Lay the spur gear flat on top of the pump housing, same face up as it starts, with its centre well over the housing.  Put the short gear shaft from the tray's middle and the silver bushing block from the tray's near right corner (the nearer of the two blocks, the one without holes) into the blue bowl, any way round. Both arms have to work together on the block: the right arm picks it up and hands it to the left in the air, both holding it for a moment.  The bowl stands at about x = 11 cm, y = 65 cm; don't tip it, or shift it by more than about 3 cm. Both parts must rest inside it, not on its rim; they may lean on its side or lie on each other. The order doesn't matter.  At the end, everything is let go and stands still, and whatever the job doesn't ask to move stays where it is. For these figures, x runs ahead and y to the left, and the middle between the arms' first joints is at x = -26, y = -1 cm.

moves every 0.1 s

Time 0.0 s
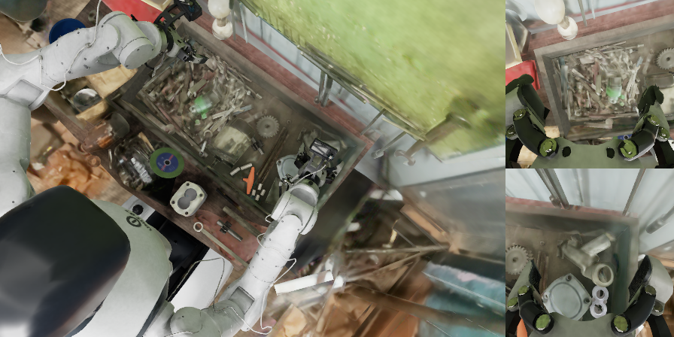C585 R551775283540557572589497454121e491766174 L456742353540584538565503424120e358715315

R497501491497500502460 L503502495501503502460
R494502483494501504460 L506505489502506504460
R493501477493501504460 L510508481503509506460
R491502474493501505460 L512509478503511508466e509484505
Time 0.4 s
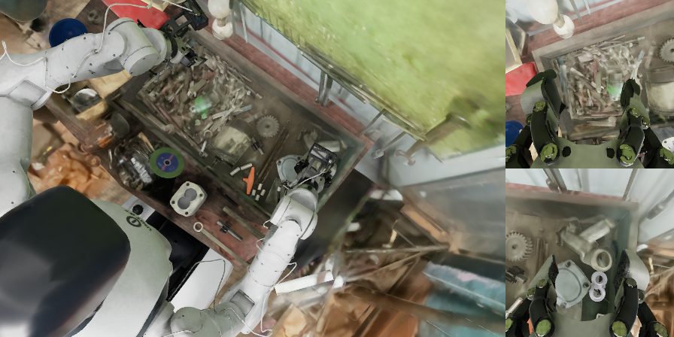C585 R548776276537565567588498453071e492766172 L459745348538585536558508419071e360714316

R491503472492501505460 L514510476504513509478e510480506
R491503473492501505473 L512508479505513509490
R491502474492501505488e513493484 L513509477504512508500
R491502473492501505500e517490481 L513510476504512508500
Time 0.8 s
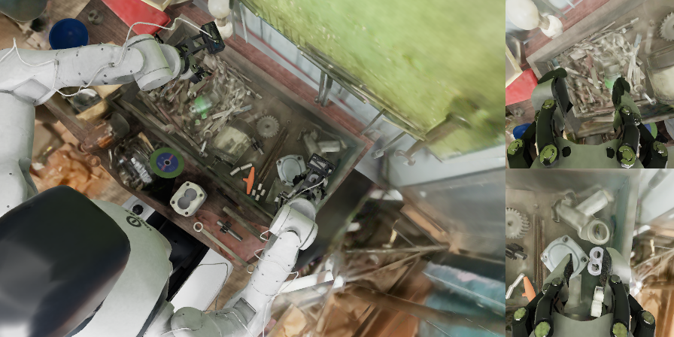C585 R545777264532575558587500451037e495764167 L463749339533588535541519411055e365709317

R491502472491501505500 L514510475504513509500e517482503
R490503473491501505500 L514510475504513509500e518478503
R491502474492501505500e535471467 L513508480506512509500
R492503472491500505500e543460462 L512510478505512508500
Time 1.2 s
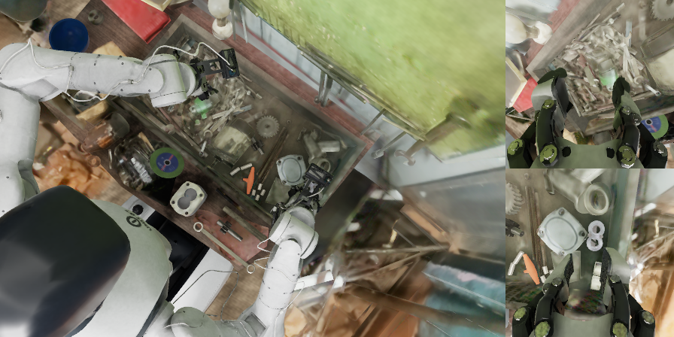C585 R540778254526584548586502450037e504757157 L469753330529589534522529407055e373704318

R494502470490500503500 L512510477504513508500
R493501472491500503500 L513510477504513509500e523480498
R491502473491500505500e525462478 L513510477504512509500e526475497
R492502472491501505500e523461479 L512508480505512509500
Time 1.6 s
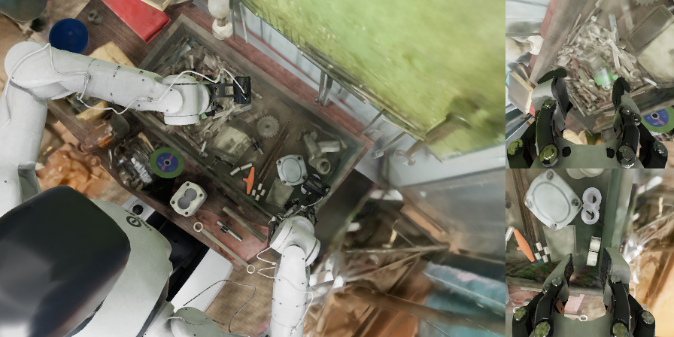C585 R536779242519591537586502449037e515743147 L474757320524591534502535406055e382698317

R494501472491501503500 L512509479504512508500
R493502473491500504500 L513510477504512508500
R493502478492500504500e511473489 L513510478505512509500e529480490
R495502482494501503500e509475491 L513510477505512509500e531476488
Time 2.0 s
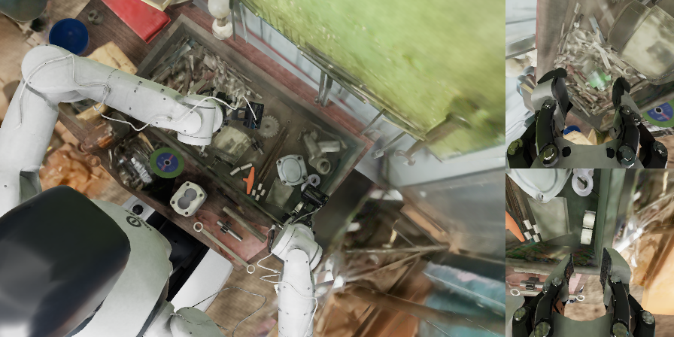C585 R533780232514596526585502448037e520732142 L479762310518592535481538410055e393695314

R497500489497500501500 L512508481506512509500
R499500493498500501500 L512509479504512509500
R499501497 L512510478504512509500e529486483
Re506484498 L513510478504512508500e529482480
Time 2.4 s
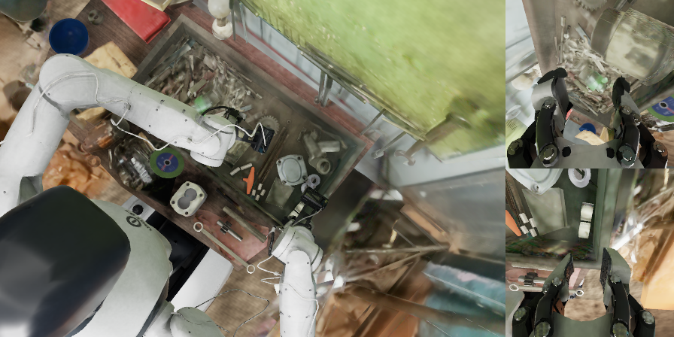C585 R532780230512596524585502448037e521728140 L484766301513592537461539417055e405690307

Re507481498 L514509481505513508500
R503499499 L513510480505512508500
R501499500 L513512479504511508500
L513514478504512508500e529491472
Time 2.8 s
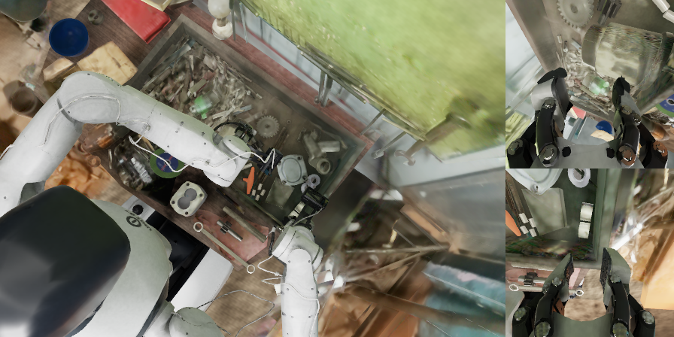C585 R533780230513596523585501447037e522724140 L489770292510591540443538427055e416689299

Re505486499 L513516480504511508500e528491469
Re505484499 L514514486505510507500
R502499499 L514517489504508506500
L512520489502506505500
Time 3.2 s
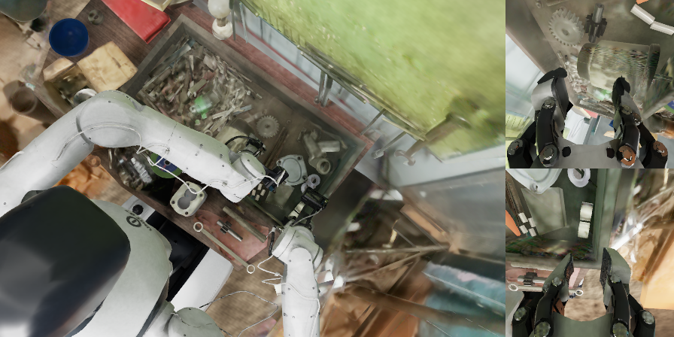C585 R533780230513596523585501448037e523721139 L495776286507590544430535438055e425689289

L508515492501504503500
L506513497e509504487
Re503488499 L506512499501501501500e507503488
Re503488500 L505510501
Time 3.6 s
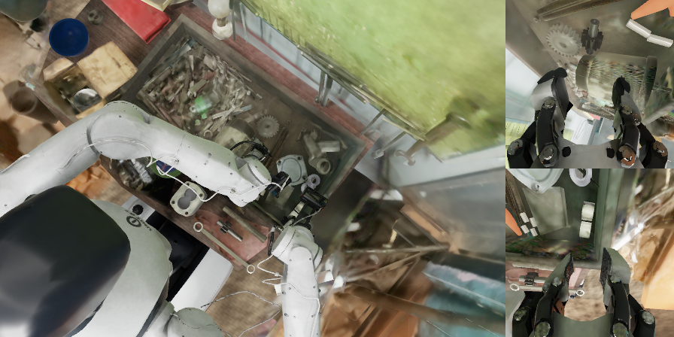C585 R532780230513596523585502448037e524719139 L498781284506589544428534440055e429692283

R502499499 L504509500
L503508499500501501500
L503508500
L503508500
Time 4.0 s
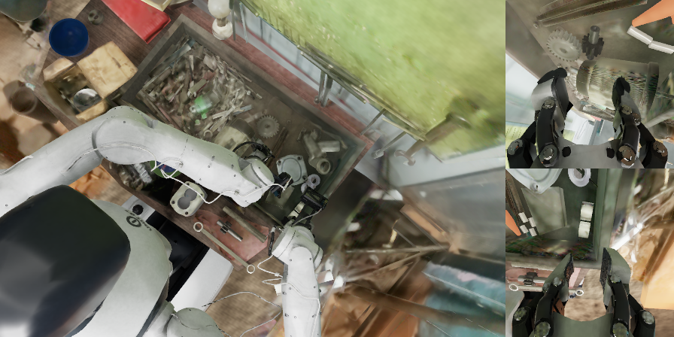C585 R532780230513596523585501448037e524718139 L499784284506589544427534441055e430694281

L502508500
L502506500
Re502494500 L501504500
Re502494500 L500502500
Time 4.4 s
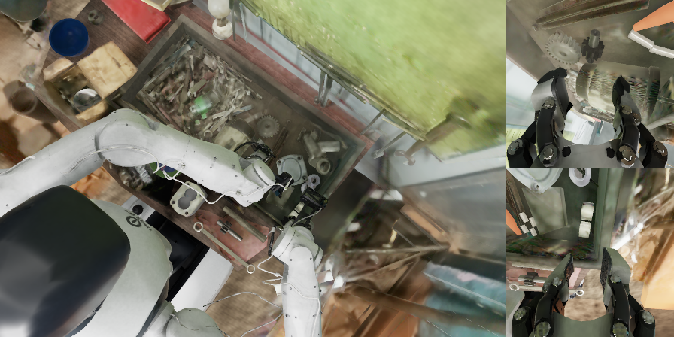C585 R532780230513596523585501448037e525717139 L500786285506589544427534441055e430696281

hold
hold
hold
hold
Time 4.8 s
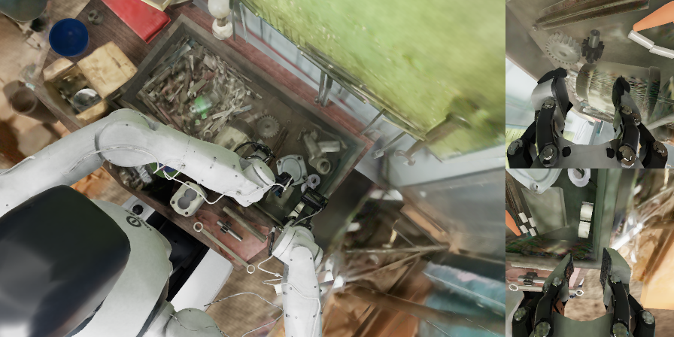C585 R532780230513596523585501448037e525717139 L500786285506589545427534441055e430696281

hold
hold
hold
L501509502499500499494
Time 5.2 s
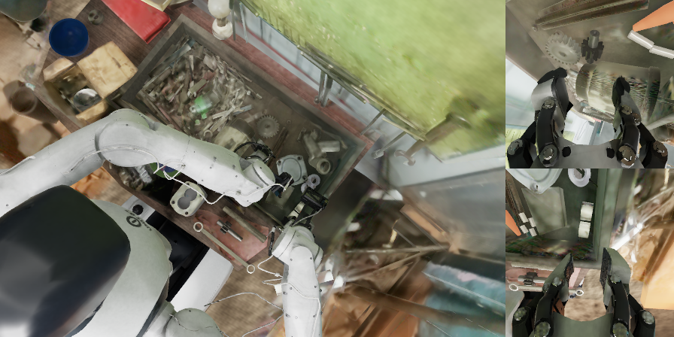C585 R532780230513596523585501448037e525716139 L500786285506589544427534441054e430696281

L501518505498500498494
L500525509497500497500
L501526511497499497500
L500516508
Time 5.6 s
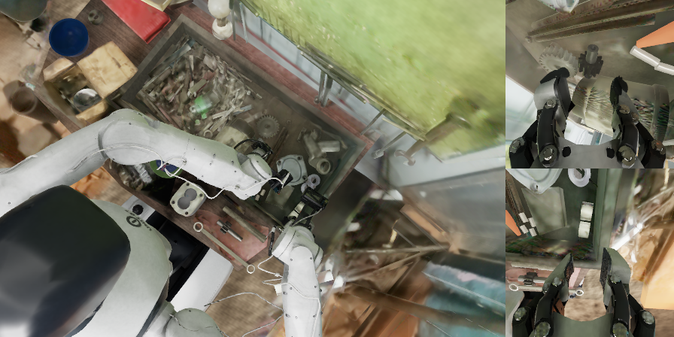C585 R532780230513596523585501448037e525716139 L500795287510591541428535440050e429701282

L500514507e496517504
L502514507499500499500e495519504
L499516504497498499500
L500511504
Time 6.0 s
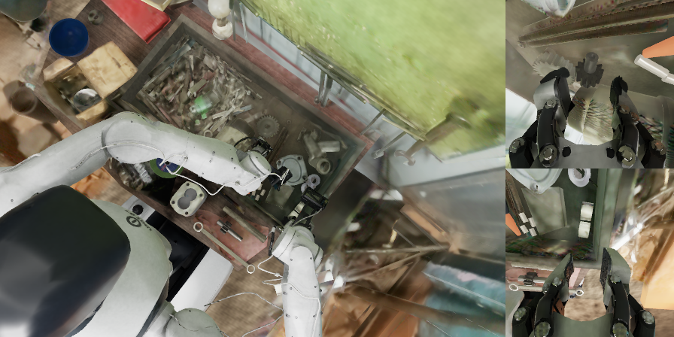C585 R532780230513596523585501448037e525716139 L501801289510591540428535439050e428707282

L501509505
L500508505
L500506503
L501506503e497513499
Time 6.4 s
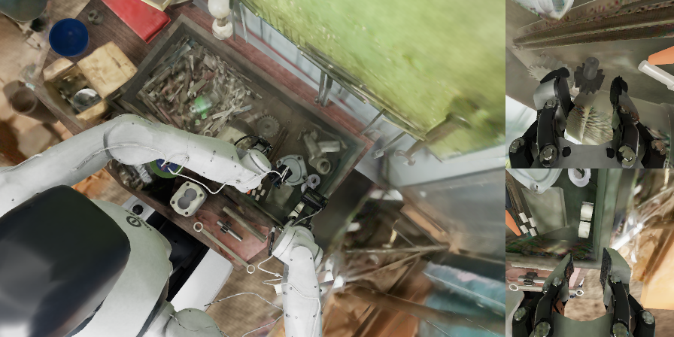C585 R532780230513596523585501448037e525716139 L501803291511591540428535440050e428709282

L501507503e497514499
L499509501
L500505502
L501501502
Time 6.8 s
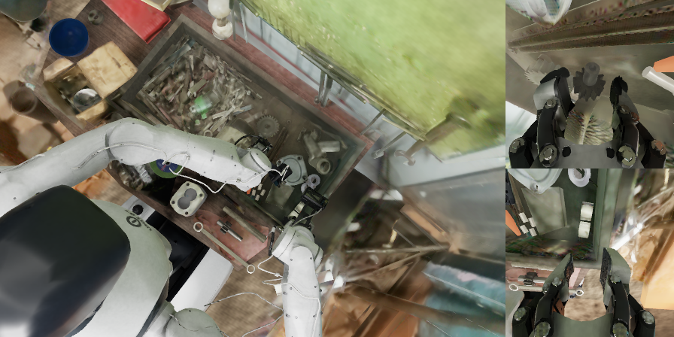C585 R532780230513596523585501448037e525716139 L501806292510591540429535439050e428713281

hold
hold
hold
hold
L500500500500500500460
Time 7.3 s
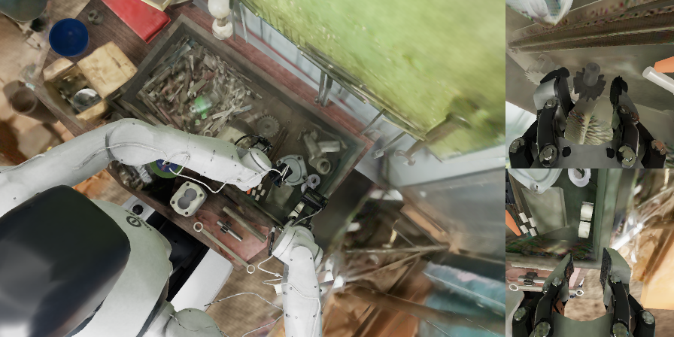C585 R532780230513596523585501448037e525716139 L501806292510591540429535439044e428713281

L500500500500500500460
L500500499500500500461
L500500499500500500461
L500500500500500500461
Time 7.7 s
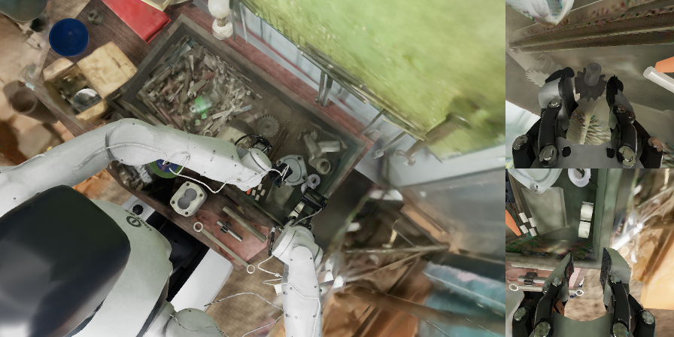C585 R532780230513596523585501448037e525716139 L501806292510591540429535439039e428713281

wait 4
L508498497
L517496495
L513483491
L504470490
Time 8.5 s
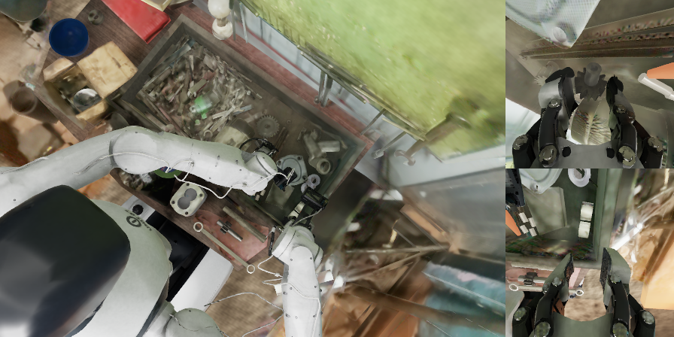C585 R532780230513596523585501448037e525716139 L505802288509592539428534439039e430712277

L502465491
L501464491e497485513
L499464490e496484512
L499463488
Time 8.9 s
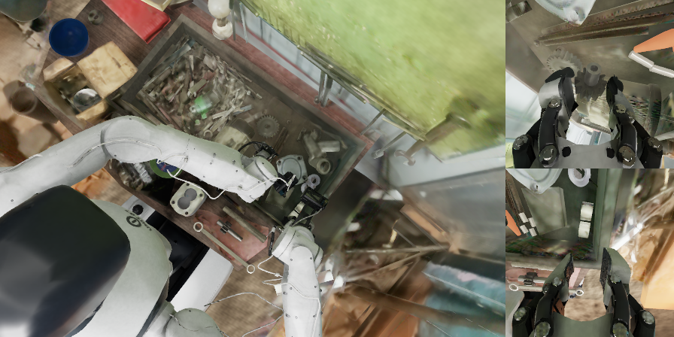C585 R532780230513596523585501448037e525716139 L504789283509591539428534439039e429706282

L501474493
Re502494500 L495474501501498499490
Re502493500 L486470506500496499490
L487469507500497498490
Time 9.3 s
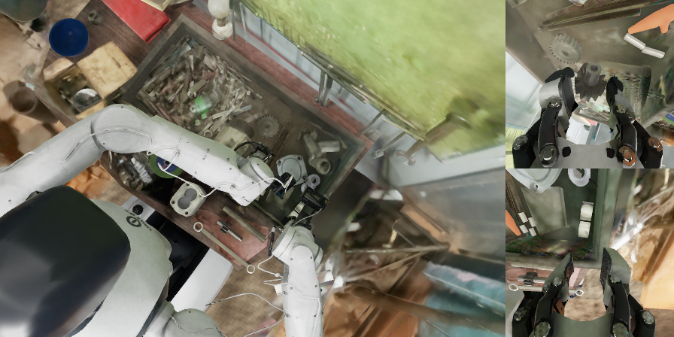C585 R533780230513596523585501448037e525715139 L500779282509592539431534437039e426699287

L485472511500496499490e489468516
L481473514500494499490e487463516
L489479517502497498490
L486482516501496499490
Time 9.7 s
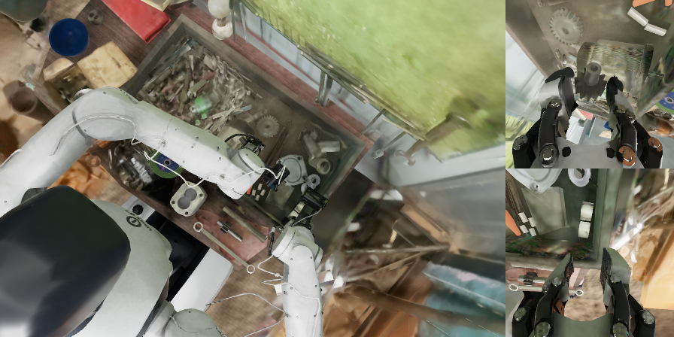C585 R532780230513596523585501448037e525715139 L493771286507592539435533432039e422688293

L479480515500494499490e484472512
L487483513500496499490e489471505
L486484517501496498490
L477485518500493499490
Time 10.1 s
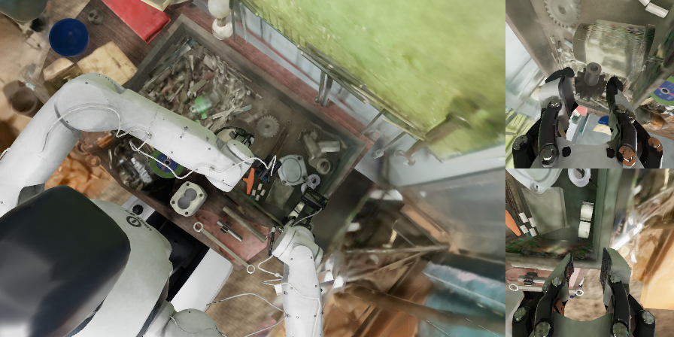C585 R532780230513596523585501448037e525715139 L485766290505593538440533427039e417680296

L484488515501495499490e487478505
L484491515500495499490e487477503
L477491520500492499490
L483492518501493499490
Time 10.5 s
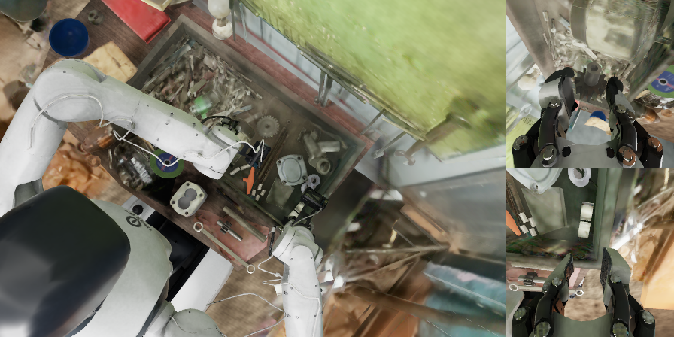C585 R532780230513596523585501448037e525714139 L477763296502593537448532421039e410673300

Re502494501 L482495515500494499490
Re502494501 L476497518499492498490e480484507
L482497516500493499490e486483502
L482496517501494499490
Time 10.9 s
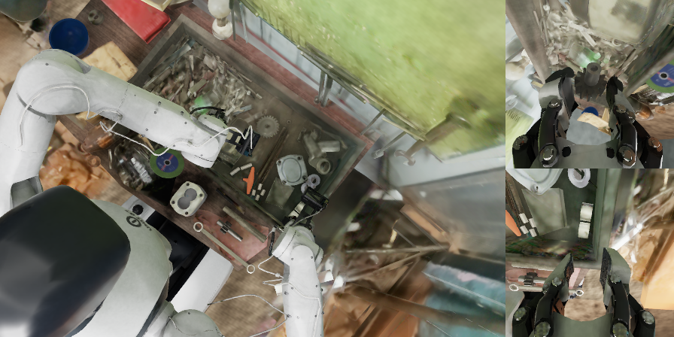C585 R533780230513596523585501447037e525713139 L469763301499593535455531416039e404669302

L476497519499492498490
L481497516499493499490
L482497515500493499490e485490503
L477497518499492499490e480489505
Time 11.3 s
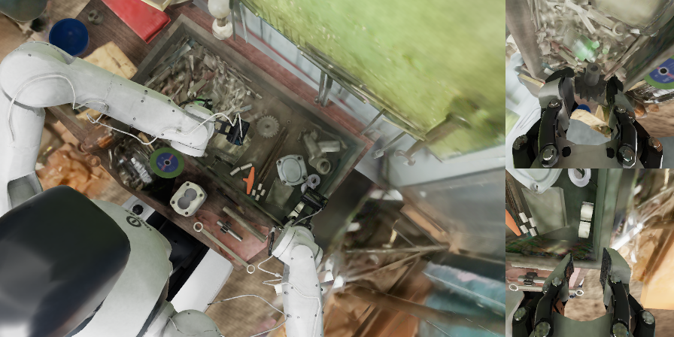C585 R532780230513596523585501448037e526713139 L461763306496594533464530411039e397667305

L482497518500494499490
L482497516500493499490
L476498517499491498490
L481497516500493499490
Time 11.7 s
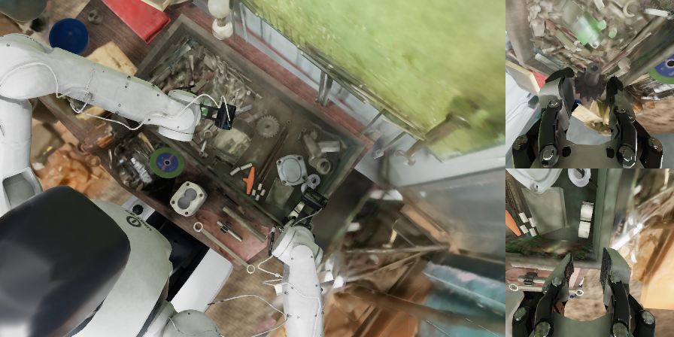C585 R532780230513596523585501448037e526713139 L452763313494595531474529408039e389666308

L482497515500494499490
L477497517499492499490
L482498515499493499490
L482498515500493499490
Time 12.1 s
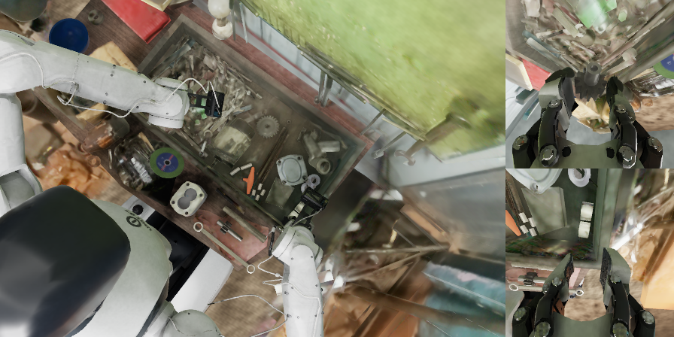C585 R532780230513596523585501448037e526713139 L444763318492595529483527405039e382665310

L476497518499491498490e477494502
L481498515500493499490e483493500
L481497516500494499490
L476497518499492499490
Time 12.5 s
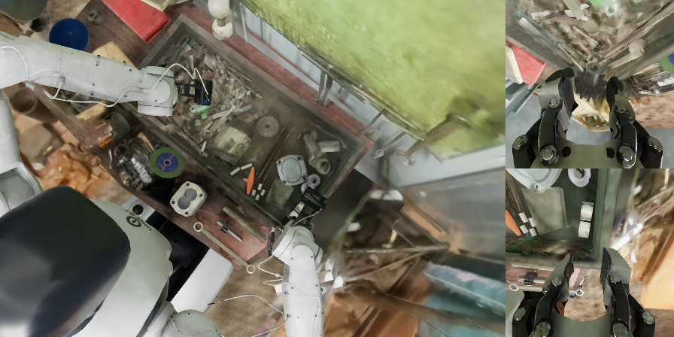C585 R532780230513596523585501448037e526713139 L436763323490596526493526404039e374664311

L482498515500493499490
L482498514500493499490
Re501495501 L476497518499492498490
Re501495501 L481498515499493499490
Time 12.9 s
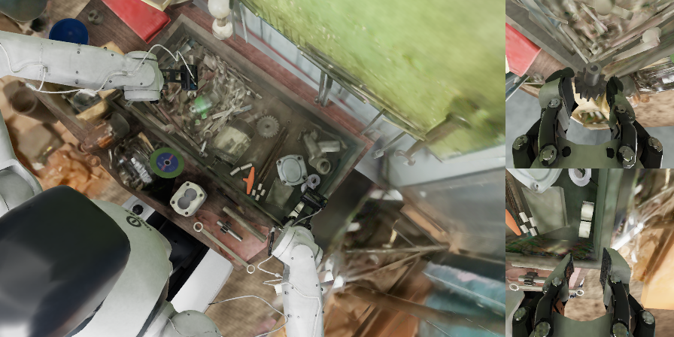C585 R532780230513596523585502448037e526712139 L427763329488596524504524403039e366665312

L482498515500493499490
L476497519499492499490
L481498515500494499490
L482498515500493499490
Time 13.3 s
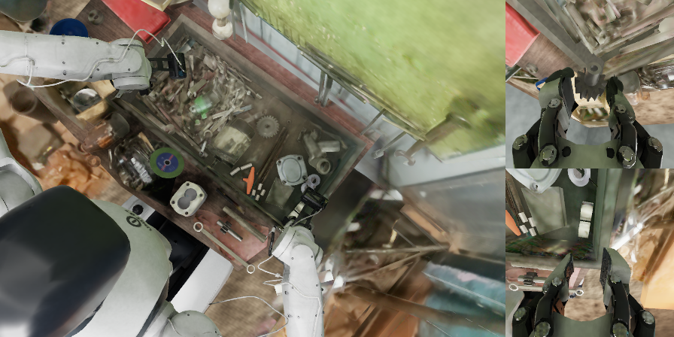C585 R532780230513596523585501448037e526712139 L419763334487597521513523403039e358666312

L477497518499491499490
L481497516500493499490
L481498515500493499490
L476498519499492499490
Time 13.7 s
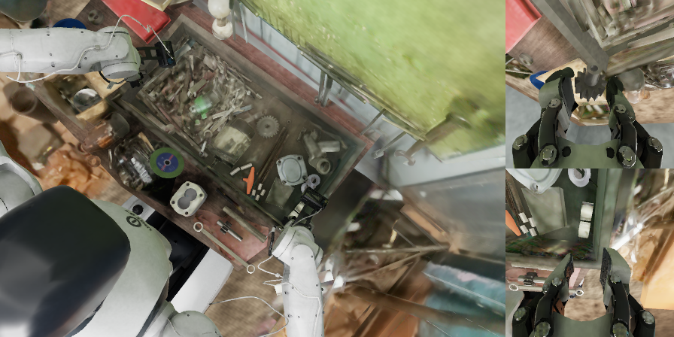C585 R532780230513596523585501448037e526712140 L411763340485597518523521405039e352667311

L481498515499493499490
L482497516500493499490e488498496
L476497519500492499490e485499495
L480498516500493499490
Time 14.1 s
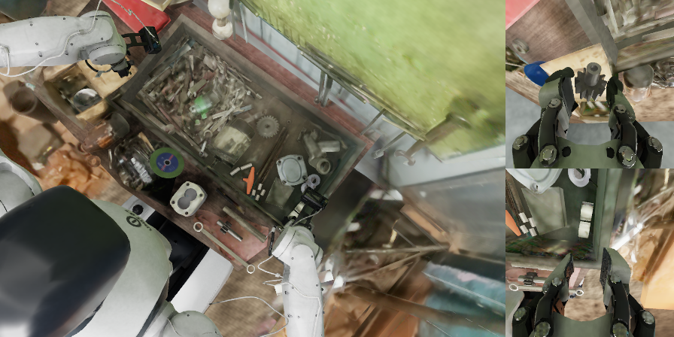C585 R532780230513596523585501448037e526712140 L402763346484598514533519407039e346668310

L481498515500493499490
L476497519499492499490
L480498515500493499490
L481498515500493499490
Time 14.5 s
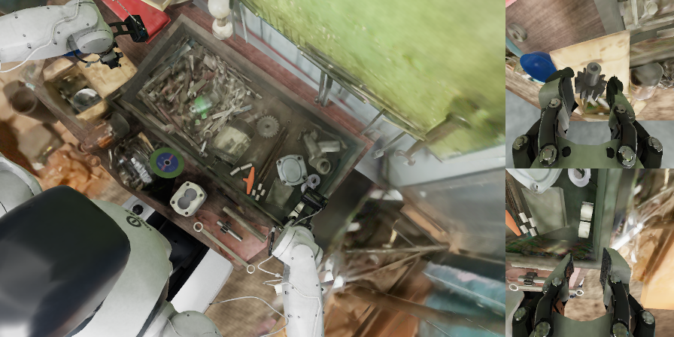C585 R532780230513596523585501448037e526712140 L394763351484598511542517411039e341670309

L476497519499491499490e490501496
L480498515499493499490e494498497
L480498516500493499490
L476497519500492499490
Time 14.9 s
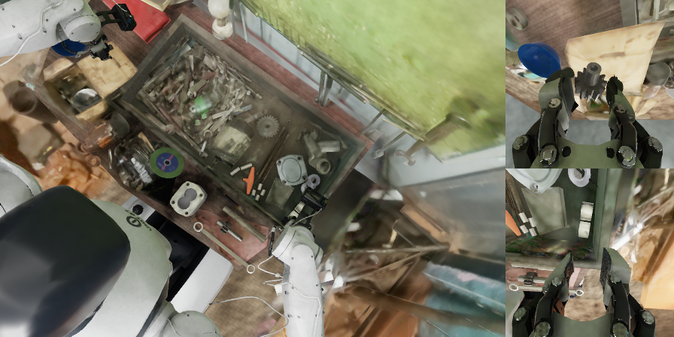C585 R532780230513596523585501448037e526712140 L386763357484598508551515415039e339670308

L481498515500493499490
L481498514499493499490
L475498518499492499490
L479499515500493500490
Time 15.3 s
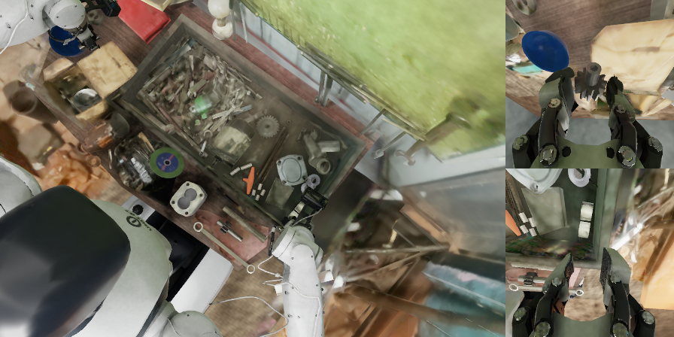C585 R532780230513596523585501448037e526712140 L377762363485599505559513421039e336672308

L480502513499493500490
L475503517499492499490e502500501
L480502514500494500490e502498500
Re501495501 L479504514500495500490
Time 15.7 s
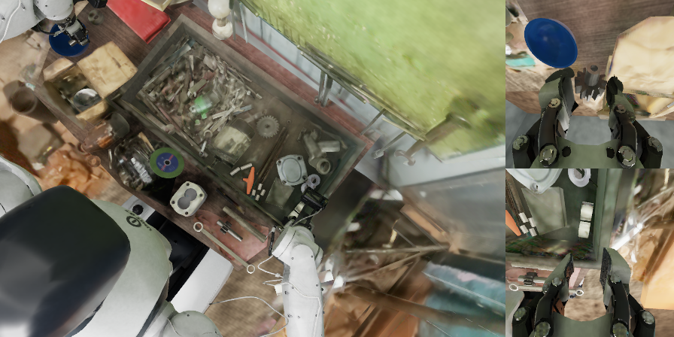C585 R532780230513596523585502448037e526712140 L369764368485599502566511426039e336673308

Re501495501 L477507517500495499490
L480507513500496500490
L481511510499497500490
L478516513499497500490
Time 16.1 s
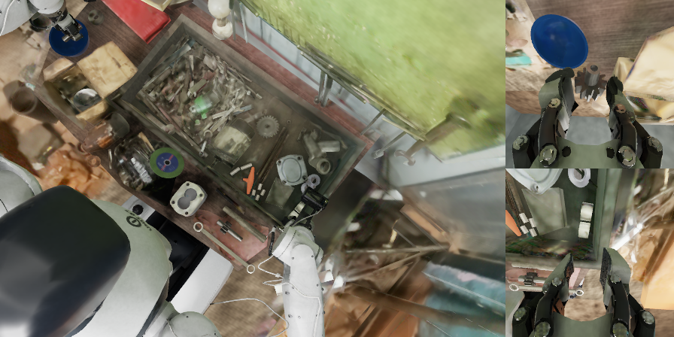C585 R533780230513596523585501448037e526711140 L361768372486599500570510429039e337675309

L482512511
R498502502499501498500 L485514509
R497503503499502497500 L485518511
R494503504 L485516508
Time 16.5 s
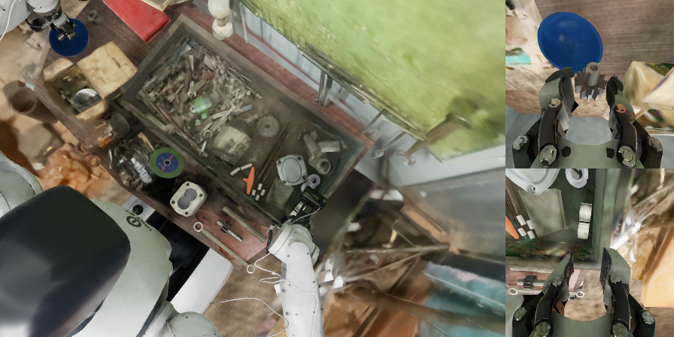C585 R532781230516596522584499446037e527712142 L354775376485599499571510430039e339679311

R494506505498503498500 L488513506
R493508506497505496500 L491512507
R491508508497503497500 L489512506
R492506506498502498500 L491510505
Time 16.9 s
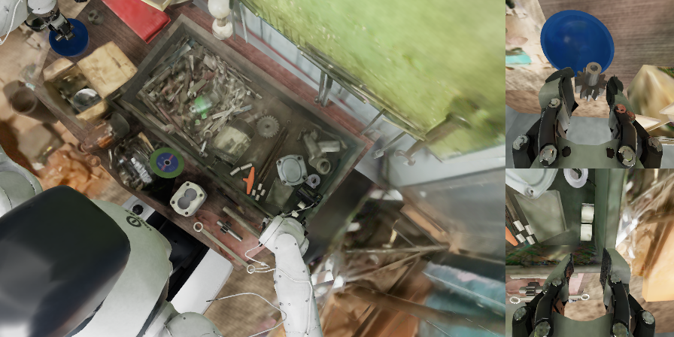C585 R530783232521596517580493441037e528715147 L350780378485599499571510430039e340682312

R495504505498502498500 L495507505
R496504504 L496505504
R497503504499501498500e504497509 L496504504
R498503502e504495508 L496505504
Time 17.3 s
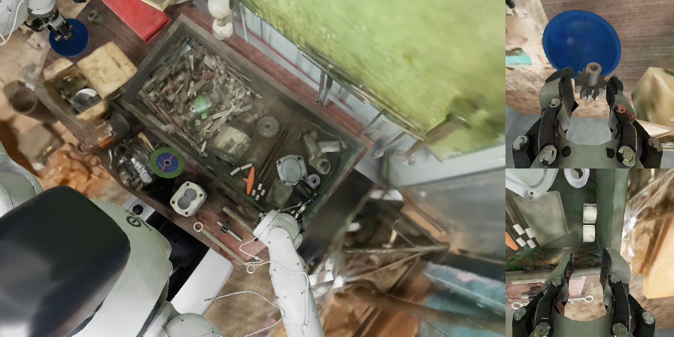C585 R528785234524596515579490439037e529717150 L348782379485599499571510430039e341684313

R498502503499501498500 L496505504
R497502503 L496505503
R496503502499501500500 L497503503
R497502500 L499501502
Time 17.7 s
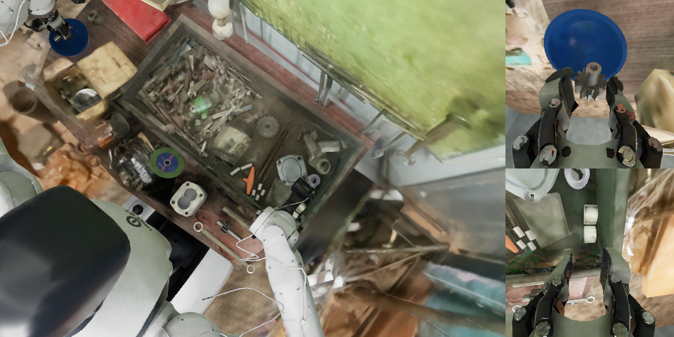C585 R528785234526596513577487438037e529719152 L347784380485599499571510430039e342685314

R498502501 L501499502
L501499502
L501499502
L501499501
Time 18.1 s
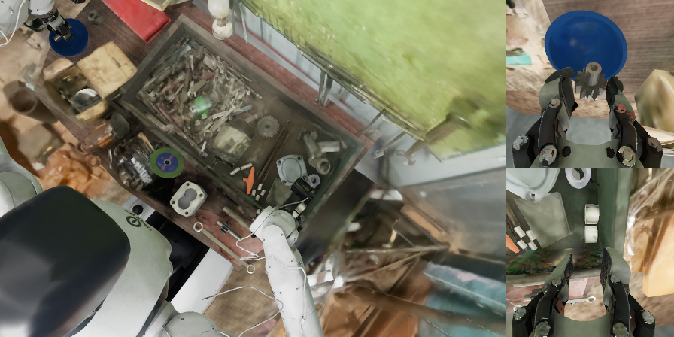C585 R528786235526596513577488438037e529720153 L347784380485599499571510430039e342685314

hold
hold
L500499501
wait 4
R501505499498500501500
R502510498495500504500 L500501500
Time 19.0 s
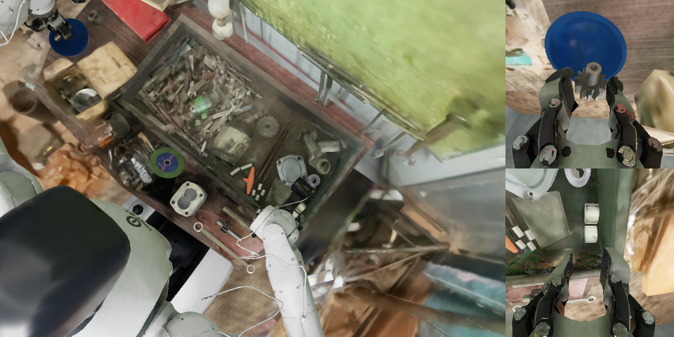C585 R528787234524596511578487438037e529721154 L347784380485599500571510430039e343686314

R502517498492500507500 L500511500500499500490
R503521498490500508500 L499520500
R502522498490500507500e505499520 L497526499
R502521498491500507500e505496519 L497527499
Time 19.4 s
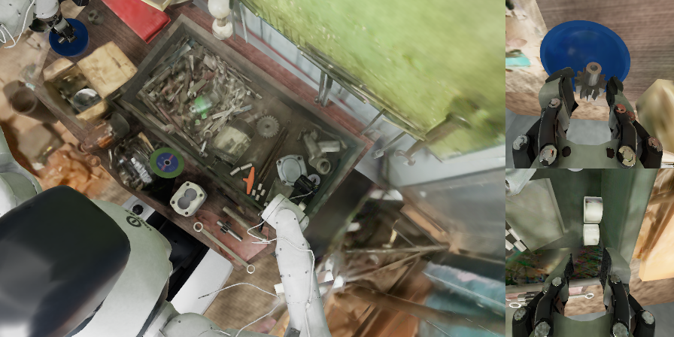C585 R528795233514599498579488440037e530722160 L347791381486599500572511431039e345689315

R503511499495500503500 L498517498
R504510500498500501500 L498516498
R502512500498499502500 L500516500
R500514497498500502500e502496506 L499517498
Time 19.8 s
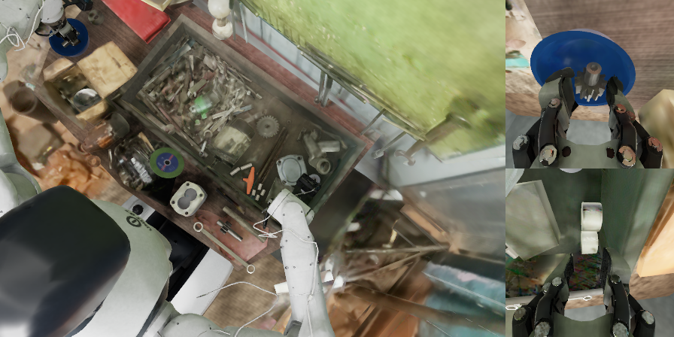C585 R529800233511599494580488441037e531722163 L346798381485599500572511431039e348694316

R499512497e503494504 L499514498
R502509498 L499511499
R502508499 L500509499
R500507499 L500507499
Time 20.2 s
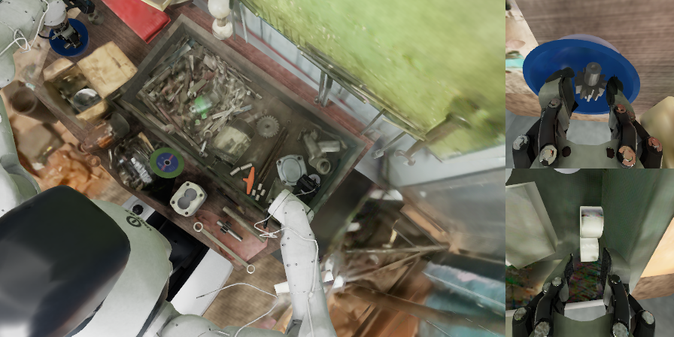C585 R530803233511599494579487441037e531721164 L346801381485599500572511431039e349697317

R499507498 L500507499
R499508498e502495503 L500507499
R499509498e502494504 L500508499
R501504499 L501505498
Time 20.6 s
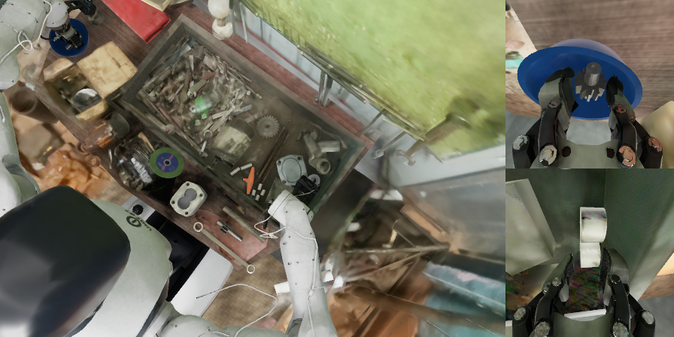C585 R530807232511599493580487441037e531720165 L346804381485599500572511431039e350699317

L500503498e497501499
hold
hold
L498501499
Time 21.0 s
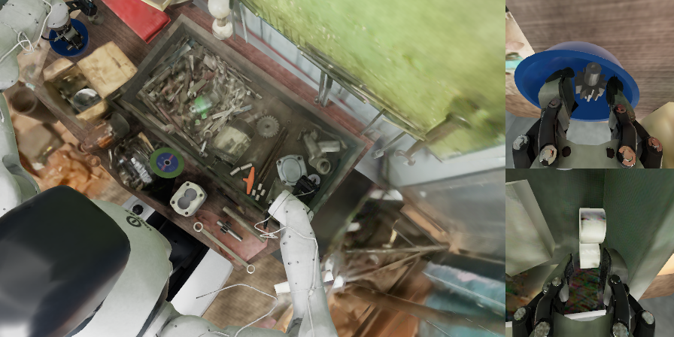C585 R530807232511599493580487441037e532720165 L347804381486599500571510431039e350699317

L498501499
hold
hold
hold
hold
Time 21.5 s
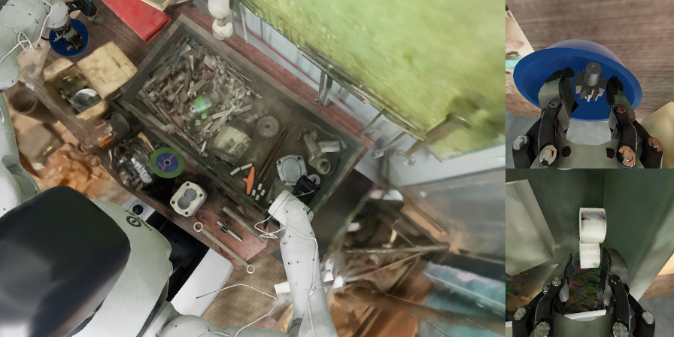C585 R530807232511599493580487441037e532720165 L346804380485599500571511431039e350699317

R500500500500500500464 L500500500501500499514
R500500500500500500464 L500500500501500499509
R500500500500500500477 L500499501500500500507
R500500500500500500478
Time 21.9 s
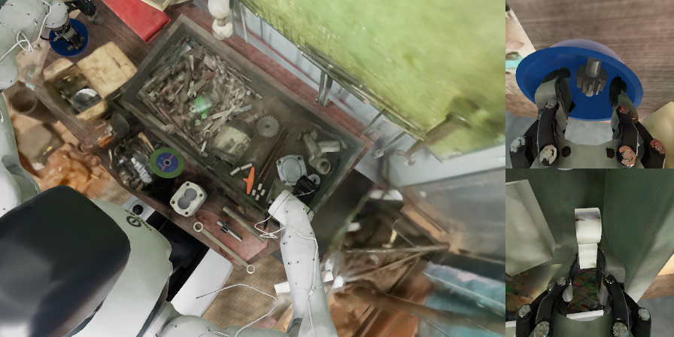C585 R530807232511599493580487441023e532720165 L346804381485599500572511431048e349699316

R500500500500500500478
R500500500500500500478
hold
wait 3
R499490501 L501490500
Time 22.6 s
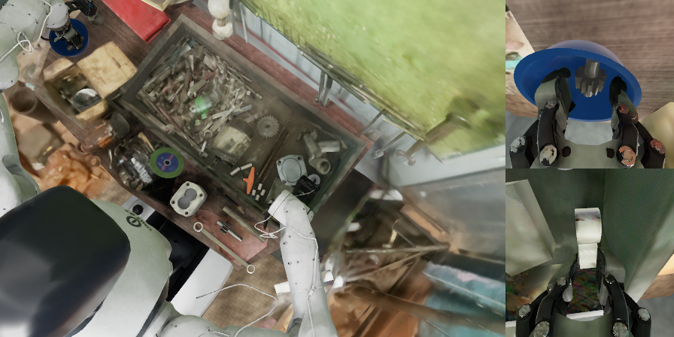C585 R530806232510599493580488441023e532719164 L346804380485599500571510431048e349698316

R498480502 L503479500
R498463505504500499490 L504462501
R497453506507499499490 L504452501
R496450508513499499490 L512447498500499496500
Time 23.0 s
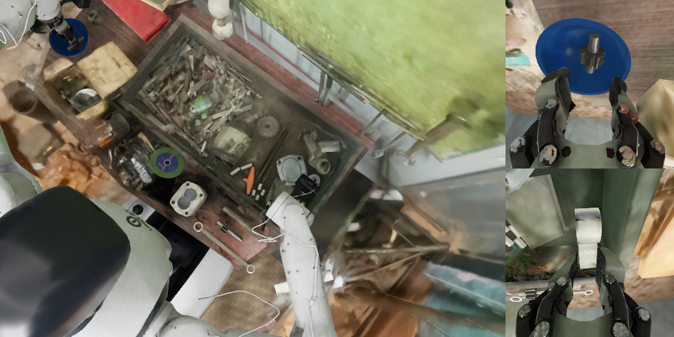C585 R528792234510599500580491441023e532715161 L347789380485599499572510431048e343689314

R495454509517499499490 L520447494498499494500
R493466509514498502490e496485474 L524456492498499494500
R490477510510498505490e498489486 L524466492498499494500e486490492
R492483510507498504490 L522473491497499494500e489494494
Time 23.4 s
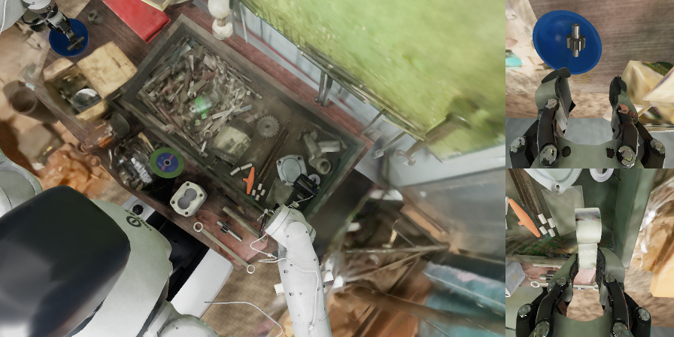C585 R524780238506598517582505442023e531710152 L355773376493600495573502432048e337682311

R489486513507498506490 L523474492498498493500
R485487517507497509490 L524473490497498493500
R483489518506497511490 L524476489497499493500
R483491520505497512490 L523480490497499493500
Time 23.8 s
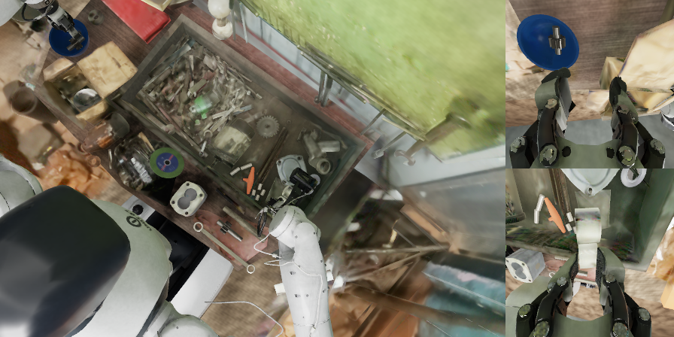C585 R517775244491596526582522447023e531710153 L364764371502599490574492434048e334680309

R482493520505497512490 L523485488496498492500
R482493520504497511490 L523487488495498492500
R481493520504496512490 L524489487495498491500e501494499
R481493520505496512490 L524491487495498490500e501494499
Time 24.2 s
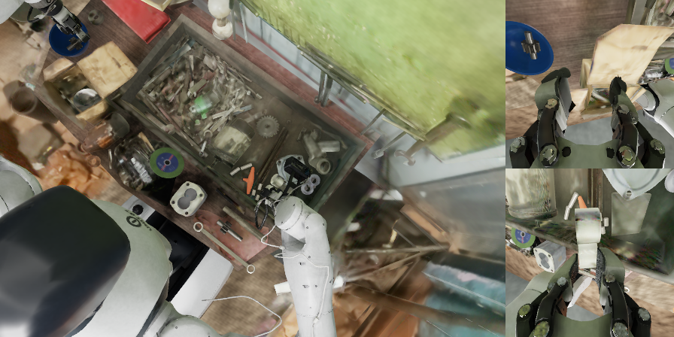C585 R509772253473591531580539454023e532712157 L373759366516597483574477437048e333679308

R483493519505497512490 L522494487495498491500
R481493520504497512490 L523496486494498491500
R481493520504497512490 L524497485494498490500
R481493520505496512490 L524498484494498490500
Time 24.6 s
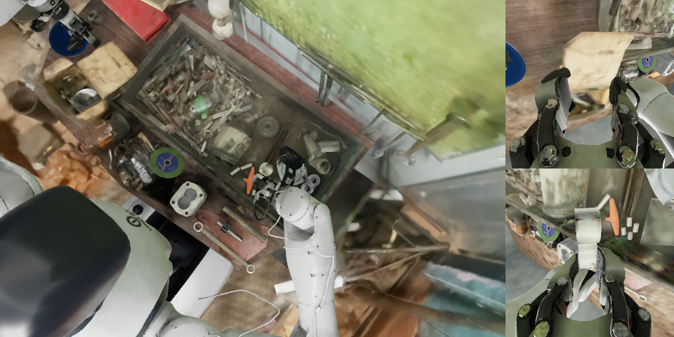C585 R501769261456583535574555461023e532715163 L383758361530592476572462442048e332679308

R482493520505497512490 L524498484494498490500
R482493520504497512490 L524498484494498490500
R481493520504497512490 L524498485493497490500
R481493520504496512490 L524498485493497491500
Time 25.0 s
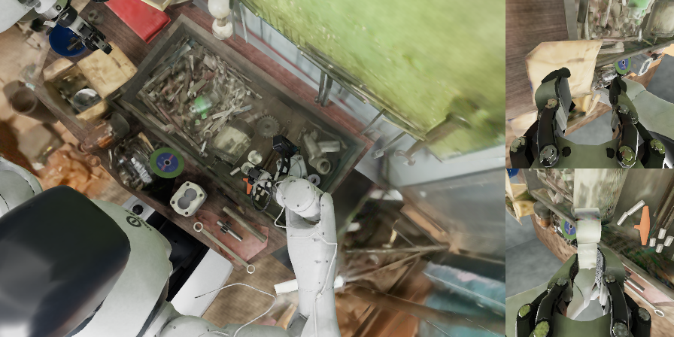C585 R493766269441572537565570469023e532719169 L392756355544584469567446448048e331681308

R481493519504496512490 L524498485494498491500
R481493519504497513490 L524498484494498490500
R481493519505497513490 L523498484494498490500
R481494520505496512490 L523498483494498490500
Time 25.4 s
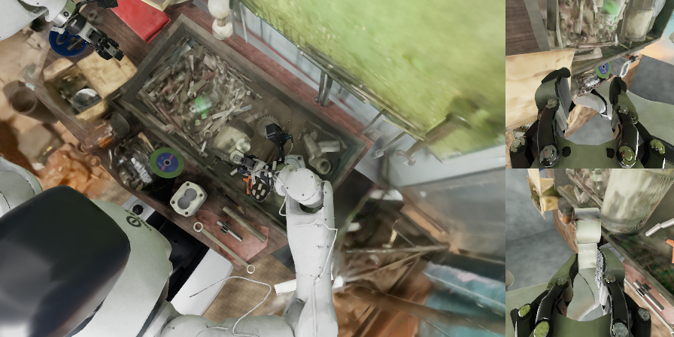C585 R485763277427557538553582477023e531724176 L402755349557574465560433456048e330683307

R480493520504496512490 L524497484494498490500
R480492520504497513490 L524498484493498490500e502502502
R481493519504497513490 L524498484493498490500
R481494519504496512490 L523500483494499491500
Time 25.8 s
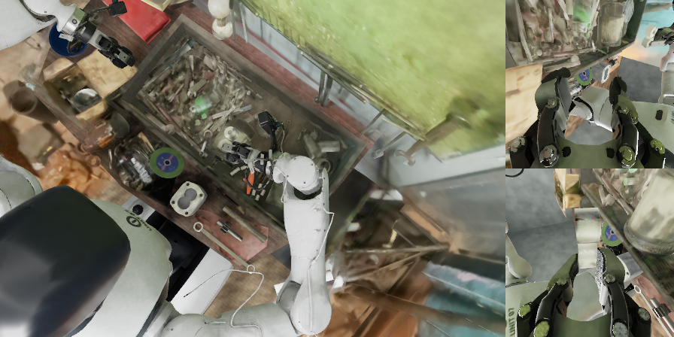C585 R477760284417541537538591485023e527729185 L412754343568561461550421464048e331684308

R480493520504496512490 L523499483494499490500
R481492520504497513490 L524498483493498490500
R481492519504497513490 L524498483493498491500
R481493519504496512490 L524498483494499490500
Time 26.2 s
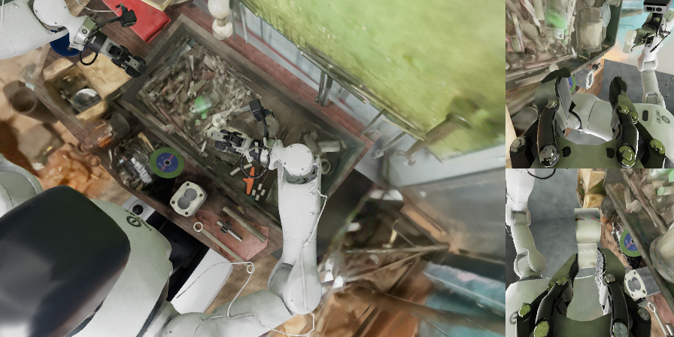C585 R469756292409524534523597493023e522733195 L421753337578547458539412473048e332686309

R481492520505496512490 L525498483494499490500
R481492520504497513490 L524499483493498491500
R483494518503497512490 L524498482493498490500
R485495516503497510490 L524498483494499490500
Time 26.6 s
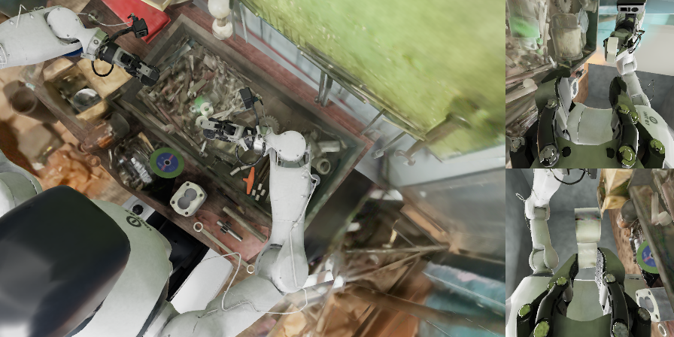C585 R462753300405506530507600500023e515737205 L431752331585531458525405482048e334689311

R489495512503498508490 L524499482494499491500
R492496509502499506490 L524499483493498491500e508513505
R496498505501500503490 L522499483493499491500e507514504
R497499503 L519499486495499492500
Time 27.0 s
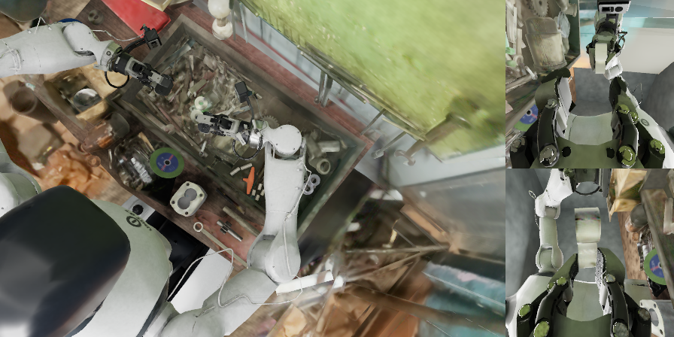C585 R459752303404500528500600502023e511738210 L440751326590516458513401490048e338693312

Re503494502 L516499489496499494500
Re504493502 L512499491496499495500
L510499492497500496500
L509500493498500497500
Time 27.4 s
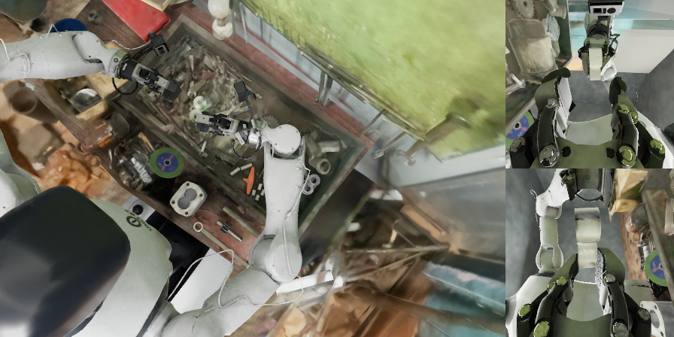C585 R458752303404499528500600502023e512736210 L444751323591508459506400495048e340696314

L508499494498500497500
L506499495498500497500e499509499
L506499495e498510499
L506500497498499498500
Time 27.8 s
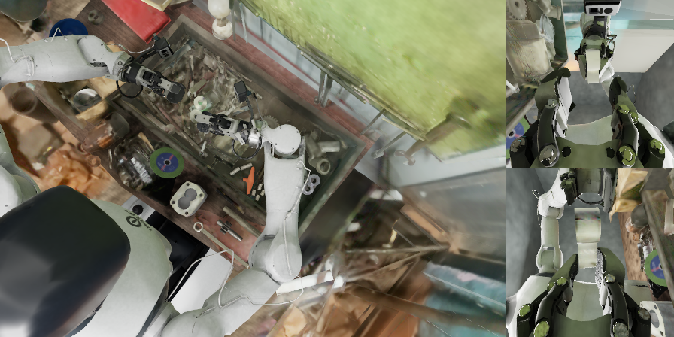C585 R458752303404499528500600502023e512736210 L447750321591504459503400497048e341698314

Re503493502 L506499496498499497500
Re503493502 L503500497
L502500498
hold
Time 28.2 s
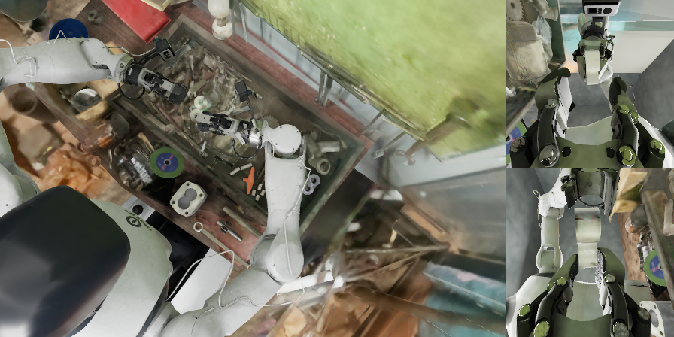C585 R459752303404499528500600502023e513735210 L448751320592502460501400498048e341699314

hold
hold
hold
hold
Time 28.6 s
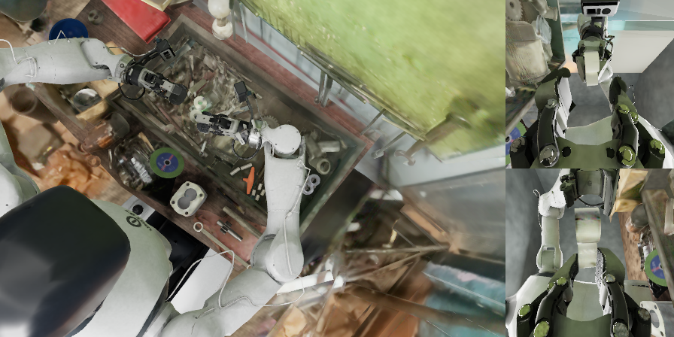C585 R458752303404499528500600502023e513735210 L448751320592501460501400498048e342699314

hold
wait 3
L507499496500499500495
L514498492500498500495
L518498488
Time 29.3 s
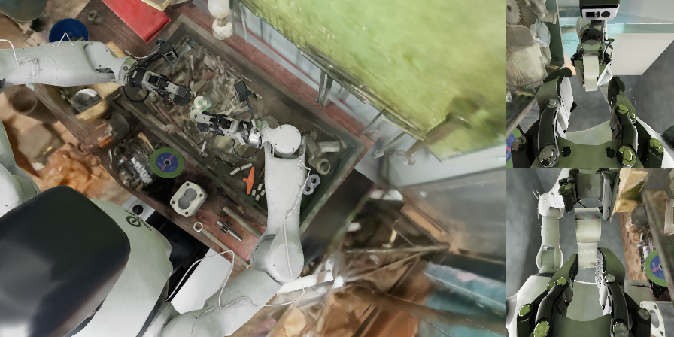C585 R458752303404499528500600502023e513735210 L452750319593501462500400498043e342699314

L516499490500499501500
L513500492e501505500
L510499494e500506500
L509499496
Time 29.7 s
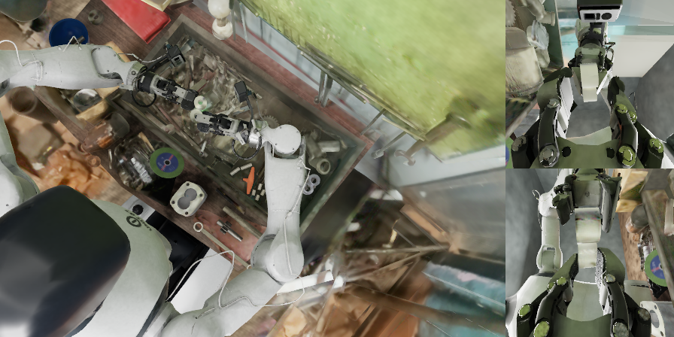C585 R458752303404499528500600502023e513735210 L457749316593502463501400498043e344700315

L507501496
L506501496
L506501497
L507501497
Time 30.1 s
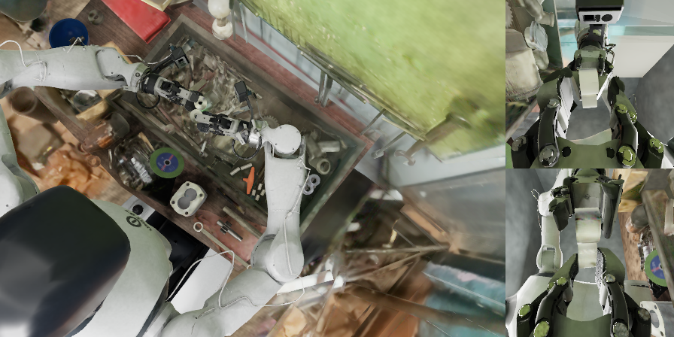C585 R458752303404499528500600502023e513735210 L460749315593501463501400498043e346701315

L506501497
L503501498e498506499
Le497505499
hold
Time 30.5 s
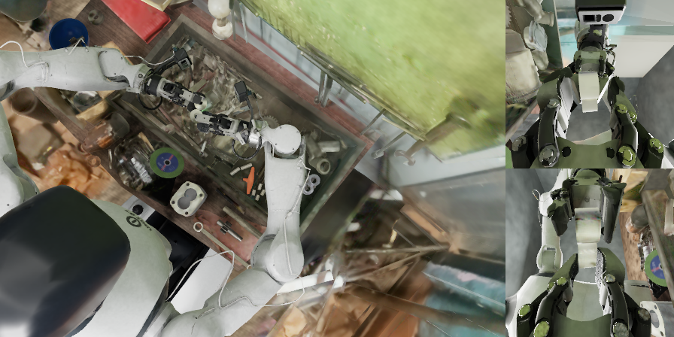C585 R458752303404499528500600502023e513735210 L461750314593502463501400498043e346702315

hold
L499501501500500500460
L499501501500500500460
L500500500500500500470
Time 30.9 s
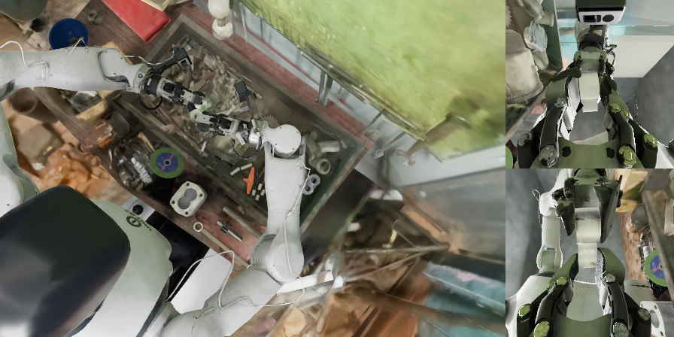C585 R458752303404499528500600502023e513735210 L461750314593502463501400498024e346702315

L500500500500500500476
L500500500500500500476
L500500500500500500476
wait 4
R500500500500500501540
R500500500500500501540
R500500500500500500540
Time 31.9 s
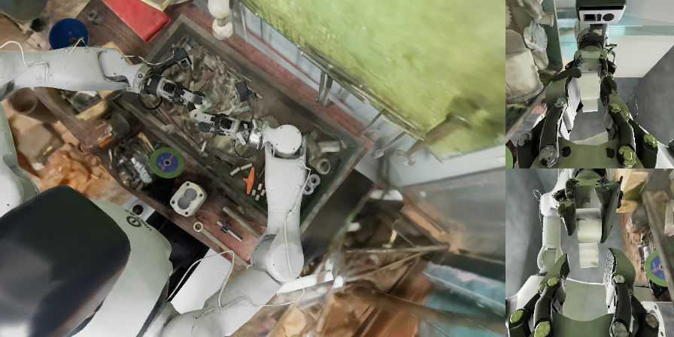C585 R459752303404499529499600502055e513735210 L461750314593502463501400498024e346702315

R499501500500499500540
R499501500500499500528
R500500500500500500516
hold
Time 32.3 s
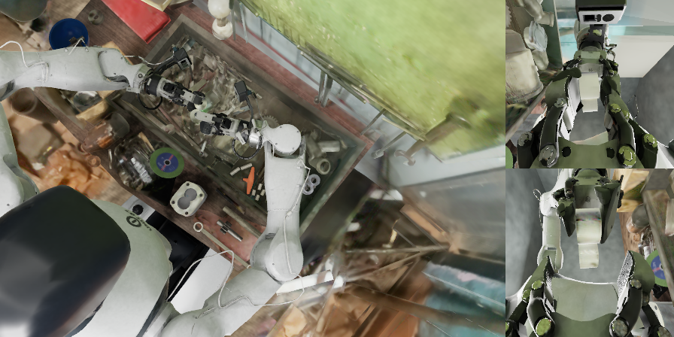C585 R458752303404498528499600502090e513735211 L461750314593502463501400498024e346702315

hold
hold
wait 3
R507501498501499498500 L497500501
R515501496502498495500 L494500502
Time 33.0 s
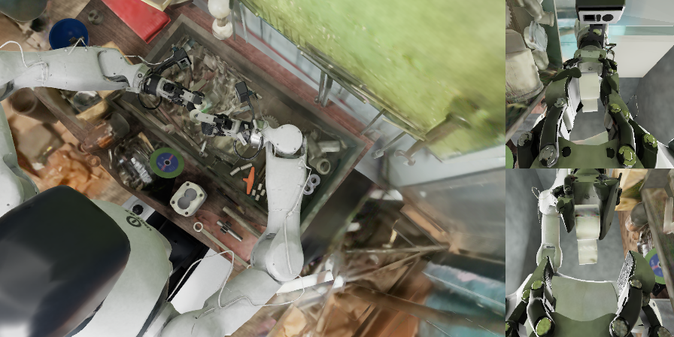C585 R460752302404500527501600503090e513734211 L461750314593502463501400498024e345702315

R523500495504497492500 L485500506
R527499493505497490500 L478500509
R528501494506497489500 L474501512501499502490
R528502494506496489500 L474502514503499503490
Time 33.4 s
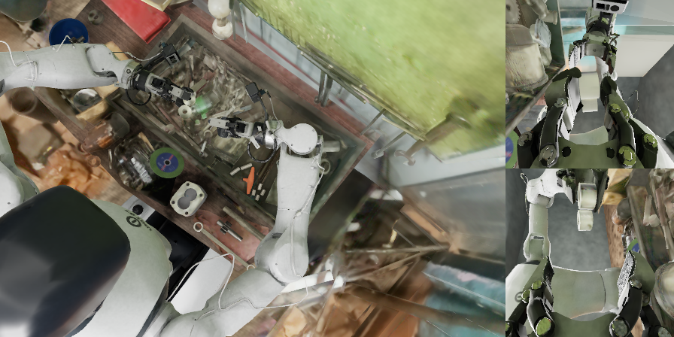C585 R470753299403511522514598511090e516727212 L452750318593503463503400497024e340701313

R527504496507495487500 L475501514505500505490
R528507497507494483500 L477501515506500507490e480495491
R527511497506494481500 L477501517508500509490e480494490
R525513498506493481500 L478500518508500509490
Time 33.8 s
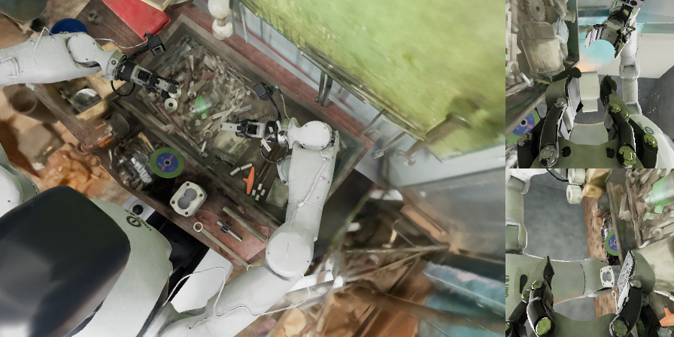C585 R481755298406529518533591524090e518711217 L442752323591518463515402488024e332698310

R522512499507492483500 L478500518509500509490
R521511500507492483500 L479499518510500510490
R520511500506492484500 L478500518509500510490
R519510501507492485500 L479499517509500510490
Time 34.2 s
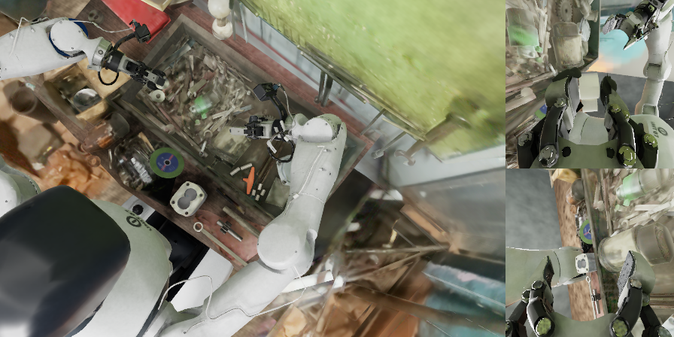C585 R489760298414549514550578538090e516702221 L433753330587537466529408476024e326695306

R518510501507492484500 L478501518510500510490
R518511501507493484500 L478499519510501509490
R518510502508494484500 L479499519509500510490
R518510501508494484500 L479499519509500510490
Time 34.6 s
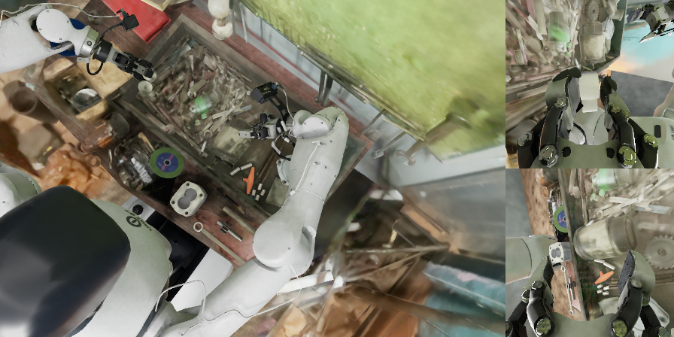C585 R496765299426566512562560551090e515697222 L423755337579554471543417464024e323693303

R517509500507493484500e505488494 L479499518510500509490
R517509499507493484500e507490492 L478500519510500510490
R515506502509494486500 L478499518509500510490
R515507501509493486500 L479498518509500509490
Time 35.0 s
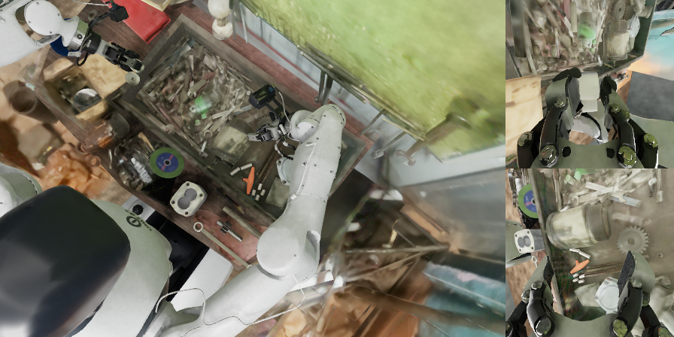C585 R504769299442580515568537563090e517693219 L414756343569569478554430453024e320692301

R517509499508493485500 L479499519509500510490
R517510499507494485500e511497486 L478500519509500510490
R516510500507494485500e512502485 L479499519510500509490
R511511503509493487500 L478500518510500510490
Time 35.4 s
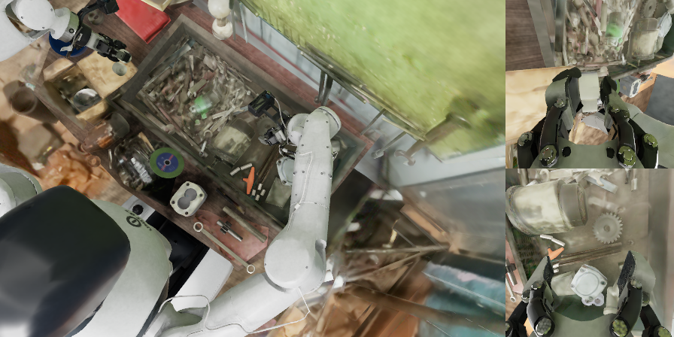C585 R513773300461590520568513572090e520690215 L405757350558581488564447444024e318692300

R508516502507493488500 L479500517509500510490
R509518502506495489500 L479500517509500510490
R506521504505496491500 L478500518509500510490
R502526504504496492500 L479500517509501510490
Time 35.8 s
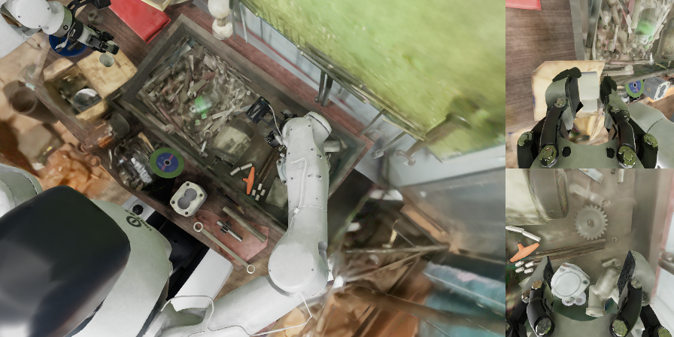C585 R517781302475593526564495577090e521692213 L395759357544590499570465438024e317692299

R497526504502497496500 L479500517509501510490
R493524503 L479500517509500510490
R496518503 L478500518509500510490
R497512501 L478500517509500509490
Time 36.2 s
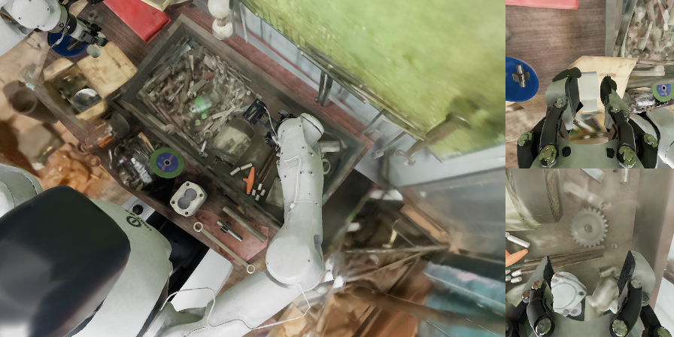C585 R516788304476593527562493578090e520696215 L386760364530595510574484434024e317692298

R498506500 L478500517509500510490
R499503499 L478501517509500510490
L479501517509501510490
L478501516509500510490
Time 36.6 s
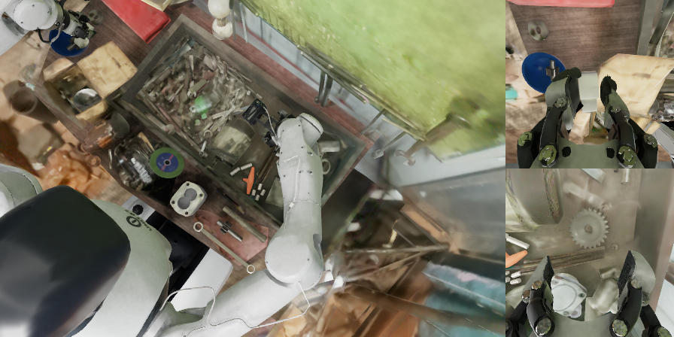C585 R515789304476593527562493578090e520697215 L377761371515596523574505433024e316692298

L478503516509500510490
L478504516509500510490
L477507516508500509490
L477510514506500508490
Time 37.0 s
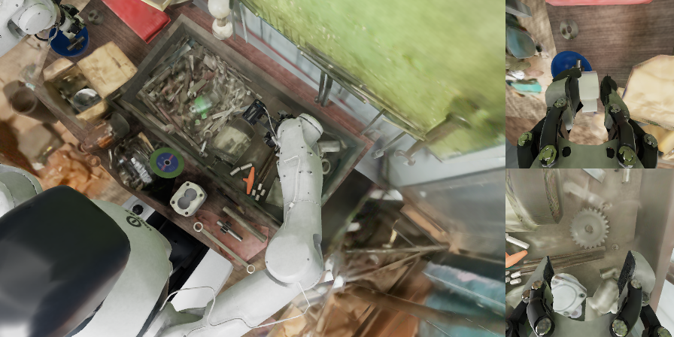C585 R515789304476593527562494578090e520697215 L368762377502594535572523434024e316692297

L476513513505500507490
L477514513505500506490
L478516511504500505490
L478518511502500504490
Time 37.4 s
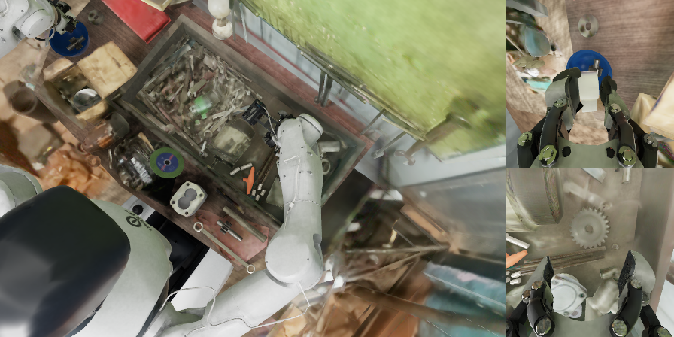C585 R515789304476593527562494578090e520697215 L359768382495591541569533436024e315693297

L479520510
L480521509501499502490
L482521508
L483520507
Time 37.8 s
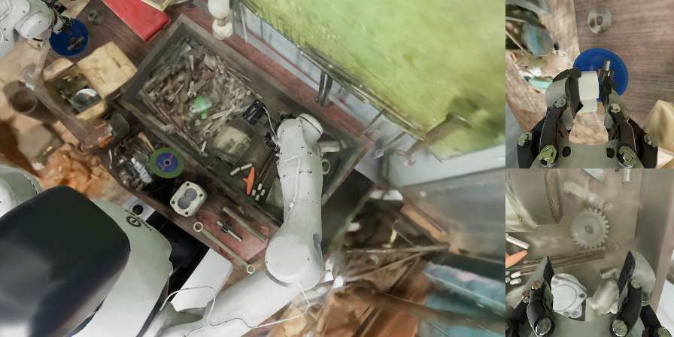C585 R515789304476593527562494578090e520697215 L352776386494590542569535437024e316693298

L488514505
L491511503
L493510503
L492510503
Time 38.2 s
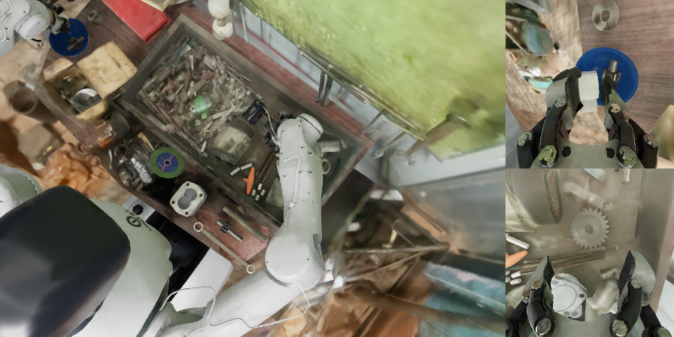C585 R515789304476593527562494578090e520697215 L348780388493590542569535437024e317694299

L493508503
Re498495502 L495506502
Re498495502 L496506502
R501498501 L496507502
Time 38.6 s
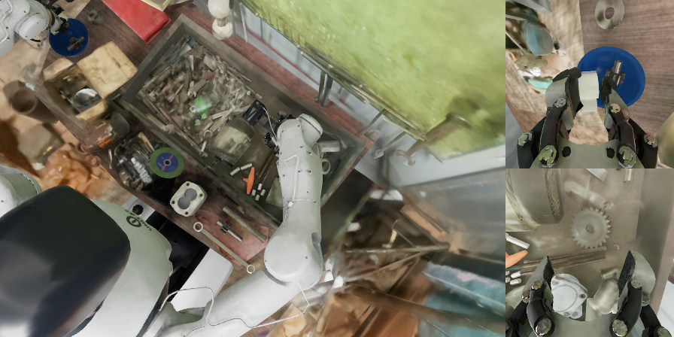C585 R515790303476593526562494578090e520696216 L347783389493590542569535437024e318694299

R500498502 L495507502
L496505501
L498503501
hold
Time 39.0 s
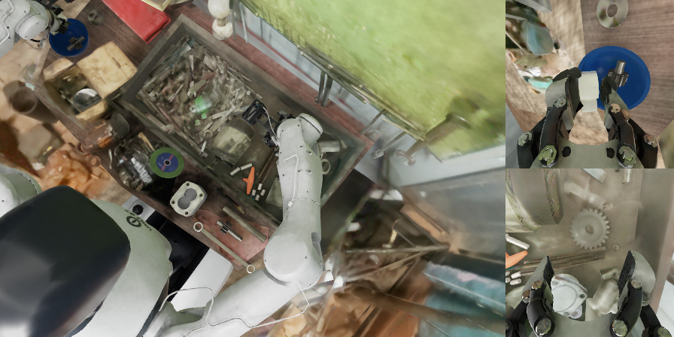C585 R515789304476593527562494578090e519696216 L345784389493590542569535437024e318694300

hold
hold
hold
R498509502
R496518505500500499500 L500501500
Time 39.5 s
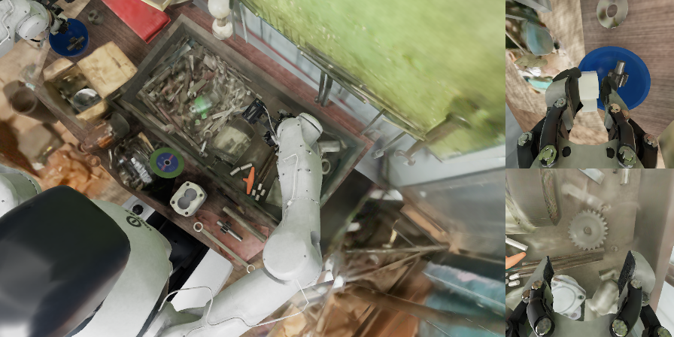C585 R515791305476593527562493578090e519697217 L345784389493590542569535437024e319694300

R494527505 L500511499
R493529505 L501520499
R496519502 L499515498
R496516502 L499514499
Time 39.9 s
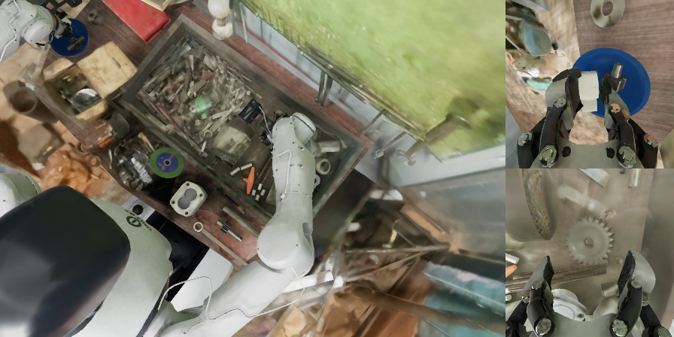C585 R513799307477593527562493578090e516703221 L346790389493590542569535436024e321695302

R497515504 L500516500
R496517502 L499518498
R497515501 L498515499
R498513501 L498511500
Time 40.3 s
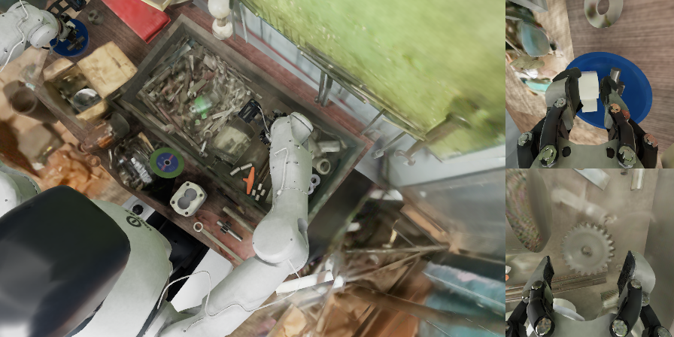C585 R512804309477593527562493578090e513706223 L346796389493590542569535436024e323696304

R497511501 L499509500
R498509501 L499506500
R498508501 L499506500
R498509500 L499506501
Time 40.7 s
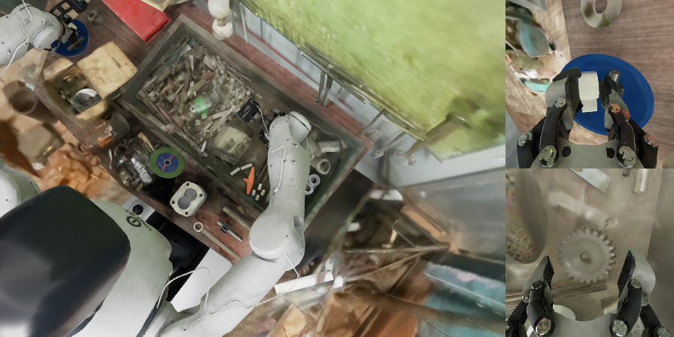C585 R511807310477593527562493578090e512709224 L346799389493590542569535436024e324696305

R498510500 L498507500
R498508500 L499504500
R499504499 L499502500
R499502499
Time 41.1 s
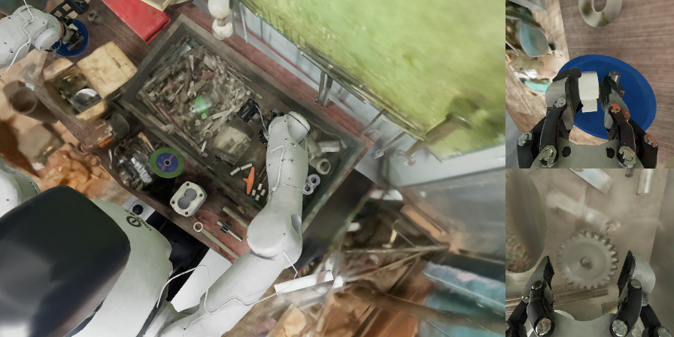C585 R511808310477593527562493578090e511710225 L346800389493590542569535436024e325697305

R500502499
R500502499
R500502498
R499502499
hold
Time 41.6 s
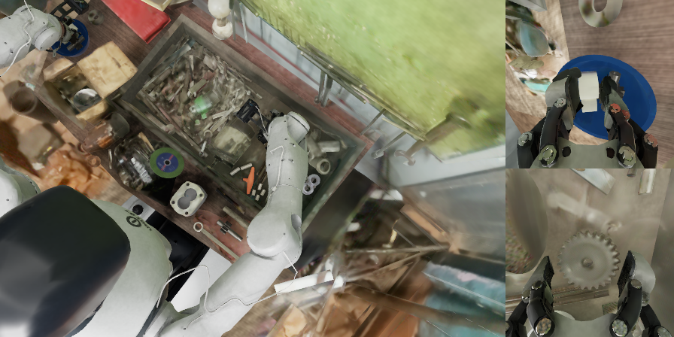C585 R511809310477594527562493578090e511711225 L346800389493590542569535436024e325697305

hold
hold
hold
R500500500501500500460 L500500500500501500514
R500500500501500500460 L500500500500501500508
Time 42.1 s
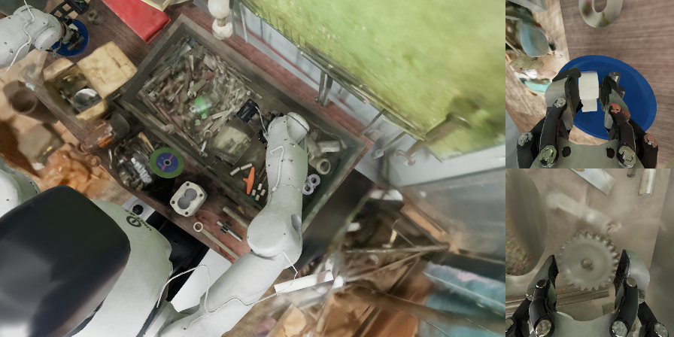C585 R510809310477593527562493578078e511711225 L346800389493590542569535436028e325697305

R500499499500500500460 L499500500500500500506
R501499499500500500460
R501499500500500500460
R501499500500500500460
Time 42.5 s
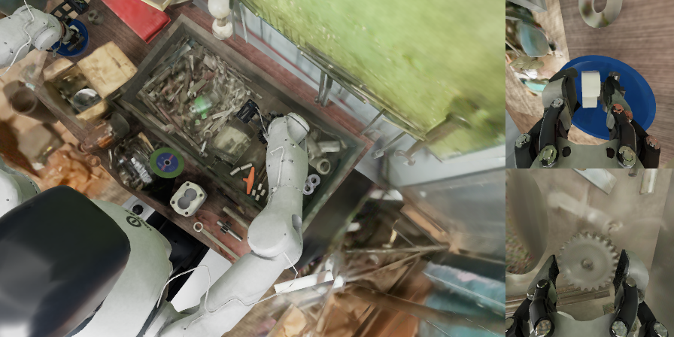C585 R510809309477593527562493578077e511711224 L346800389493590542569535436032e325697305

hold
hold
hold
hold
hold
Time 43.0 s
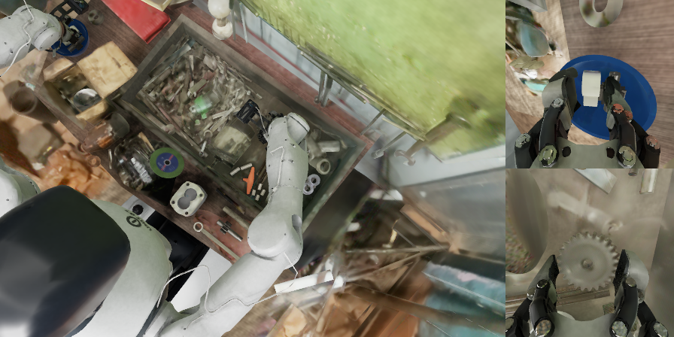C585 R511809309477593527562493578077e511710224 L346800389493590542569535436032e325697305

hold
hold
R505492500 L501491496
R510484498 L501481491
R513467494 L504465493
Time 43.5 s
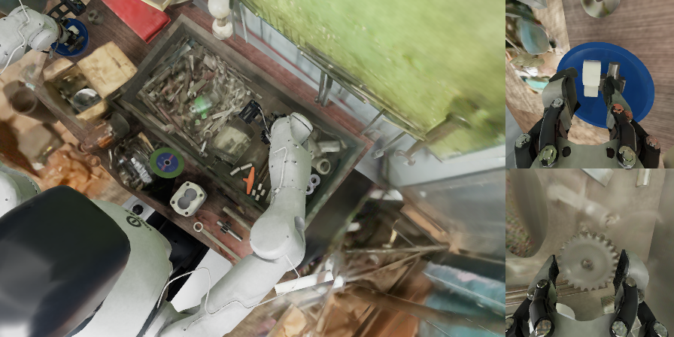C585 R513805308477594526561493579077e513707223 L345796386492591541568535436032e321695302

R512455490 L506454495
R510447488 L507451500
R508445486 L507454502
R503452484 L506462503
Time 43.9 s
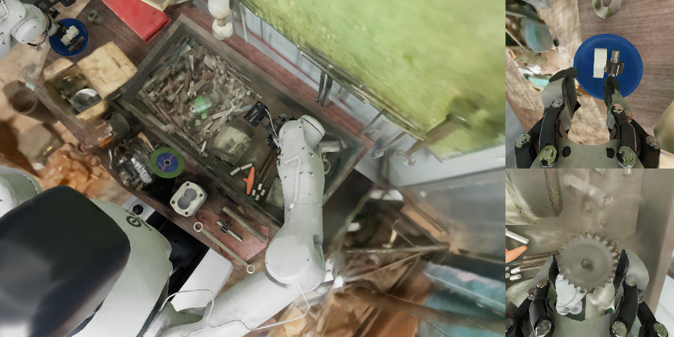C585 R517787301477594526562493578077e521694214 L345779385492591541569535436032e314694296

R499458483e515477472 L505468503
R492468482501499502490e513484473 L503476502
R487475483501499503490 L503481503
R482484484 L502489502
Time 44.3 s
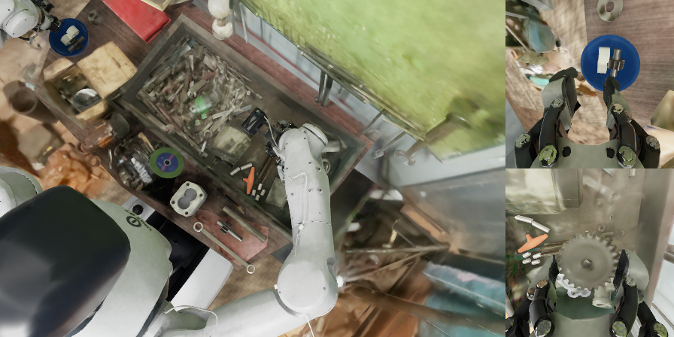C585 R514775294476593526561494579077e526686204 L346771385493591542569535436032e313694294

R479489484501498501490 L502494502
R475495484500497502490 L502497501
R475498485 L502498501
R475500485500499502490 L502498501
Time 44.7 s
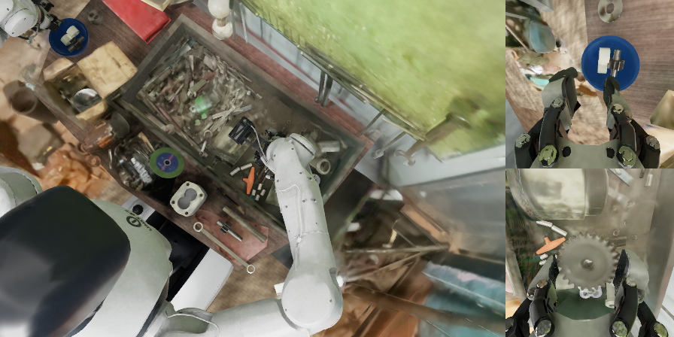C585 R505774287474593526560495580077e527684199 L346771385493591542569535436032e312694294

R474500485500498503490e505503488 L501498501
R475501485e505505489
R474501487501499502490
R473501485500498502490
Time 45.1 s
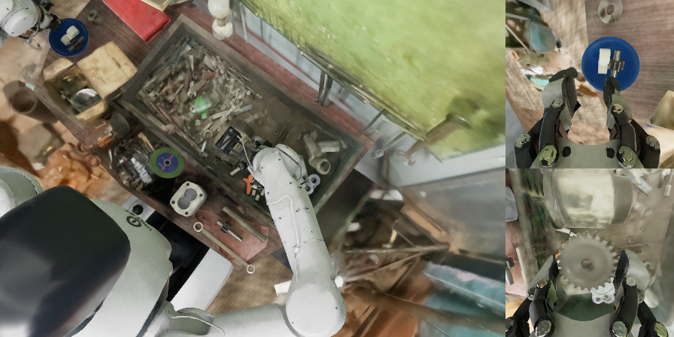C585 R496775281471592525559496581077e529684195 L346770385493590542569535436032e312694294

R474500485500498502490
R474499486501498502490
R474500486501498502490
R474500486500498502490
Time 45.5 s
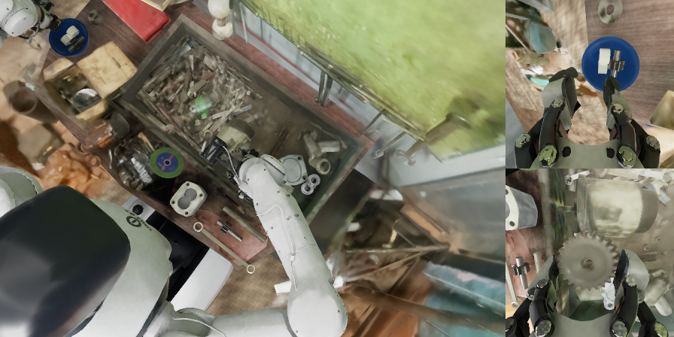C585 R486775275468592525557498582077e530684192 L346770385493590542569535436032e312694294

R475500486
R474500486500498502490e503508495
R474500485500498503490e504509495
R473501486500498503490
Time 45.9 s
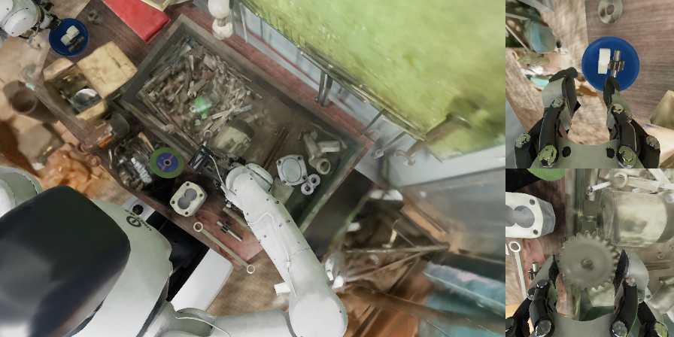C585 R477776269466591524556499583077e531686191 L346770385493590542569535436032e312694294

R473502485
R473501485500498502490
R472501484500498503490
R473501485500498503490
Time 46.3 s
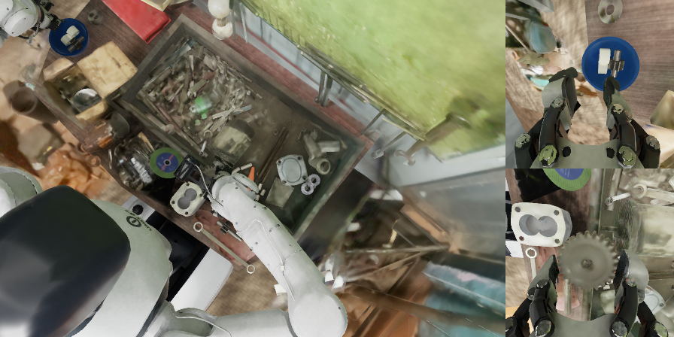C585 R467776263464590523554500584077e531687191 L346770385493590542569535436032e312694294

R473501484
R473502484e501511502
R472503483500498502490e501513503
R473504484500498503490
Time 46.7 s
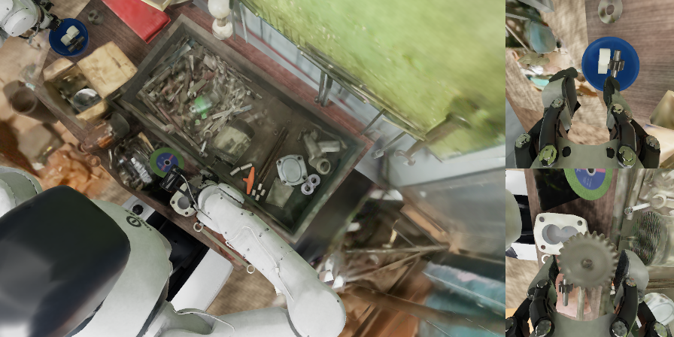C585 R457778257462590523553501585077e531689192 L346770385493590542569535436032e312694294

R477504486
R483503490
R485503491
R487503492
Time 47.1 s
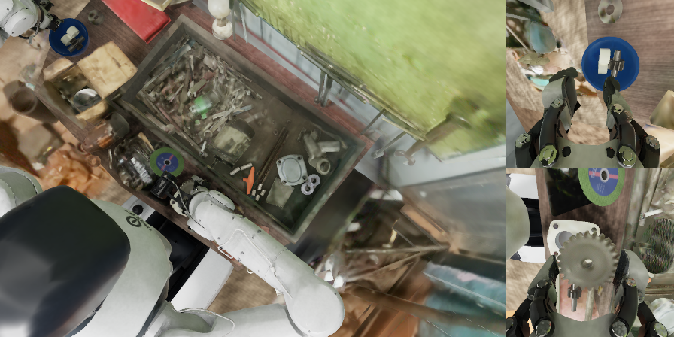C585 R452779253462589523553501585077e531691193 L346770385493590542569535436032e312694294

R487503492
R490502493
R492502495
R492502495
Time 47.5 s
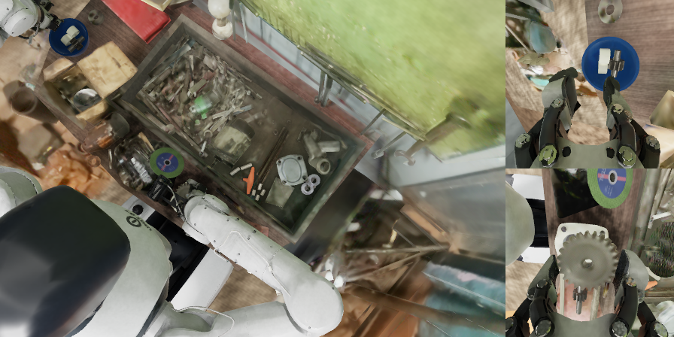C585 R449780251462589523553501585077e530691195 L346770385493590542569535436032e312694294

R492502495
R491502494
R492502496
R495501497e501507500
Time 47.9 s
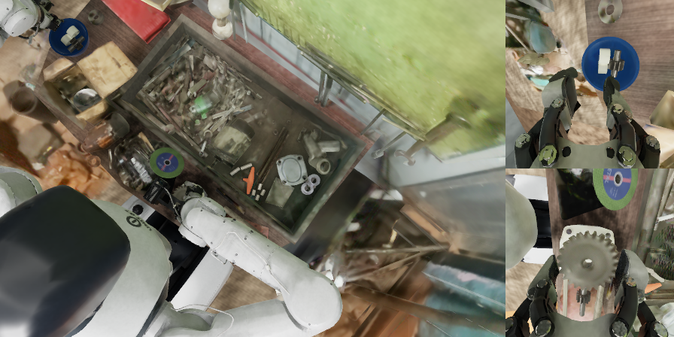C585 R447781250462590522553501585077e530692196 L346770385493590542569535436032e312694294

R497500499e501506499
R497500500
R497500500
R498499500
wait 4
R499508500501499501490
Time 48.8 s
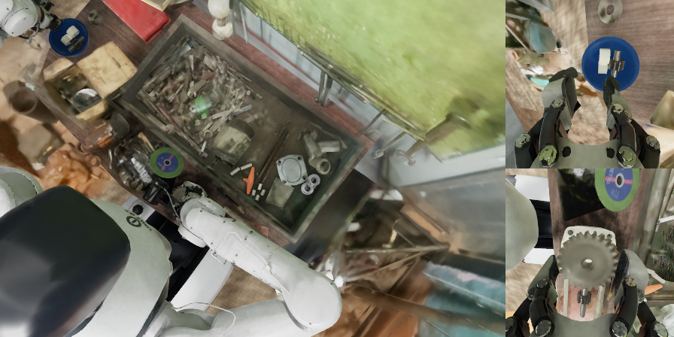C585 R446781250461589523552501585077e530694196 L346770385493590542569535436032e312694294

R499515500501499502490
R500519498500500503490
R500516498
R500514498500501501490
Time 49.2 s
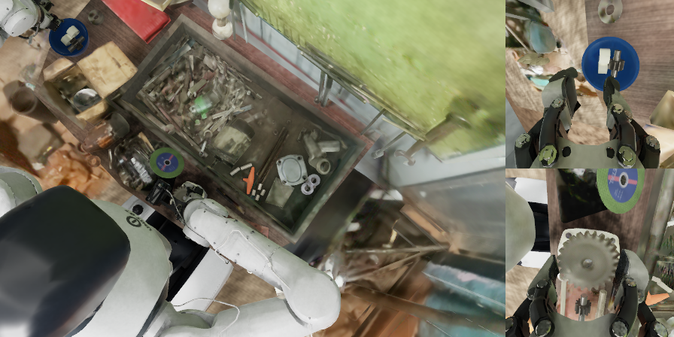C585 R445787249458587524551501586077e531698196 L346770385493590542569535436032e312694294

R500509499
R500508499
R501507500500500501490
R501508500e501508498
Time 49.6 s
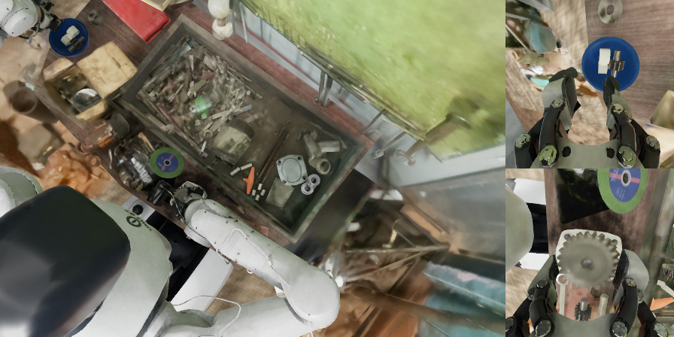C585 R445790249457587524551502586077e531700196 L346770385493590542569535436032e312694294

R501508499
R500508499
R500505500
R501503500
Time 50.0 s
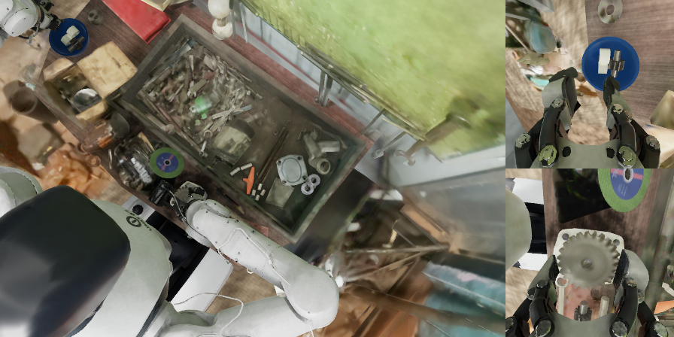C585 R445792249457587524552502586077e531702196 L346770385493590542569535436032e312694294

hold
hold
R500501500500500500516
R500501500500500500516
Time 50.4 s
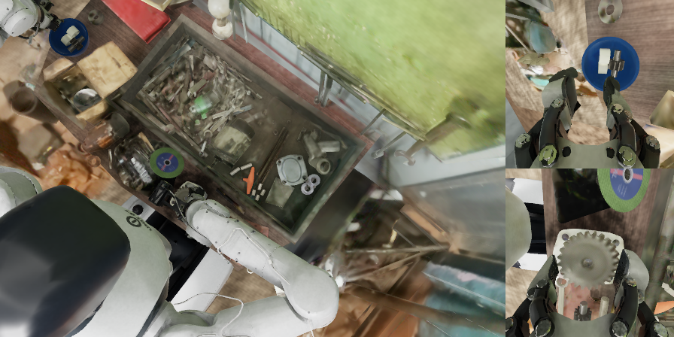C585 R445792249457587524552502586083e531702196 L346770385493590542569535436032e312694294

R501500500500500500514
R501501499
hold
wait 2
R500491500
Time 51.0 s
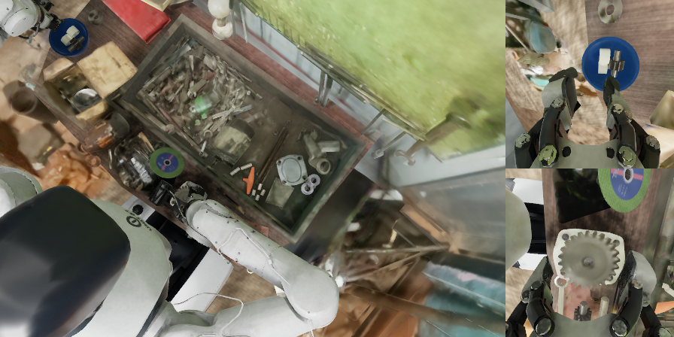C585 R445792249457587524552502586092e531701195 L346770385493590542569535436032e312694294

R500482500
R503469501
R506461501
R510461502
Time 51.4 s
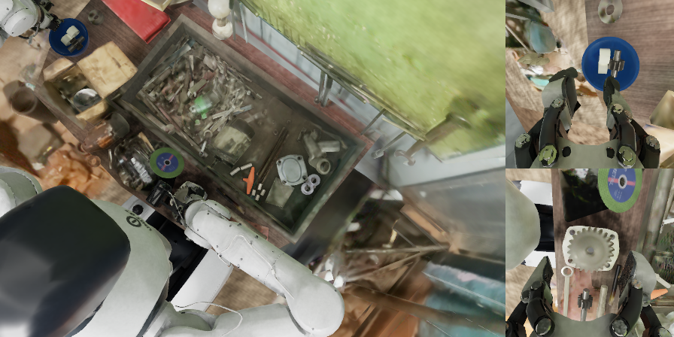C585 R447780248456587523551503586092e532696191 L346770385493590542569535436032e312694294

R513465501
R514472501e504493477
R512476501e503497480
R508482501
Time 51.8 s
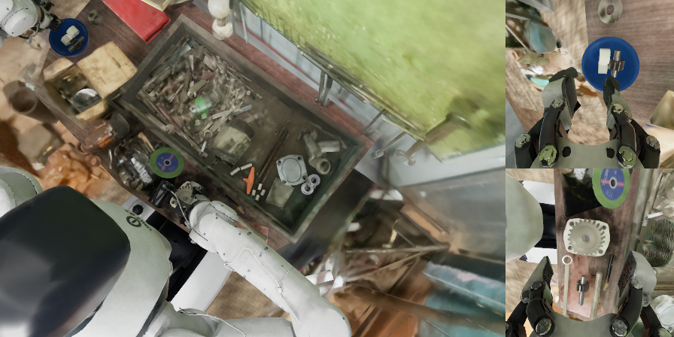C585 R452770248456587524552502586092e533692183 L346770385493590542569535436032e312694294

R505486501
R503493501
R501497500
hold
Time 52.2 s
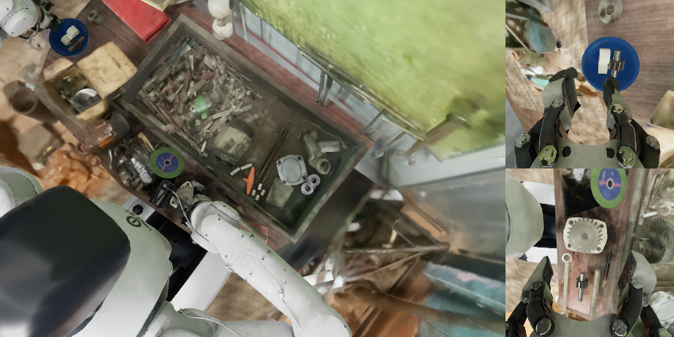C585 R453767248456587524552502586092e534691181 L346770385493590542569535436032e312694294

hold
hold
hold
hold
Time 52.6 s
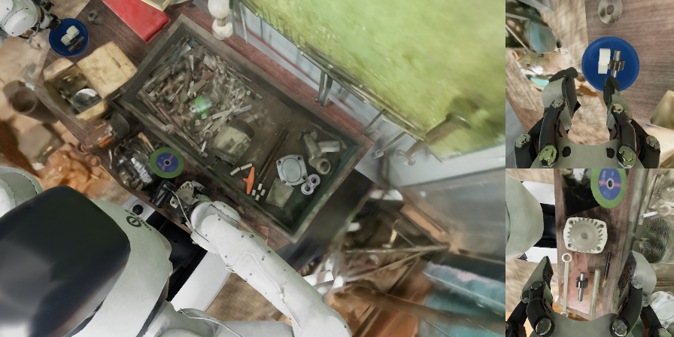C585 R453767248457587524552502586092e534691180 L346770385493590542569535436032e312694294

hold
hold
hold
hold
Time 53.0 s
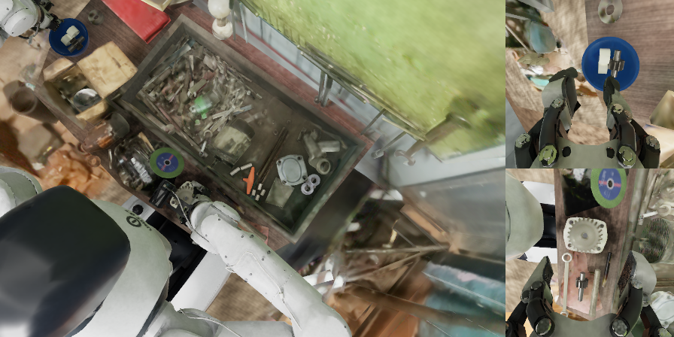C585 R453767248457587524552502586092e534691180 L346770385493590542569535436032e312694294

hold
hold
hold
hold
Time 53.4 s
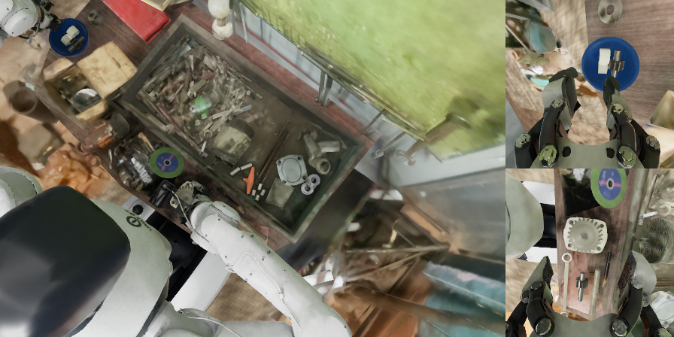C585 R453767248457587524552502586092e534691180 L346770385493590542569535436032e312694294

done
